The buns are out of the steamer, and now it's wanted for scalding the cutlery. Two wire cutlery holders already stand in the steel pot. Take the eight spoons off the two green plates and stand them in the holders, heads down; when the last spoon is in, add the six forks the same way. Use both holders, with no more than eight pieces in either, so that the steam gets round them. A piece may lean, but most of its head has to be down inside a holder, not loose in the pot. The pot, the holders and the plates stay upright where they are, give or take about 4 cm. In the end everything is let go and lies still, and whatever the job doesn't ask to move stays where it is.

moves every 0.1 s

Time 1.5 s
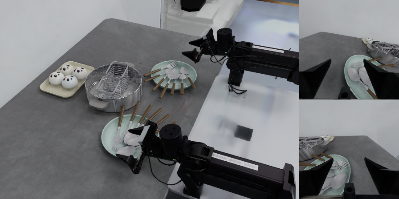C542 R541685539413524542544502590092 L476686401412525540537484591092

R500500499498500499460
R500500498495499499460
R501500491483499496460
R501500483472498492474
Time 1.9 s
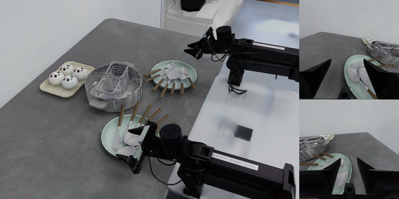C542 R541685538414533539544511589042 L476686401412525540537484591092

R502502472464500487487
R504505464461503484500
R506506463465507481500
R508506466470510480500
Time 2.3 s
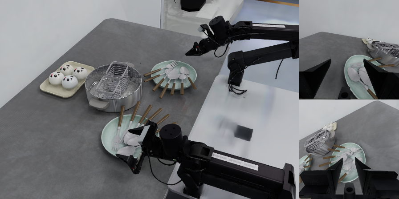C542 R542685525424563518550538577035 L476686401412525540537484591092

R508505468476513480500
R508505468480514479500
R508505468485517478500
R508505466488518478500
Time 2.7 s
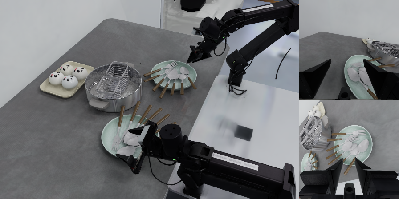C542 R543686510447584509571538560034 L476686401412525540537484591092

R509507467493521478500
R509508467497522477500
R509512472504523479500
R509514477509523481500
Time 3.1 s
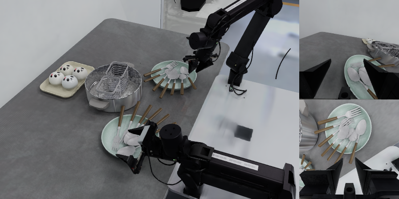C542 R545689497475596516590517540034 L476686401412525540537484591092

R507515489512520486500
R506515497513517491500
R505510503511511495500
R503505504507506497500
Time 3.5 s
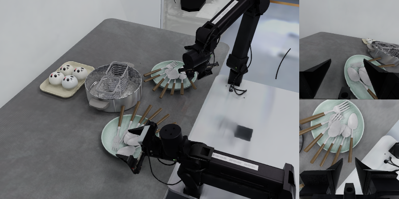C542 R546695493490595530597502525034 L476686401412525540537484591092

R502501505504503499500
R502500505503501499500
R502500505503501499500
R503500504503501499500
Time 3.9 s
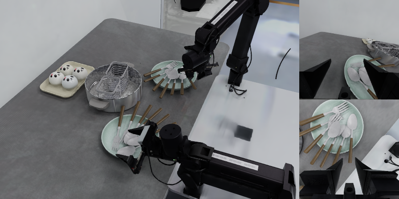C542 R545695493490595530597502523034 L476686401412525540537484591092

R503500504503501499500
R503500504503500499500
R502500503
R502500502
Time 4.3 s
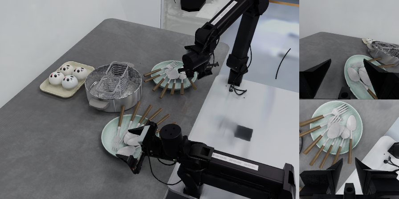C542 R546695494491594532597502523034 L476686401412525540537484591092

hold
hold
hold
hold
R500503500500501500500
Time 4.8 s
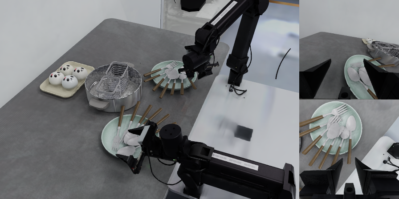C542 R546695494491594533597501523034 L476686401412525540537484591092

R500505500500502499500
R500512500500503500500
R500519499500505500500
R500522498500504501500
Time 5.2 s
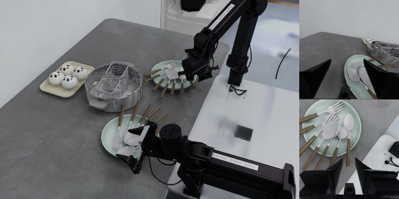C542 R547700495494594535598499519034 L476686401412525540537484591092

R499522498499503501500
R498518498
R497515498
R498510497
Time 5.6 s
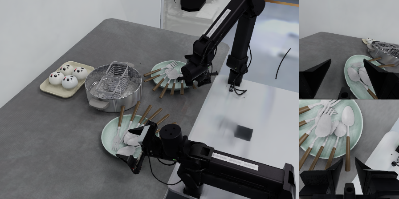C542 R547707495494593535598499518034 L476686401412525540537484591092

R498506498
R499502498499501501465
R499501498499500500465
R499501499499500500480
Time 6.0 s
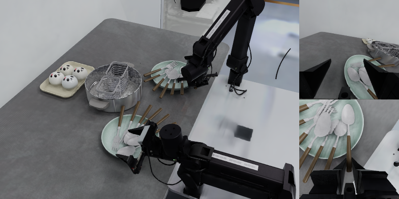C542 R547708495494594535599500517013 L476686401412525540537484591092

R499501499499500500488
R499501499499500500488
R500501499499500500488
R500498498 L501500500501500498460
R500495497498500500490 L502500501502500496460
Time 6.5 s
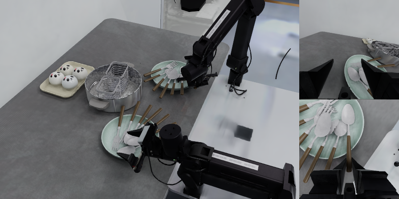C542 R547707495494594534599501517013 L476686401412526540537484591069

R496479494493502502490 L507500504505501486460
R492465492489504503490 L511501507507502478474
R479451495484506505490 L519502512508500470487
R469445498480507505490 L525505515508498465500
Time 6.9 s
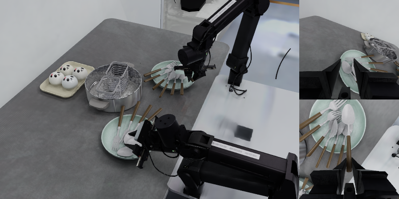C542 R540693492489598518599510509013 L482686405424547545531466589035

R458444502478508507490 L527506514504496466500
R454447504477507507490 L527507511501493469500
R450451505477506506490 L526506510498492474500
R447452505476506507490 L525505509496490477500
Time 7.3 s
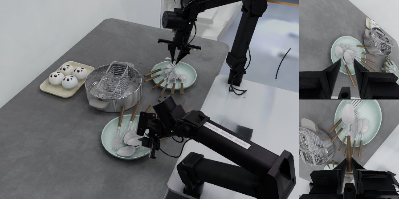C542 R521672495480597490598520492013 L492687411444571542512457589035

R446454506476506507490 L524505509493489480500
R444454506475507508490 L524504509492488482500
R443456506474507509490 L525505509489487485500
R443457506473508509490 L525505509488487487500
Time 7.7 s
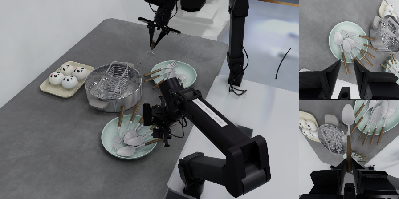C542 R498655499466587464593525474013 L502688417459587528493466594035

R441459506469509510490 L525507508485486490500
R439461506466511511490 L524507508483485493500
R446470504467511511490 L520511506482485499500
R455477501469510511490 L516513503482485503500
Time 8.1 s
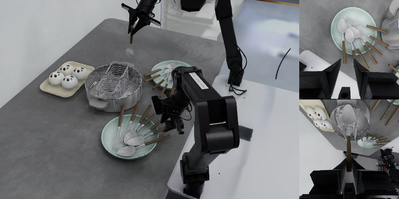C542 R478645503450563440585521451013 L512692422464593504476487596035

R470486499477507509490 L509514498484487507500
R480490499483505507490 L503513496487490509500
R489490499490502506490 L498508495491494507500
R493490499494501505490 L497503495495497505500
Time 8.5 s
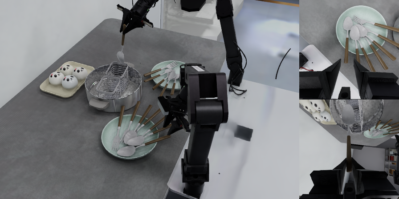C542 R471644503442548434580516442013 L514697423459591488467498594035

R497493499497500503490 L497500495497499503500
R498494498 L497499495497500503500
R499494498 L498499495496500502500
R499494498 L498499495496500502500
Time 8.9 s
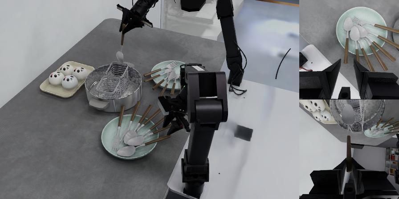C542 R471643503442547434579516441013 L513697423458590487466498594035

R499494498 L498499495497501502500
R499495499 L498499496
R499497499 L499500497
R500498500
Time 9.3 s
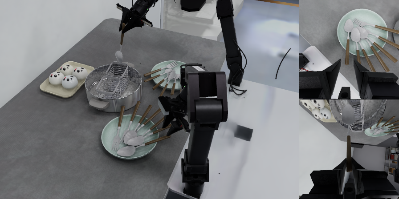C542 R471642503441545433580517442013 L513697422457589486467499594035

hold
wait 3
R497504499502500499490 L499501500
R495509497503500498490 L498502500500501500500
R490525494506501493490 L497507499500502500500
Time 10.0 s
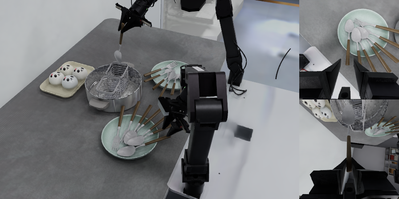C542 R469643502442547434580517442013 L513698421456589485467500594035

R486538493509501488490 L496510499500503499500
R485546493511502487490 L496512500
R487548494511502488490 L496513502
R489545495509502490490 L497514502501502500500
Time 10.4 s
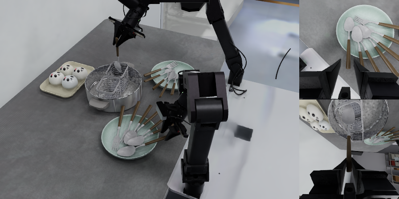C542 R464658499448561440581513443013 L511703420457589486469501595035

R491542496507501491490 L498514502
R494534498506501494490 L499511502
R497528499504501496490 L499509503
R498518500503501498490 L499505502
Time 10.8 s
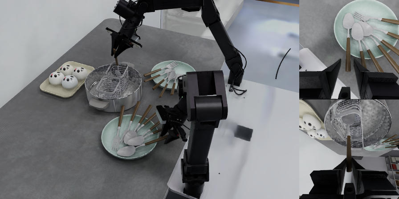C542 R462668498452567444581510443013 L511707420456589486471500596035

R498512500 L498503502
R499508500502500499533 L498501501501500500465
R500507500501500498533 L499500501501500500465
R501507501501500498526 L500500501500500500480
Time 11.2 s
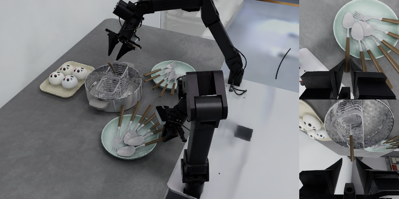C542 R461669498452568444581511443041 L511707420456589487470500596013

R501507501501500498507 L500500502500500500488
R501507501 L500500501501500500488
R501506501 L500500501501500500488
R501504501
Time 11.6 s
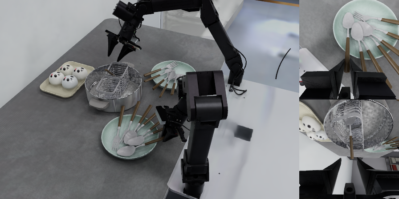C542 R461671498453569445582510443045 L511707421456589487471499596013

R501501501501500499500 L501498501
R502499501502500499500 L501495501501499499490
R505495503506500497500 L502480505506497495490
R509492505509499495500 L503467507509495492490
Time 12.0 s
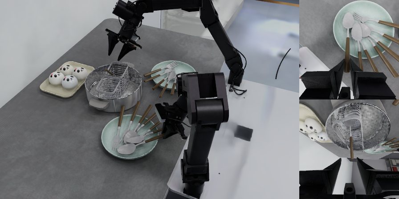C542 R462669499454572448582511444045 L511702423459591491468495595013

R522492503515499491500 L495453515515493488490
R533496502520499488500 L487447519518491484490
R543501496523499487489 L478446525520491483490
R547504493524500488488 L475449527520492482490
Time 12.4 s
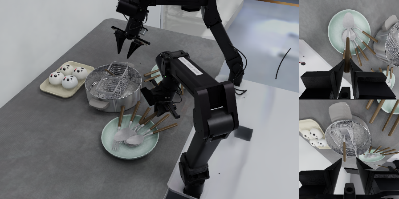C542 R474668498466588467584514448038 L504681431476597511453478585013

R548511489523501489493 L472452530521492482490
R546517486522502489500 L470453532522492482490
R543521485522502490500 L467455535523492481490
R541522484521503491500 L465455536524492481490
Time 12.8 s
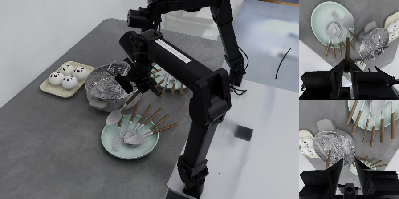C542 R491674490479597493587516453034 L490663443495593536436469570013

R540524484521503493500 L464456537526491480490
R538525484522504493500 L464456538527490480490
R535528485523504494500 L463459539530487477490
R535530486524504494500 L463461540532486475490
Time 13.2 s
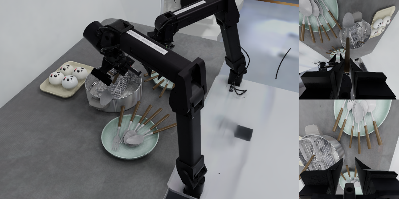C542 R505685481487597521588521458034 L474648456508575565417468546013

R531532490526503493500 L468470535531487477490
R527532493527503494500 L475478530529489480490
R518525501524503495500 L484486521522492486490
R510517506519502497500 L490490514517495491490
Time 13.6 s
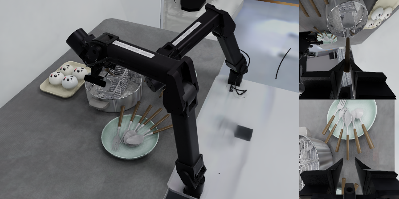C542 R513697477495587549590526464034 L465644465511551585406478525013

R504506508512502498500 L496490508511498495490
R502501507508501499500 L498491505507499497490
R503498504504501499500 L500493503505500499490
R503498504503500499500 L501495503504501500490
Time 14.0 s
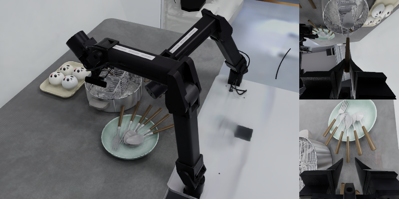C542 R513699478495583555589528464034 L463643466509545589404480520013

R503498504 L501494502503502500490
R503498504 L501494502503502500490
R503498504 L501497501
R503498504
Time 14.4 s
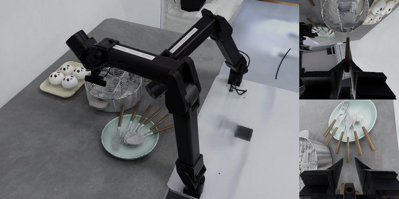C542 R513699478496583556589528465034 L464642467511543589404480521013

R503498503
R502499502
hold
hold
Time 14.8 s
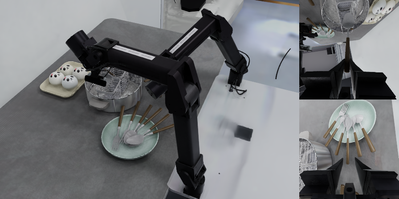C542 R514699479496582556589528465034 L464642467511543590404480521013

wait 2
R500500500499500500500 L499504502497500500490
R500501501497500501500 L499507505494500500490
R498504503494499502500 L498520512486499500490
R496508504491498503500 L497531518480498500490
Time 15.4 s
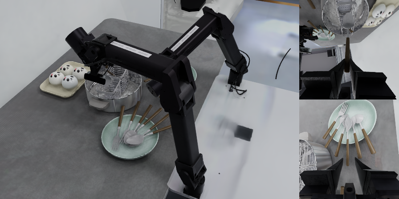C542 R514699481495584554589528464034 L463645470511552585404482523013

R494512503492498503500 L497541520477498499490
R494514501494498502500 L497544519478498499490
R494516500496498501500 L498543516481498500490
R494515500496499501500 L499540514484498500490
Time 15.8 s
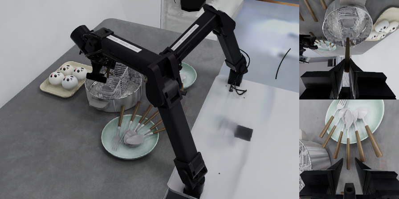C542 R513704483492587549589528465034 L462661478510570570404489525013

R495513499497499501500 L499532509489498500490
R496511499 L499525506492498500490
R497508498 L498515502496499501490
R498505499 L499510501
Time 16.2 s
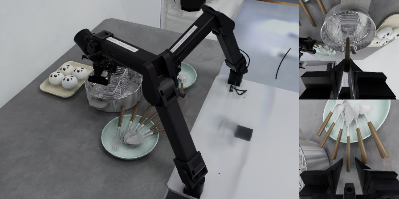C542 R512707483491587548589529465034 L462669481510575565403492525013

R498503498499500500466 L499505500498500501533
R498503498499500500466 L499503499498500501533
R499502498499500500480 L500503499498500501526
R499502498499500500491 L500504499498500500507
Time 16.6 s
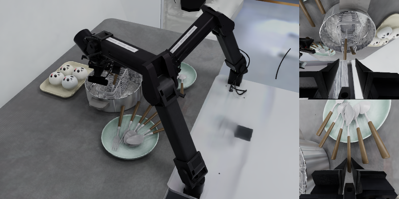C542 R512707483491587548589528465010 L461669481510575565404491525045

R499502498499500500491 L501504499
R499502498499500500491 L501504498
R499501499 L501503498
R498499498498500500491 L501502499
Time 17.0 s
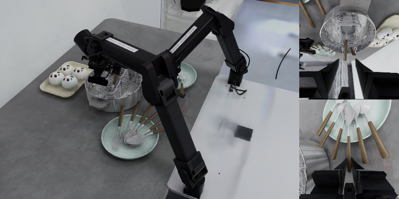C542 R512707483491587548589528465010 L461669481510576564403491525045

R498496497
R495480495494499503491
R493466494490498505491
R483446500484498509491 L500499499499500501500
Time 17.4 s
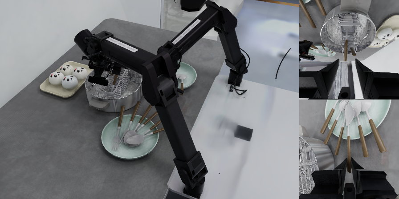C542 R509699480487592537588528462010 L461670481510577564404492525045

R478436506480497510491 L500498498
R473433514477497511491 L500496497498502502500
R471435517476496511491 L500495496497503503500
R469439519475495512491 L503494492493505505500
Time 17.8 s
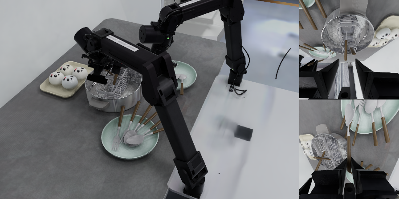C542 R497674486471596507584529454010 L461668479509579561405489528045

R468440519474494513491 L507495488491506506500
R468443520473494513491 L518498480487509509500
R467445519472494514491 L525501473484512511500
R468452518470494514491 L535503469482513513488
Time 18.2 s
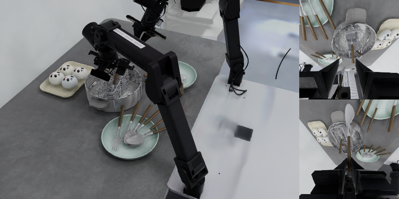C542 R484653495455585472582525448010 L469668472506589546410485542043

R468457516469494515491 L539508466482513514488
R470467513469495516491 L545514464482514514493
R471473511469495517491 L547517464483513515500
R478483506475496514491 L549519463482513515500
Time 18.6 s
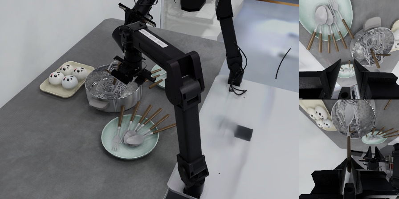C542 R473644502445559441580518443010 L489674458497597523423483562034

R484490504482497511491 L550521463482514516500
R491492500489498507491 L551524463481514517500
R495492500494499505491 L550525463481513517500
R498493499498500503491 L544526466481513518500
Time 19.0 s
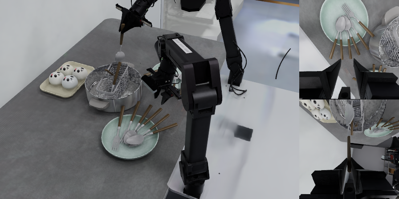C542 R470643503442547433580516443010 L510684445480598501442488581034

R499495499 L539528467480513518500
R500495499 L524525475482512517500
R500495499 L512522482483510515500
R500496499 L501513490490506511500
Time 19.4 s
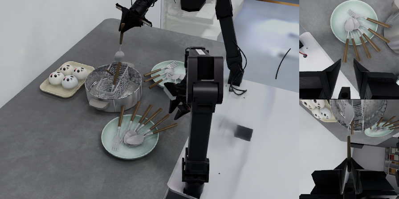C542 R470642503442546433580517442010 L520694437461591483458499591034

R500498499 L498506494494503507500
L496499497498501504500
L498498497
L498497497
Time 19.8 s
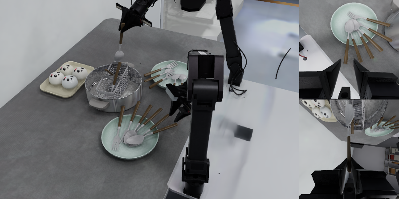C542 R470642503442546433580517442010 L520695436458589482460500592034

L498497497
L498497497
L499498498
hold
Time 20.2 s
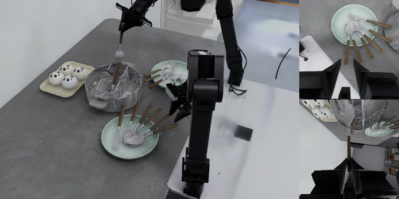C542 R470642503442546433580517442010 L520695436457588481460500592034

hold
hold
R498504499501500499491 L499502499
R496509499502500497490 L499503499500502500500
R491523497506501493491 L498508498500504500500
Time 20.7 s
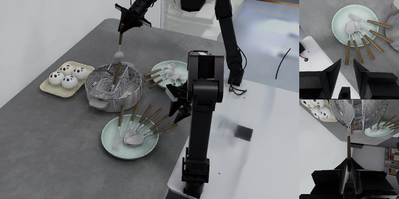C542 R469643502442548433580517443010 L519696435456588481461500592034

R487535496509502489491 L497512498501506500500
R486542495510502488491 L497515499501506500500
R487543496510501489491 L497515501501505499500
R489541496509501491491 L497516502501504499500
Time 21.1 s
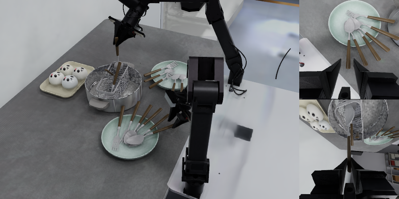C542 R464657499449562440581512443010 L519701433455588484467500594034

R491539496508501492490 L498516502
R494531498505501494491 L498513502
R496525500504501496491 L498511502
R498515501502501498491 L498507502
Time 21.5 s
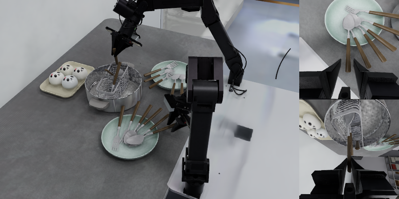C542 R462667498453568444582510443010 L518705433455588485468500595034

R498510501 L499504502
R499506501501500499536 L499502502500500500466
R499505502501500499536 L499502501500500500466
R500505502501501499528 L499501501500500500481
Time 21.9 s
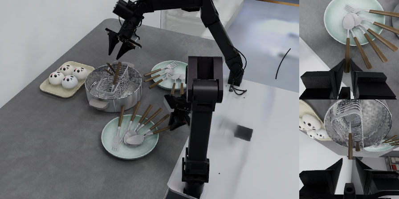C542 R461669497453568444582510443041 L518706433455588485468500595013

R500504502501500499509 L499501502501500500487
R500504502 L500501501501500500488
R500504502 L500501501500500500488
R501504501
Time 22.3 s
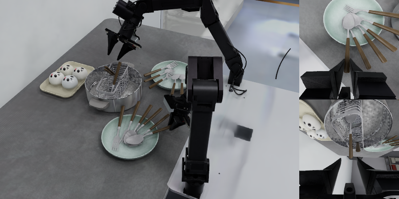C542 R461669498453568444582510443045 L518706434455588485468499595013

R501503501
R501501501 L502498500
R501499502502500499500 L503495501501500499490
R505496504505499497500 L502480504505497496490
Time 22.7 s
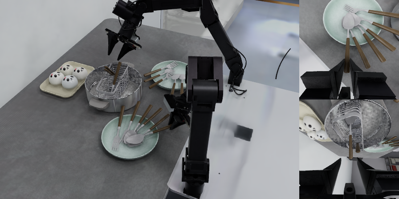C542 R462669498454570446582510444045 L518705434456589486468498595013

R509494505508498496500 L502466506509495493490
R523496503513496492500 L491452512514492489490
R534499500518494489500 L482446516516490486490
R545506495520493488488 L472445520518489485490
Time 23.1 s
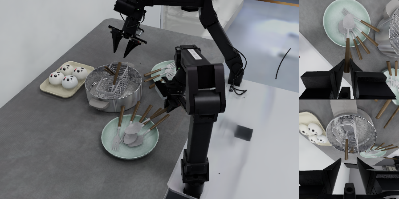C542 R470667499464583457586512450043 L513686441470596502455484588013

R551509492521493488488 L469448521518490485490
R551513490520494490493 L465452523518491485490
R549516490519494490500 L463454525519491485490
R547518489518495491500 L461457526519491484490
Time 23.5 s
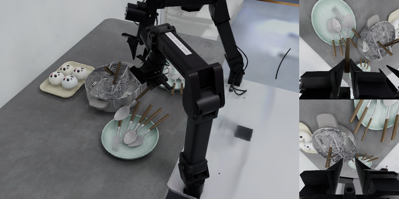C542 R489672494479595476592510461034 L498667450487596523438474574013

R546518489518496492500 L461457526520491484490
R546519488518496492500 L461459527521491483490
R545520488518497492500 L460459528522490483490
R544523489518497492500 L459462530525488481490
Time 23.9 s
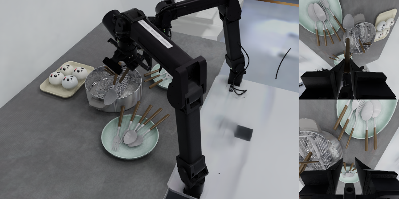C542 R506681487491600497595508470034 L480651460500588548422470555013

R543524490519497492500 L458463530527486479490
R539525492521496491500 L463471529528486478490
R537526494522496490500 L466477528529486479490
R526524499520497491500 L477485522523489484490
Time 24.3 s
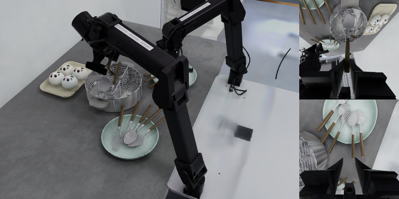C542 R520691482502598521598503479034 L465643469508567574407479530013

R518520503517498493500 L485491516517492489490
R509511505511499496500 L494494510511496494490
R505504505507500498500 L497492507507499498490
R503500505504501499500 L499493504504500500490
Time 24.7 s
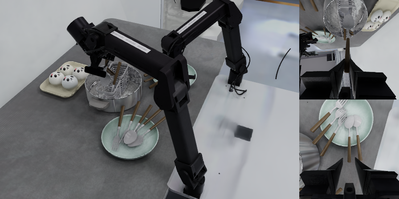C542 R522696483506594533598501481034 L463642472508558581404483522013

R503499504 L500494503503501500490
R503498503 L500495503503501500490
R503498503 L501495503
R503498503 L500497502
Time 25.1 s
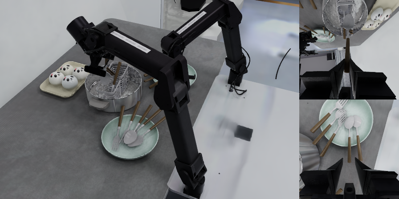C542 R522696483506594533598501481034 L463641472509556582404483522013

R503498503
R503498502
R502499501
hold
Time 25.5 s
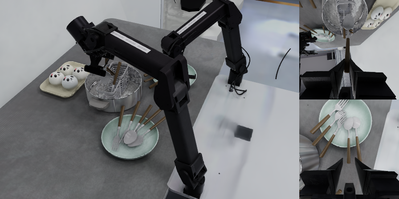C542 R523695483506594535598500481034 L463641472509556583404483522013

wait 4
R500502500 L500505501498500500490
R500504500 L500509502496499500490
R499509500 L499523506490499499490
R498513500 L498534510486499499490
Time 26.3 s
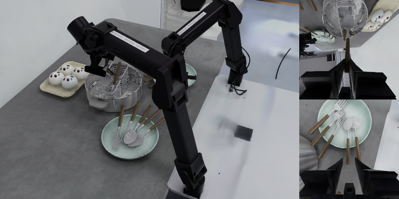C542 R524697484507593535598500481034 L462645474509561579404485523013

R498516501 L497542512485499498490
R498517501 L496542512485498499490
R497517500 L497538510488498500490
R497517499 L498536509489499500490
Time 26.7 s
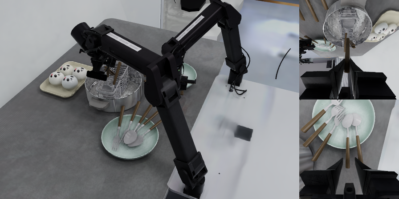C542 R524703484507593535598500480034 L461660479510572568403491524013

R497514500 L497529506493499500490
R497512500 L498525504495499500490
R497508499 L498514502497499501490
R498505499 L499508502
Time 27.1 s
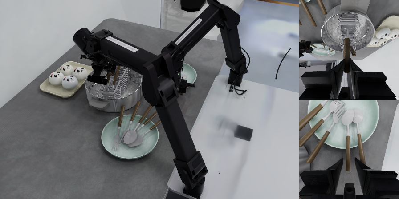C542 R524706484507593535598500480034 L461667480509575565403492523013

R498503500499500500466 L500505501498500500533
R498502500499500500466 L500505500498500500533
R499502499499499500480 L501504499498500500525
R499502499499499500488 L501504499498500500507
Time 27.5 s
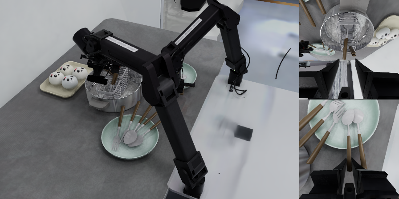C542 R524707485507593535598500480012 L461667480509576565403492523044

R499502498499500500488 L501504499
R499501498499500500488 L501504499
R499501498 L500503500
R499498497498500501490 L500501500
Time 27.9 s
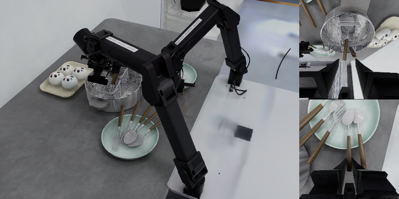C542 R524707485507593535598500481012 L461668480509577564403492523045

R498495497
R495479495493501503490 L500498499
R492464493490502505490 L500498499499500501500
R481445499484503509490 L500496497497500502500
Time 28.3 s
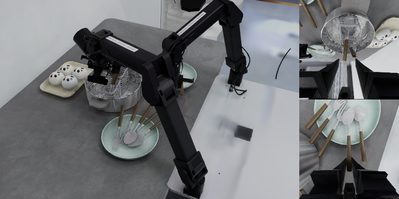C542 R520698482501597523598504479012 L461668480509577563403492523045

R474436505481504510490 L500494496496500503500
R466433514478504512490 L503495492492500504500
R463436516477503512490 L506496489489500505500
R461440518476503512490 L514500485485500507500
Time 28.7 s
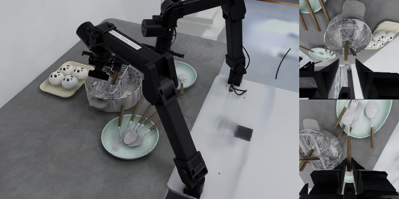C542 R505673487483598494594514469012 L462666477504584555404488525045

R459442518475502513490 L520504483483499509500
R457445519473502514490 L529509481480499511489
R456447519471503515490 L533513479479499512489
R454451518468503517490 L539521478478498512493
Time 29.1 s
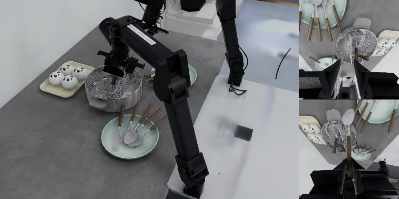C542 R487652496464585462588519457012 L475670471493595532406483530035

R453455516466503518490 L541525478478497513500
R459467512468503518490 L543529479477497514500
R466476508471503517490 L544531480476497515500
R477484503479502514490 L540534480474497516500
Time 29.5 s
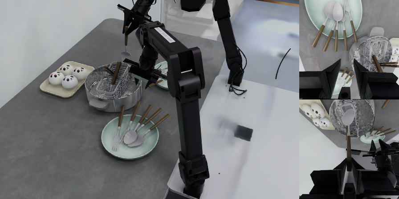C542 R473644502447558438582516446012 L493682465476597503410476536035

R484487502485502511490 L536537479472497517500
R492489500491501508490 L520533482475496515500
R496490500495500505490 L508526485479497513500
R498491499498500503490 L498513490487497509500
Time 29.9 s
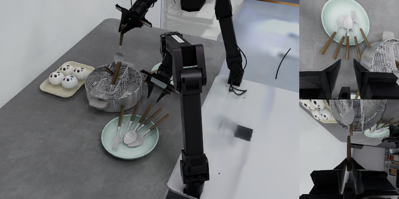C542 R470643503442547433580516443012 L502695460460588474413473542035

R500493499 L497504493493498505500
R500493499 L497498495497499502500
R500493499 L498498496
R500495499 L499499496
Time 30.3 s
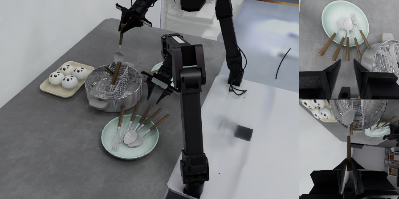C542 R470642503442546433580517442012 L501695460458586472414472542035

R500496499 L499499495
R500498499 L499499495
L499499497
L499499498
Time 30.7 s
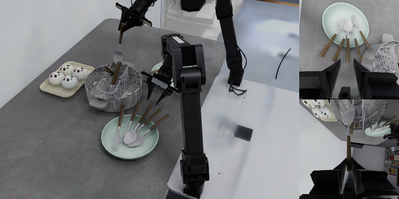C542 R470641503442546433580518442012 L501695459458586470414473543035

hold
hold
hold
R498504499501500499490 L499501499
R496509499502500497490 L498503498
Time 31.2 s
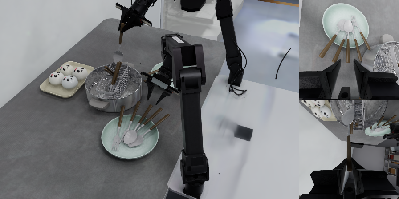C542 R470642502442546433580517443012 L501696458458586470414473543035

R491522497506501493490 L496508497
R488535496509502489490 L494511497
R487542495511502488490 L493513498
R487543496511502488490 L493514499501502501500
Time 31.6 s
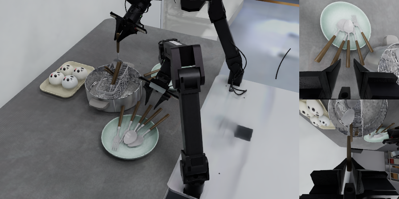C542 R465653499447558438581513443012 L499700456458585469414473542035

R489540497509502490490 L494515501
R491539497508501491490 L494515502
R494531499506501494490 L495513503
R496525500504501496490 L496512503
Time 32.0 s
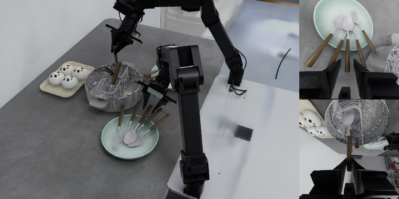C542 R462664497453567443582510444012 L497705456457585470414472543035

R497516502503501498490 L498507503
R498512502 L499504502
R499508502502501499534 L499502501500500500466
R500506502501501499534 L500502501500500500466
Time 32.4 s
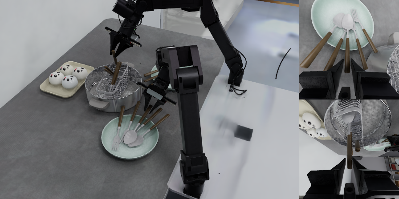C542 R461667497453568444582510444029 L496706456457585470414472543017

R500505503501501499526 L500501501500500500480
R500504502501501499507 L500501501500500500488
R500503503 L500501501500500500488
R501504503 L500501501500500499488
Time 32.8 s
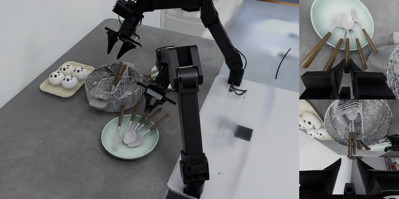C542 R461667497453568444582510444045 L496706456457585470414472543013

R501504502
R500502502 L501498501501500499490
L502496502
R501499502501500499500 L502481506506501497490
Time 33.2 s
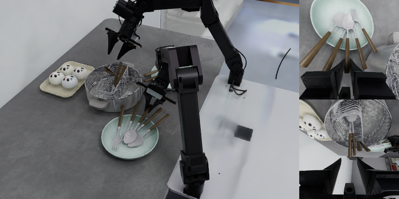C542 R461668498453569445582510443045 L496706457458586471414472543013

R502498502502499499500 L502467509510501496490
R505498503505498498500 L495449511516502493490
R507499504507497496500 L489441510519503491490
R518499503511495494500 L481436510523504489490
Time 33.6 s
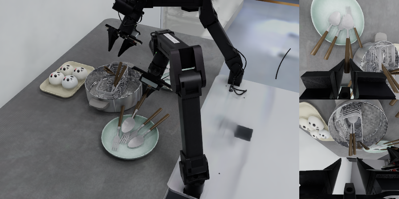C542 R463665499455573449583513445045 L493686462466594492412471537013

R529501501515494491500 L478437510524504489490
R545507495520492489489 L474439510526505488490
R557511492522491489489 L473441510527505488490
R564517488523491489493 L471444510528506488490
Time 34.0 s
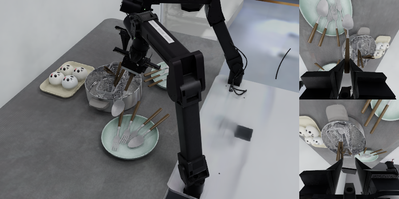C542 R480667497470588465589513456035 L482663465480594526409472530013

R565522487523491490500 L472446510529506488490
R566525486523491490500 L472451511530506488490
R566526485523492491500 L473455512531506487490
R566528485523493491500 L474465514531506488490
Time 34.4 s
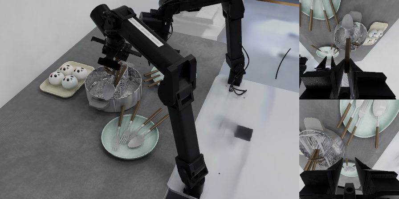C542 R506677489485598489595511472034 L470646468496581559405478524013

R565529485523493490500 L475472514532505488490
R561532488525493490500 L481482513526504491490
R558533491526493489500 L486488511521504494490
R543530497525494490500 L494491509514503497490
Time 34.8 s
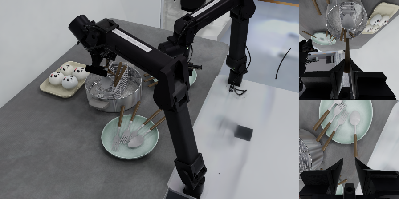C542 R528689482497598517599506486034 L463643471508561579404484522013

R528526502522494491500 L497491506509502500490
R514516505515497494500 L499491504506501501490
R508508506509498496500 L500492502504501501490
R504501506505499498500 L500492502503500501490
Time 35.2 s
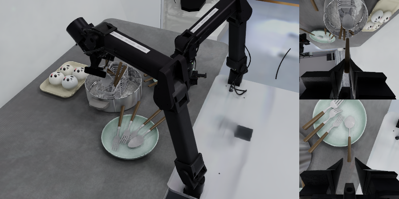C542 R532695482502595532600501490034 L462642472509558581404484521013

R504500504504499498500 L500493502503500502490
R504499504503500498500 L500494501503501502490
R504499504 L500497501
R504498504
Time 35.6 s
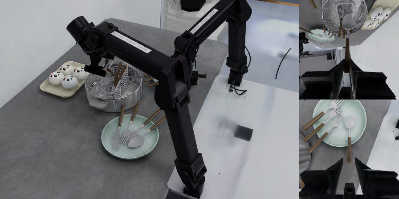C542 R533695482502594533600501490034 L463641472508556583404482522013

R504498504
R503499503
hold
hold
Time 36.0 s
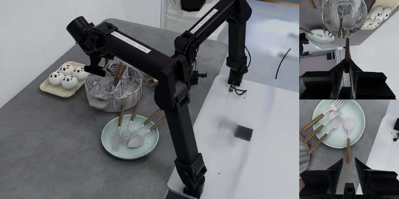C542 R533695483503594535600500490034 L462641472508556583404482522013

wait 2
R500502500 L500505502497499500490
R500505501 L499511503494499499490
R499512501 L498530509487499499490
R497518500499501501500 L497545513482498499490
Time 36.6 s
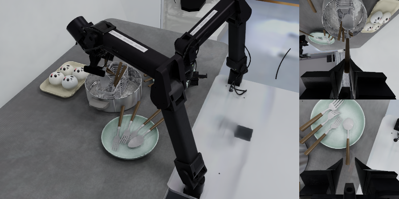C542 R534698484504593535600500490034 L461647475508563577404485523013

R497522500 L498551514482498499490
R497522500 L497548512485498499490
R497519500 L497536508490498500490
R497515499 L498529505493498500490
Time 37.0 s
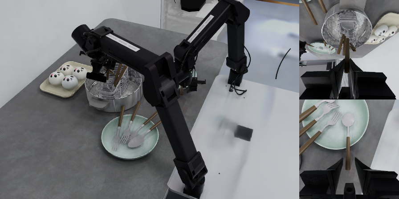C542 R534705484504594535599500489034 L461663479509574566403490524013

R497510499 L499517503496498500490
R498506499 L499510501497499500490
R498503499499500500466 L500505500498499500534
R499502500500500500466 L501504499498499500534
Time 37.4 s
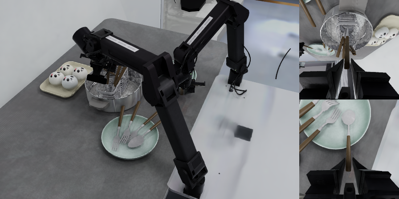C542 R533707484503594535599500489016 L460666480508575565403490524029

R499502499500500500480 L501503499498499500526
R499502499499500500487 L501503499498499500507
R499501499499500500487 L501502499
R499501499499500500487 L501502499
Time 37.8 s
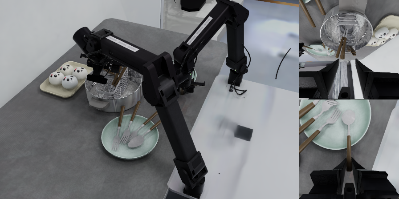C542 R533707484503594535599500489013 L460667480508576565403490523045

L501502499
R499498498 L501501498
R499496497498500501490 L501499498498501501500
R496481495494501503490 L502495494494503503500
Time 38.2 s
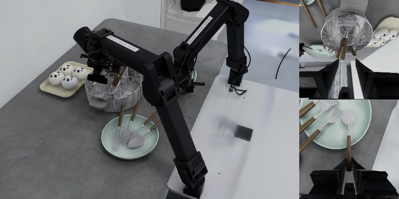C542 R533706483503594533599501489013 L460666479507577563403490524045

R493467493490502505490 L503492490491505505500
R481451498485503507490 L516499480484508508500
R474444503482504508490 L528504473478511511500
R466443510480504509490 L538509471477512512488
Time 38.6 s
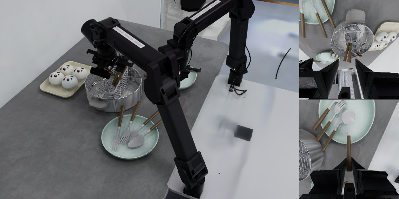C542 R523687483492599512598510482013 L468665473504589545408486536043

R463445512479503509490 L540511471479511512488
R460449514478503510490 L539516472481510511493
R457450514478503511490 L537519474482509510500
R456451514477503511490 L537520475483508510500
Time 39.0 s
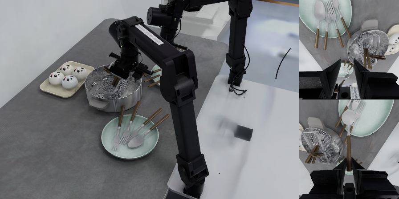C542 R506667489478596484594517471013 L485671463497597522416486552034

R455453515477502511490 L538520476484508510500
R453455516476503512490 L537520477484508511500
R453456515474503512490 L536521478484507511500
R452459514471504514490 L535523478483507511500
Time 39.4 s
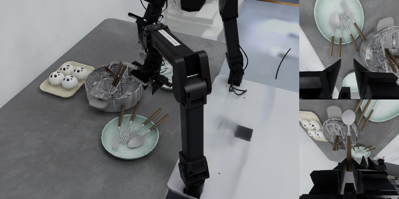C542 R488651497462582457589520459013 L501680455487599502425488565034

R451462514469505515490 L534524477483507511500
R457471510471505515490 L530525477481508512500
R464478507473504515490 L526525479480509513500
R476487503480503512490 L516523484482508511500
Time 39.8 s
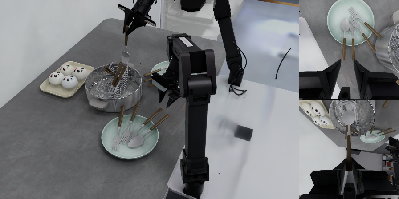C542 R474644502447557437582517446013 L513690448472594482435495576034

R483489502486502510490 L507519487484506510500
R491489499492501507490 L499510491490503507500
R495490499495500505490 L498505493493502504500
R498492499497500503490 L497500495496501502500
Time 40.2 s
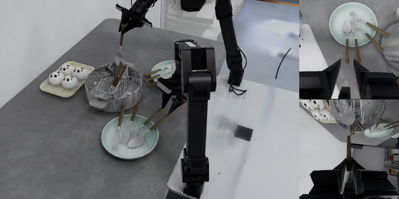C542 R470643503443547433580516443013 L514695446465590474438499579034

R499493499499499503490 L498499496497501502500
R499494499 L498498497
R499494499 L498498497
R499495499 L498498497
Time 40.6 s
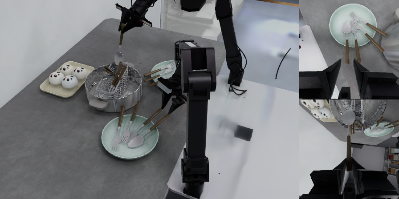C542 R470642502442546433580517443013 L514695445464589473439500579034

R499497500 L499499497
R500498500
hold
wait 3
R497505499501501498490 L500502500
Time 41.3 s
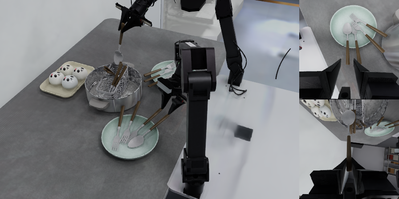C542 R470641502442545432580518443013 L514695445464589472439500579034

R494511497503501496490 L499505499500499500500
R487529494508502490490 L498512499
R483546492512502485490 L496518499501498500500
R484554492512502484490 L496521500
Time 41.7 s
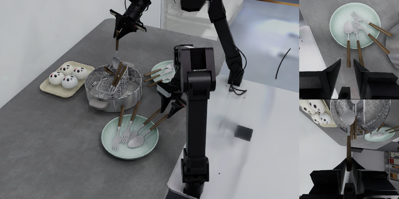C542 R465651499447557438581515444013 L513699443464588471438501578034

R487553493511502486490 L496521501
R492542496508502490490 L497518502
R495533497506502494490 L498515502
R498522499503502496490 L498509502
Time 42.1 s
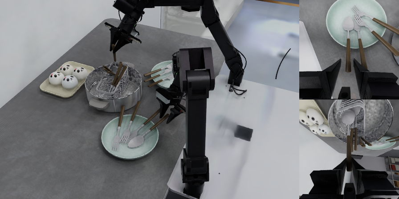C542 R461663498451567444582514444013 L513705443464589471437500578034

R501518499501501495490 L499505502
R502512499500501495533 L499502502501499500466
R503509499500501496533 L499502501500499500466
R503507499500501497526 L499501501500500500480
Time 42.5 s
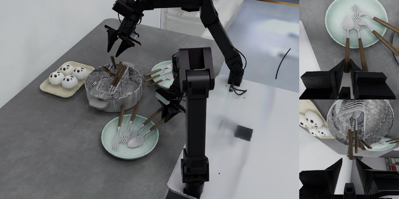C542 R461666498452568444582512444041 L512706443464588471437500578013

R502506499500501497507 L499501501501500499488
R501505499 L500501502501500499488
R501504500 L500501502501500499488
R501504501 L501500501
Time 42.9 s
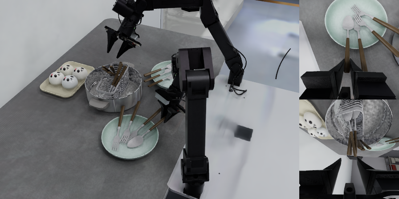C542 R461666497452568444582511444045 L512706443464589471437500578013

R501502502 L502498502
R502500503502501498500 L502495503502499499490
R510496506506503493500 L502479506506498497490
R519493509509506488500 L500464508510497495490
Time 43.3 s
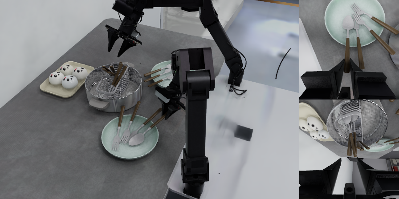C542 R463665499454573449581510442045 L513702446467591476436497576013

R538505505514509483488 L489447511516494492490
R553518502518511480488 L479439513520493489490
R557526497519510482493 L469437516523493488490
R553529497519509485500 L464440517523494487490
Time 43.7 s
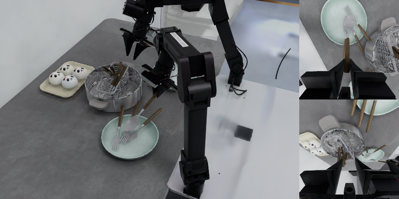C542 R482671498469591471576505435034 L503678453481598502426485566013

R550533497520509488500 L461445518523494487490
R548535496521509491500 L459447518524495487490
R542536497522508494500 L458449519526495487490
R537538498523508495500 L457451520527494486490
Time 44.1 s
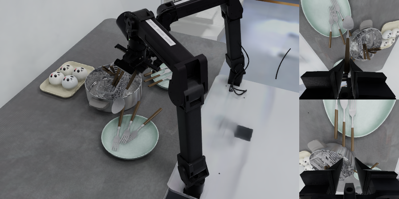C542 R501686495480598499571513431034 L485657460495594534417477551013

R523533502522507497500 L456454522529493485490
R512527504519506499500 L456457523531492484490
R503516506513504500500 L460467522533492484490
R501508505507502500500 L465474523534492484490
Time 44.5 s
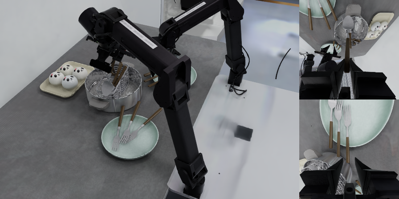C542 R505695495483597520568526431034 L468644467506574567407479531013

R500502504503501500500 L475484519527494488490
R500501503 L484488514520496493490
R501500502 L494491509512498497490
R501499502 L496492505507499499490
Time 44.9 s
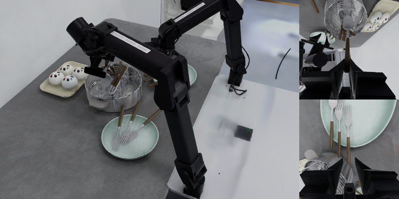C542 R505696495483596521567527431034 L462642471508558581404483521013

R501499502 L499493503504500500490
R502499502 L499495502
R502499502 L500495502
R501500501 L500495502
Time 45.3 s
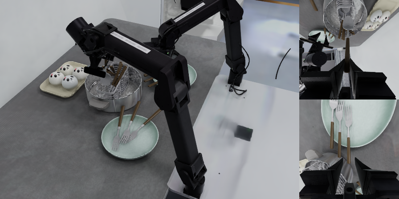C542 R505695495483596522567527431034 L462642471508557582404483521013

R501500501 L500496501
L500498501
hold
hold
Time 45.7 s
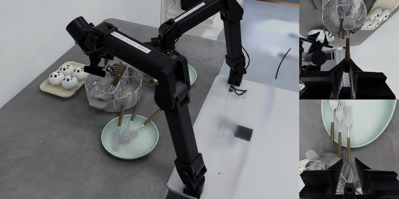C542 R505695495483596522567527431034 L462641471508556583404483521013

hold
hold
R500502500 L502502504
R499503501 L503504508498500500490
R497508501500499501500 L503516515493500500490
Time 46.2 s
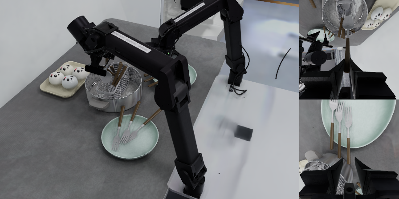C542 R505696496484596522567527431034 L463641473508557582404483522013

R495514502 L500528519487499499490
R494517501499498501500 L497539517484498498490
R493516501 L496542513484497498490
R493516500 L496540510486497499490
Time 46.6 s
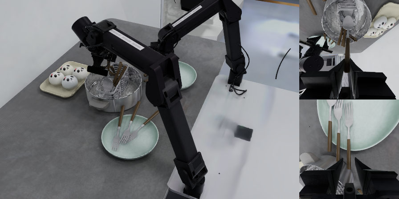C542 R504702497483596522568528432034 L462654480509569571403489523013

R494516499 L497538510488498499490
R495514499 L497530507492499500490
R495511499 L498524504494499500490
R496507498 L498514502497499500490
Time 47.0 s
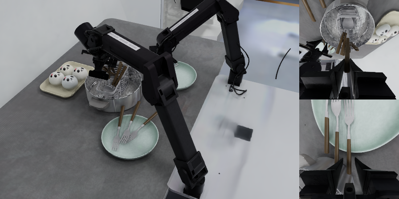C542 R503706498483596522568528432034 L462664483509575565403491523013

R497505498 L499510501
R498503498499499501466 L499507500498500500534
R499502498499499501466 L499504500498500501534
R499501497499499501480 L499504500498500500526
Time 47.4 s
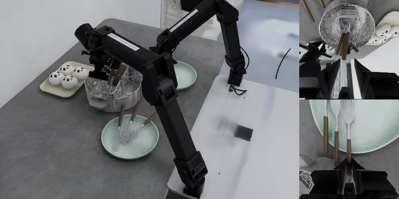C542 R503707498482596522568528432012 L461665483508575565403491523042

R498501497499499500488 L500505499498500500507
R498501497499499500488 L500505499
R499500497499499500488 L500504499
R499501498 L500502500
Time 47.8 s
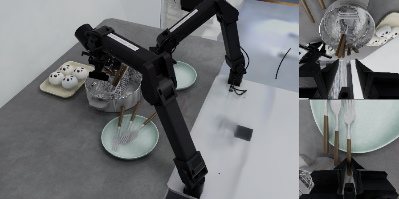C542 R502707498482596522568528433012 L461666483509576564403492523045

R499498497498500500490 L500500499
R498495497 L500499499499500501500
R495479495494500502490 L501495494496499503500
R493465495491501503490 L502492490494498505500
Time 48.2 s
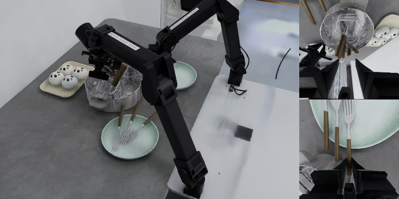C542 R500702495480597516568525431012 L462665482506578562403490522045

R488446496484501505490 L510496483490496508500
R484436498479500507490 L517499477486495510500
R479432500475498509490 L528511475484494512488
R475433500474496511490 L533523473483493512488
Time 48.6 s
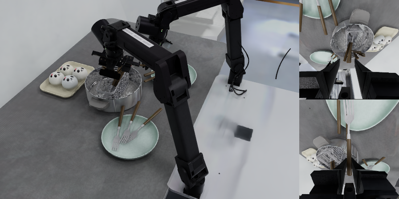C542 R492678495468594489566513426012 L471668473494588546404482521038

R470437500474493514490 L537533474483493514493
R466438500474491516490 L537537475483492515500
R460443501474489519490 L535541477482492516500
R458446500474487522490 L531543479482491516500
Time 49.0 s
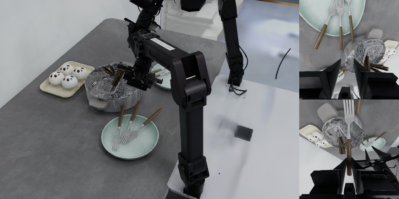C542 R478655497452575455571504430012 L487684464475594522407471521034

R458457499476485526490 L516538485484491515500
R460465499478484529490 L505532491487492514500
R469479499485487525490 L496519495492494510500
R479488499490490519490 L496509498496497505500
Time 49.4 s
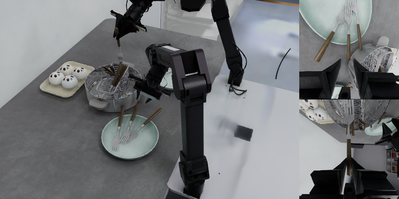C542 R465646497443546431580511441012 L491695461461592506410461521034

R488493498495494512490 L496501498499498502500
R493495499497497508490 L498500499
R497496500499499504490 L498499499
R499496501 L498499499
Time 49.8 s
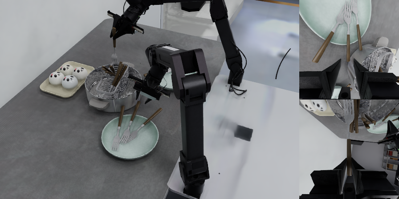C542 R462646496443539428581515444012 L490695461461592505410461520034

R499496501 L498499498
R499496501 L498498498
R499496501 L499499499
R499496501
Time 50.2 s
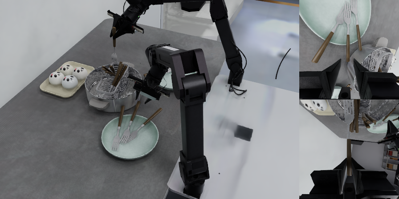C542 R462645497443539428581516444012 L490695461460592505410460520034

R499498500
R500499500
hold
hold
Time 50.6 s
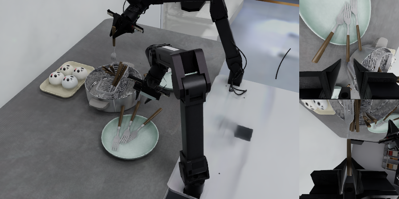C542 R462645497442538428581516444012 L490695461460592505410460519034

hold
R499506500 L499502500
R498511501501500498490 L498504500
R494526502504500495490 L495511500
R491540503506501493490 L493518501500501500500
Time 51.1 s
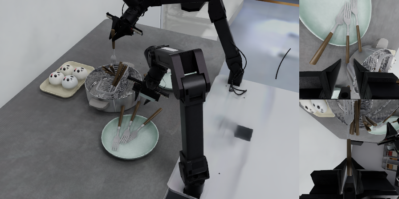C542 R461650497444541428582514444012 L489697460460592504410460519034

R491548501507502493490 L492522502
R492546499507501494490 L492521504
R493536499505501497490 L494517505
R495528500504501498490 L496515505
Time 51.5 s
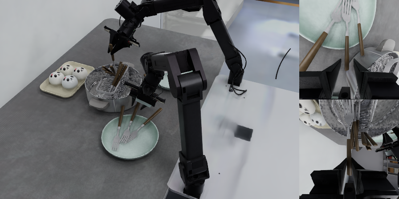C542 R458664496446548431582512445012 L485704461459591504411459519034

R497520501503501498490 L498510504
R499516501502501498490 L500507502
R500508500501500499534 L501504502500502500466
R500507501502501499534 L501503501500502499466
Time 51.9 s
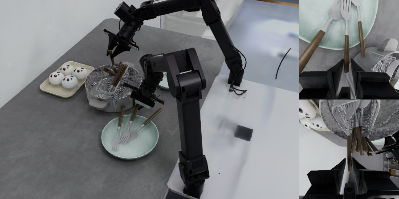C542 R458667496446549432582513444028 L485706462459591505411459519016

R500506501502501499527 L501503501500501499480
R500505501501501499508 L502503501500501499488
R500503500 L502502501500501499488
R500502500 L502502501500501499489
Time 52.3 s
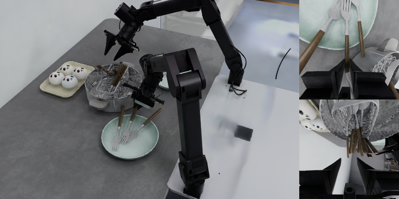C542 R458668497446550432582512444045 L485706461459591505411459520012

L502502501
L502502501
R501499502502500499500 L502499501
R502498503503501499500 L502496501
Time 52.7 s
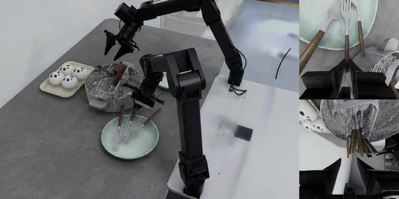C542 R458668497446551433582513444045 L485706462460591505411460520012

R511496509510505496500 L504480504505500497490
R520495514516508493500 L507465506509499495490
R534500516521511490488 L505444505515499492490
R544510515524513488488 L504433502519498488490
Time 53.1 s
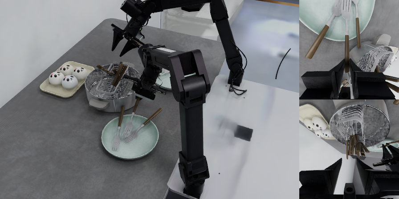C542 R467667501445568452576519438038 L487691464468593519407466515012

R548521511525514487493 L496429506522500486490
R547525507524514488500 L490430512524502486490
R545529503523515489500 L481436520524504487490
R544531501523516490500 L477438525523505488490
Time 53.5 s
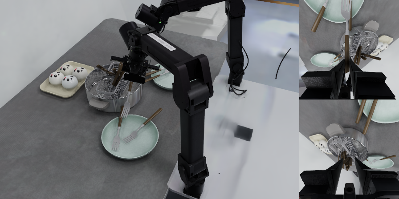C542 R485676501451586484569527433034 L482665470485587548402479508012

R541532500523517491500 L472445530523507489490
R537532500523517492500 L470449532523509490490
R531533502524518493500 L470456533525512492490
R527533504525519493500 L472462532526514493490
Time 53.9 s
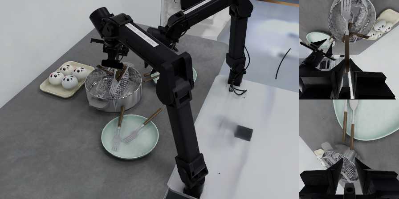C542 R498689499460590519560541431034 L469648483502569572402489514012

R516528508522517494500 L478475527523514496490
R509521511519514495500 L484485521520514499490
R503510510512509497500 L492490513514509501490
R503503507507505498500 L496492507509505502490
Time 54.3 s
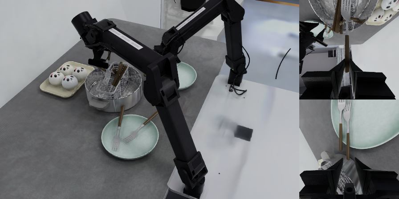C542 R500697500469585542552552432034 L464645489515553583404489525012

R503499505503503498500 L499492503505502502490
R503499504 L499493501503501501490
R503500503 L498495500
R503500503 L498495500
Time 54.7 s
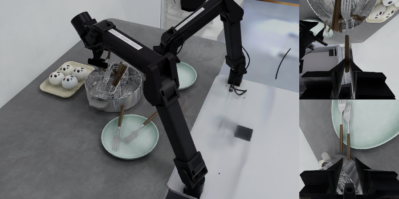C542 R500697501470585543551552432034 L464644490516551584404488526012

R503500503 L498495500
R502499503 L499496501
R501500502 L499497501
hold
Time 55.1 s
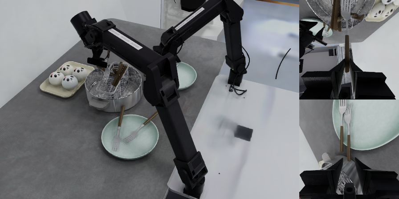C542 R501696501471585544552553432034 L463643490516550585404487526012

hold
hold
hold
R501502502 L499505498
R501504503 L498510497
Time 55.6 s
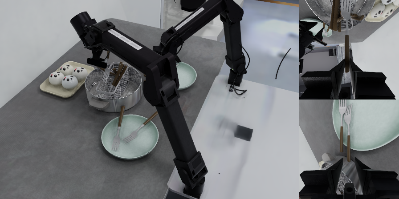C542 R501697502472585544552552432034 L463645490516550585404487526012

R499511507 L496523494
R497515510 L495532491
R494518510 L495536492
R492519508 L496534496
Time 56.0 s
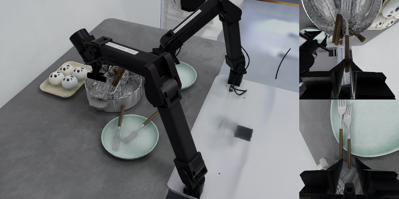C542 R500702506472585545551553432034 L461658487517551584404489525012

R492517505 L498525499502501503490
R493514504 L499518500502501503490
R496509501 L500509501
R498505499 L501503501
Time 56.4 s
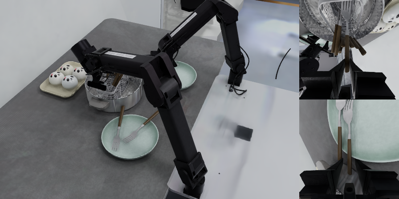C542 R498707508472585545551553432034 L461666486516551585404487526012

R499503498499498500466 L502500501501500501534
R499503498499499500466 L502499500500500500534
R500502498499499500480 L502498500500500500526
R500502498499499500489 L502498500500500500507
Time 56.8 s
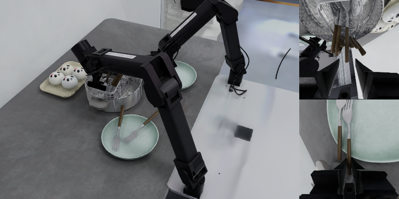C542 R498707508471585545551553433011 L461666486515550585404486526044

R500502498499499500489 L502499500
R500501498499499500489 L502499500
R500501498
R499498498
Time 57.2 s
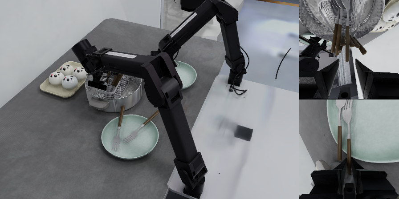C542 R498707508471584545552553433011 L461665487515550585404486526045

R498495497498499500490
R496479495495497502490 L500500499498500500500
R493464494492496504490 L500499498497501501500
R488443494488493507490 L499499496496501503500
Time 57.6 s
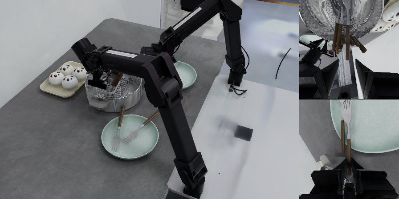C542 R496698505466587535552549430011 L461664486516552584405486526045

R486434493484489507490 L499501494494501503500
R481429491480486508490 L502501490490502505500
R477431489478485509490 L504501487487503506500
R473437486477483509490 L515506480480505510500
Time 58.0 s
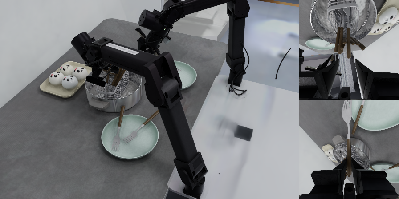C542 R487671502451587504559536427011 L462663482514563577407483531045

R470440484476482509490 L524512474474507513500
R466447482475481510490 L538519467469508515489
R465452481474481511490 L545523463467508517489
R466462481473480511490 L550529463466508517493
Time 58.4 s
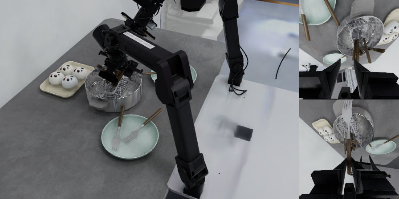C542 R473652497443574465571522433011 L478669472506588547414481548035

R467469482473480512490 L551532464466508518500
R474481485477483510490 L549535464466508518500
R480488487482486510490 L547534465466507519500
R489492492489492507490 L540535467465506519500
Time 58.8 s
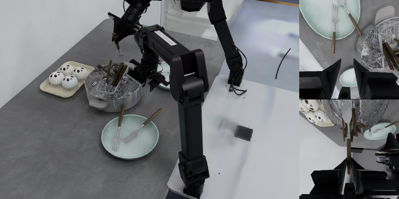C542 R464648492447555436581512443011 L499682461489599508426487566034

R493493496494496506490 L535536469464506520500
R496495498497498503490 L520531475469505518500
R497496499 L508523481474504516500
R498496500 L497511487484501511500
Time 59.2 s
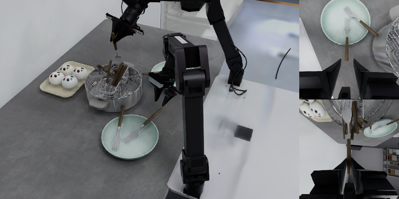C542 R463647491447551432583513445011 L508694454470592475433498574034

R499496501 L496504491490501506500
R499496501 L495499494495500503500
R499497500 L497499495497500502500
L497498495497500502500
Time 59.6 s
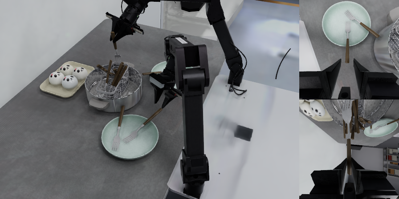C542 R463646492447551432582513445011 L508695454468590472433499574034

L497498495497500502500
L497498495497501502500
L497498495497501502500
L498499496
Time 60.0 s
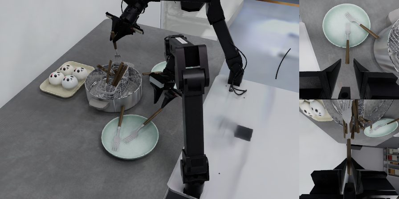C542 R463646492447551432582513445011 L507695453466589470433499574034

L499500497
L500500499
hold
hold
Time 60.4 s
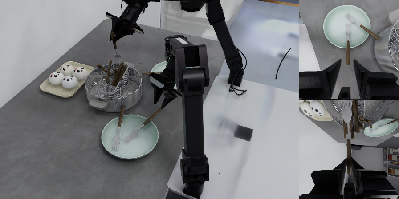C542 R463646492447551432582513445011 L507695452466589469433500574034

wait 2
R501504502 L499502499
R502509503 L499504499
R503523507 L497511498501500499500
R504532511 L495517497
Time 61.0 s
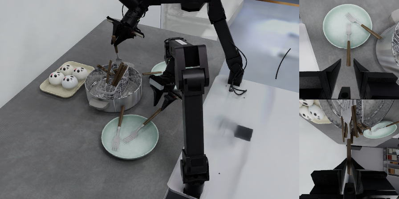C542 R464653493447551432583511445011 L507698451466589469433501574034

R502536510500501501490 L495520498
R500534508 L497520500502501499500
R499525503 L498517501
R498519502 L498515502
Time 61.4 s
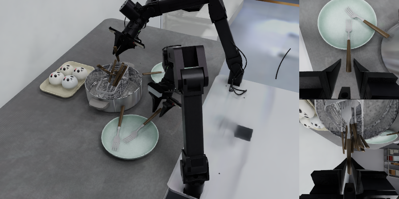C542 R464665495446550433582513444011 L506704450466589470434500575034

R500513500 L498509502
R501508500 L499506501
R502505500500500499535 L499502501501500500466
R502504499500500499535 L499502501501500500466
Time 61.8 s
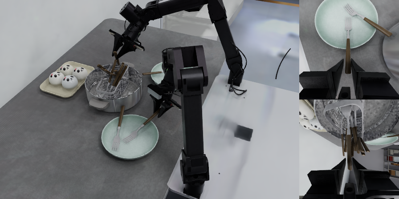C542 R463667495446550433582513444028 L506706451466589470434500575016

R501503500500500499527 L499501501501500500481
R501502500500500500508 L499501501501500499488
L500501501501500499488
L500501501501500499488
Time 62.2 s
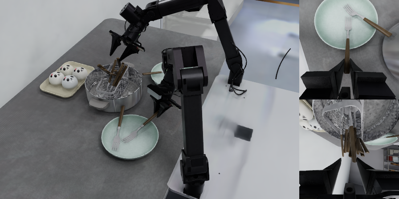C542 R464668495446550432582513444045 L505706450466589470434500575013

hold
R501499502501501499500 L501498502
R502498503502502498500 L502495502502499499490
R508496509505505492500 L502480506506498497490
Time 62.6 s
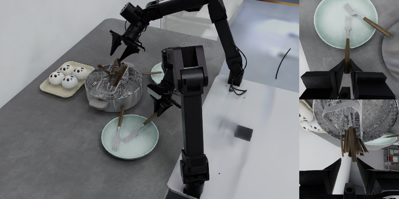C542 R464668496446552434581511443045 L506705451467590472433499575013

R513494515508508488500 L502466508510497495490
R524502522513513480488 L494448511516495492490
R533513527517516475488 L487440512519494490490
R542526529518518470493 L477437513523494488490
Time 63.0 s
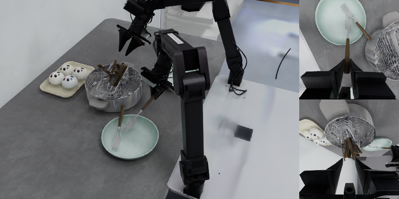C542 R473668503452574452573503432034 L502685457478597493427488568013

R546534529519519469500 L473439513524495487490
R547540528519520469500 L469441514525494487490
R546543527520520469500 L468443515525494487490
R541544524519519470500 L466446516527494486490
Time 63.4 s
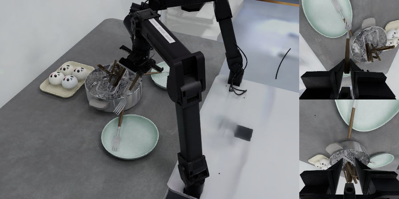C542 R488681512476595480555497417034 L488662463493596526418479554013

R537544521519519470500 L465449517528495485490
R527537515516516474500 L464454519530494484490
R519528510513513479500 L464457520532493484490
R511515506509508488500 L468467520533493484490
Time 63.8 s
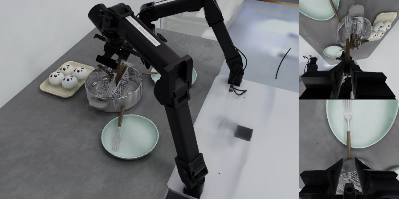C542 R495695516501600500539499408034 L473645468505580560409479536013

R509507504506505492500 L471476520532493485490
R506501503503502496500 L480485516525495490490
R506501503502501497500 L487488512519497494490
R506501502501500497500 L495490508512499497490
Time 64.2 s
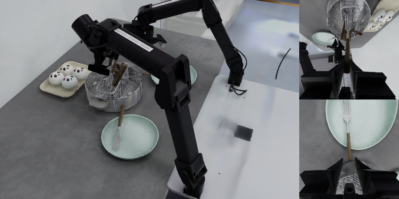C542 R495695517504600502536501407034 L466642472510560579404483524013

R506501502501500497500 L497492506507500499490
R506501502501500497500 L499494504504500500490
R505501502 L500495503503500500490
R503501502 L500496502
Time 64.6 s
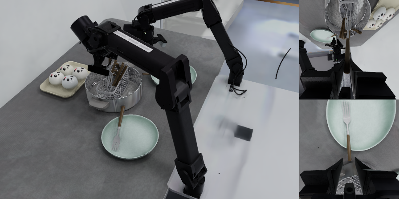C542 R496696517506600503536501407034 L465642473510558581404484523013

R502500501 L500495502
L500495502
L500496501
L500497501
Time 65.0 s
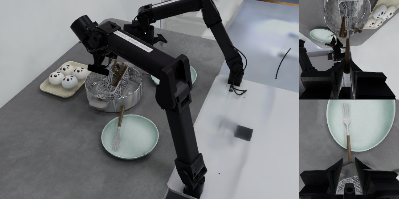C542 R497696517506600503536500407034 L465641474510556582404483523013

L500498501
hold
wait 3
R500503500 L501505502497500500490
R499505500500498500500 L501510504495500500490
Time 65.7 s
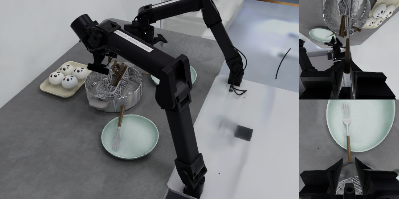C542 R497696517507600503536500407034 L465641474510557582404483523013

R498513499500496500500 L500527509488499499490
R497519498500494501500 L499541513482498499490
R496522498500495501500 L499548514481498499490
R495521498500496502500 L498546512484498499490
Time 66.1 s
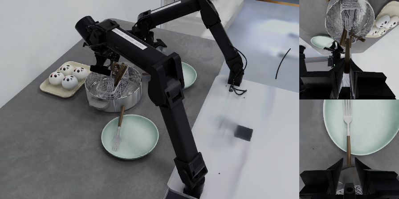C542 R497703517508600503541500409034 L465654480510570570404489525013

R495517498 L497536508489498500490
R495514498 L497528505492499500490
R496509499 L498517502496499500490
R497505499 L498513500497499500490
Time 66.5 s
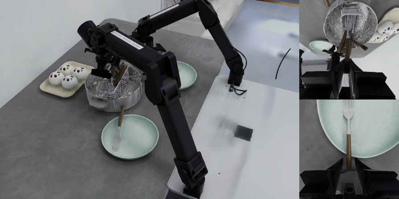C542 R496708517507600503542500409034 L465662482510575566404491525013

R498502499500499501466 L499510499497500501534
R498501499500499501466 L499508499497500501534
R498500499500499501480 L499507499497500500526
R498500499500499501488 L500506499498500500507
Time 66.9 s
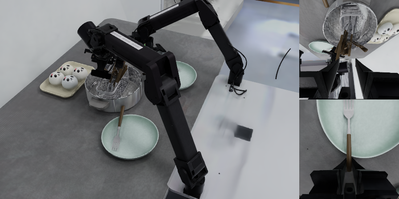C542 R496708517507600503542500409012 L464663482509575565404491525045

R498500499500500501488 L500506498
R498500499500500501488 L500505498
R498500499 L500502499
R499497500 L500500498498499501500
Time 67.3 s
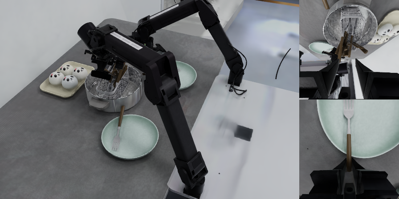C542 R496708517507600504542501409012 L464664482509576564404491525045

R500494500 L500497496497498502500
R500478500496499504490 L502495487492494506500
R501462501493498507490 L504494478488490510500
R494442495488496512490 L510505472485488512489
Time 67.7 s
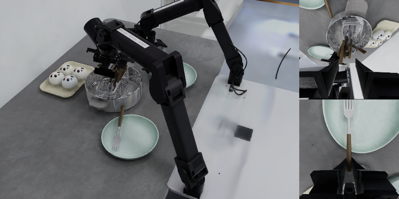C542 R495699516499600498544499410012 L466662476497583556403484519043

R487433490485494515490 L513519469483487513489
R478430481482491518490 L514531470483487513493
R474432477482490519490 L513534472485486514500
R469436473483488520490 L512537473486486515500
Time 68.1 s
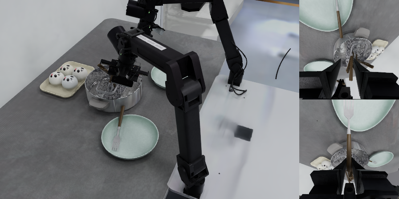C542 R485672510475594477554494416012 L474675465477591534405472510035

R466437471483487521490 L512539474486486515500
R463442469483485524490 L508540476485485516500
R461444468483484526490 L505541478484485517500
R459453469484482529490 L498533485486487515500
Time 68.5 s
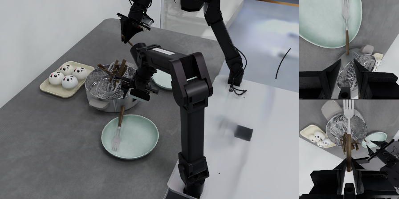C542 R471651499455575452570497429012 L478691456456589510410456504035

R461463470485480531490 L493526490489488512500
R470478478489484526490 L491514495494492508500
R479488485492488521490 L494507496496495505500
R489493492496493513490 L497501498498497502500
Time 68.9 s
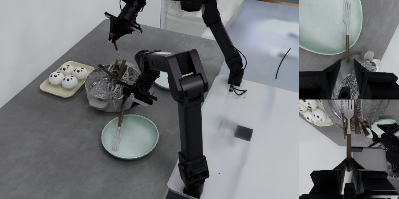C542 R461647492448555435581509442012 L476696455448585499415448500035

R494490496498496509490 L499500498
R497490499499498506490 L500500497
R499492499499498504490 L500500497
R499494500499499503490 L500500497
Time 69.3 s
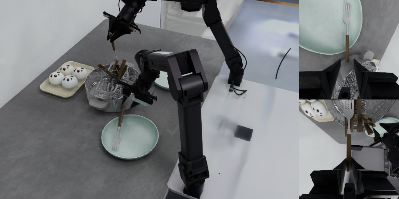C542 R460646491447552434582512444012 L476696455448585498415448499035

R500494500 L500500498
R499494500
R500494500
R500497500
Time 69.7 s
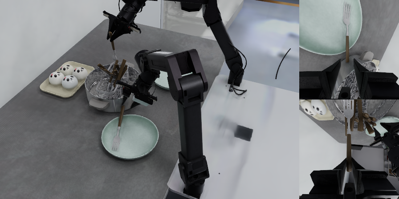C542 R460645491446551433582513444012 L476696455448585498415448500035

R500498500
hold
hold
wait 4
R500504502 L499502500501501499500
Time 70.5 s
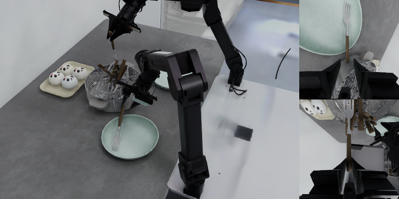C542 R460644491446551433582514444012 L476696455448585498415448500035

R501508503 L497505500
R501521507 L494511501503502496500
R501531510 L491516502504504495500
R499536509 L490520503504504495500
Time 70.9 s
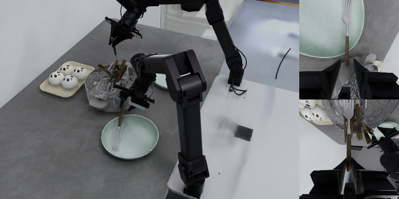C542 R461654494446551433582512444012 L473701454451587501413451500035

R498534506 L491520505503503496500
R497525502 L492517505502502498500
R497518501 L493514504
R498510500 L496509503
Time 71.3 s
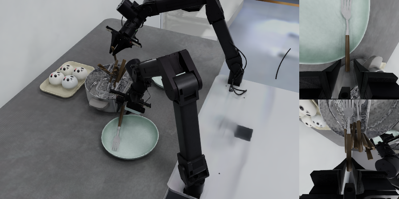C542 R460663495445551433581514444013 L471706455452588503412452501035

R500506499 L498505502
R500504499500499499534 L499502501501501499466
R500504499500500499534 L500502500501501499466
R501504499500500499526 L500501500501501499480
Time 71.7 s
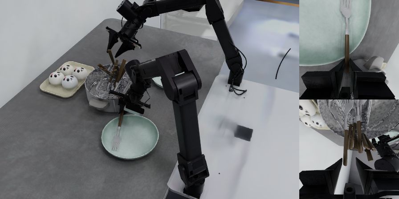C542 R460664495446550433582514444042 L470707455452588503412452501012

R500504500500500499507 L500501501500500499489
R500502500 L500501501500500499489
L500501501501500499489
hold
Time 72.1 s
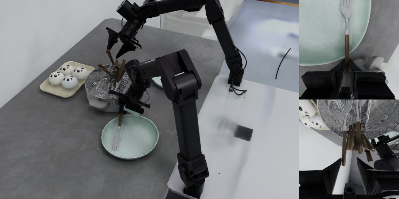C542 R460665495446550433582513444045 L470707456453588504412453501012

R501500501 L501498499
R503499503501499500500 L501496498
R511495511504498503500 L502480497504501496490
R518492518507497505500 L502465496508502494490
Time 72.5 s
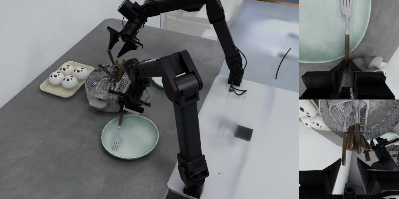C542 R463664497446551433582516446045 L471703455456590508410456499012

R525492522508497507540 L501445501514504491490
R529497522509496508540 L501436507518507488490
R531500521510496508533 L501433516521509487490
R532501520510496508514 L501434523522510486490
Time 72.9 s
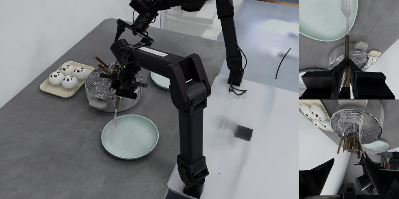C542 R474662506443553437582529451089 L470679460471590534404471497012

R531501520510496509505 L501437530523512487490
R530501520510495509500 L499439534524513488490
R525501516509495508500 L499444538526515489490
R521500513508496507500 L498445541528516490490
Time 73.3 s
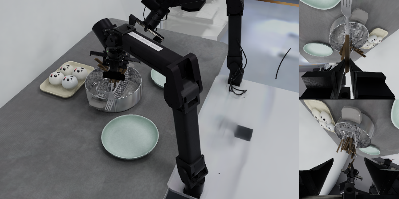C542 R484662513441554440581542458091 L468656473492576564401484506012

R513500507506497504500 L498452542529518492490
R507499505504498503500 L497459543530519494490
R504500502 L498475534526517496490
R502500501 L499485526521514499490
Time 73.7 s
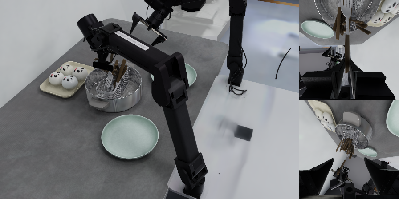C542 R487662514440555441580546462091 L466645487513551585403489522012

L499491515513508501490
L499494508508504501490
L500495504504502501490
L501495503503502501490
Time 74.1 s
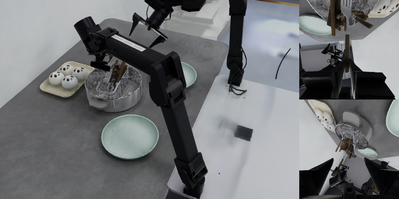C542 R487662514440555441580546462091 L466644489517544588404486526012

L502496502
L501496502
L501496502
L501497502
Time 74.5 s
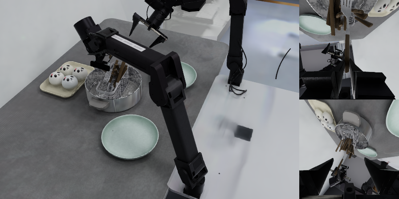C542 R487662514440555441580547462091 L466644490518543589405485526012

L501497501
L501498501
hold
hold
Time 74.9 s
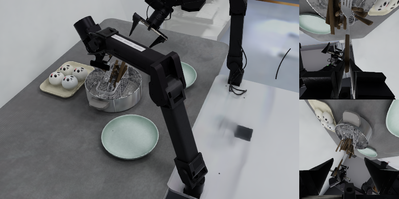C542 R487662514440555441580547462091 L466643490518542589405485527012

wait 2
L501505498
L501509497499499499490
L499522493
L497532490
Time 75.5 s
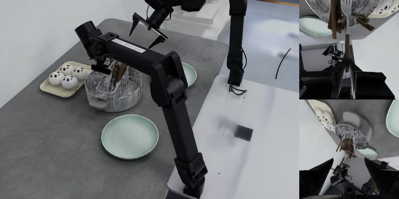C542 R487662514440555442580547462091 L467649489519543588405487527012

L495537491
L493534494501499501490
L494524497
L496518499
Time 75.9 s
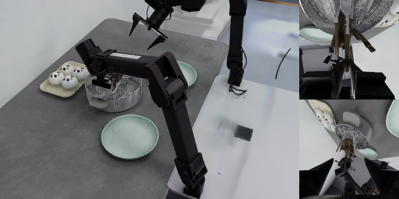C542 R487662514440555442580547462091 L465661487518543589404488526012

L499511501
L499507500
L499504500499500500535
L500504500499500500535
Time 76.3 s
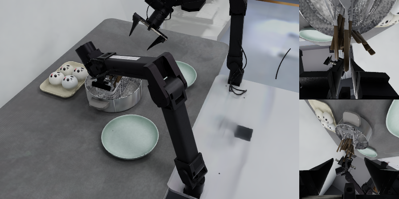C542 R487662514440555442580547462091 L465663487519542589404487526028

L500504499499499500527
L499502498499499500508
L499501499
hold
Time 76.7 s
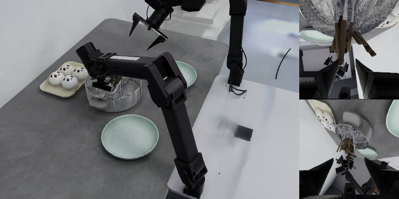C542 R487662514440555442580547462091 L465664487519542589404488526045

L498500499
L498501499
L498499496500500501500
L498498493500500502500
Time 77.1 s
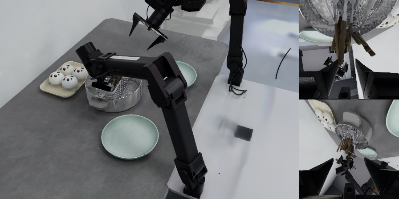C542 R487662514440555442580547462091 L465664486518543589404487526045

L498495480500501507500
L498493468500502510500
L500495458500503514540
L504498455500504515540
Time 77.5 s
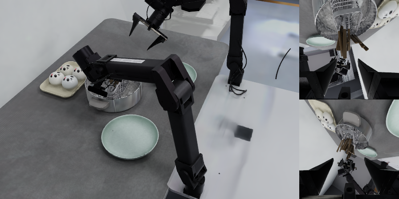C542 R487662514440555442580547462091 L464661474513545588407474527069

L506501455500505516532
L506501455500505516514
L506501463500505514505
L505500470500505513500
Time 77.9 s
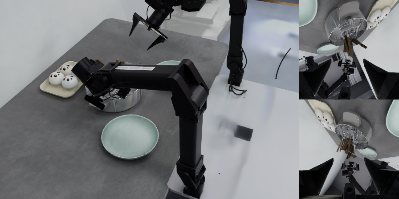C542 R487662514440555442580547462091 L466661458508548587415458531091

L504500482501504509500
L502500490501502505500
L502500497
hold
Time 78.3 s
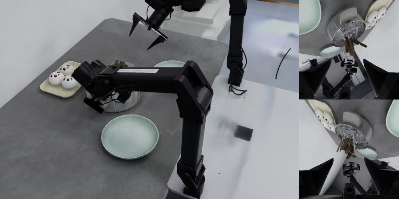C542 R487662514440555442580547462091 L467661454507549587418453533091

hold
hold
hold
hold
hold
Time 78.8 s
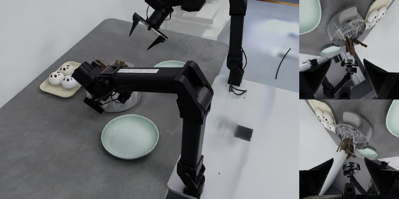C542 R487662514440555442580547462091 L467661454507548587418453533091

hold
hold
hold
hold
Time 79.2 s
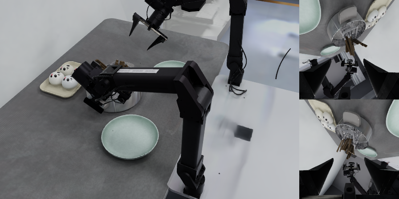C542 R487662514440555442580547462091 L467661454507548587418452533091

hold
hold
hold
hold
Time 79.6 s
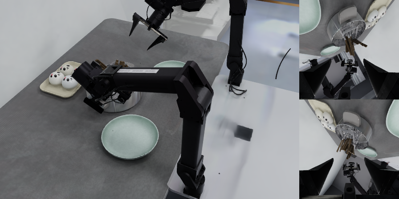C542 R487662514440555442580547462091 L467661454507548587418452533091

done
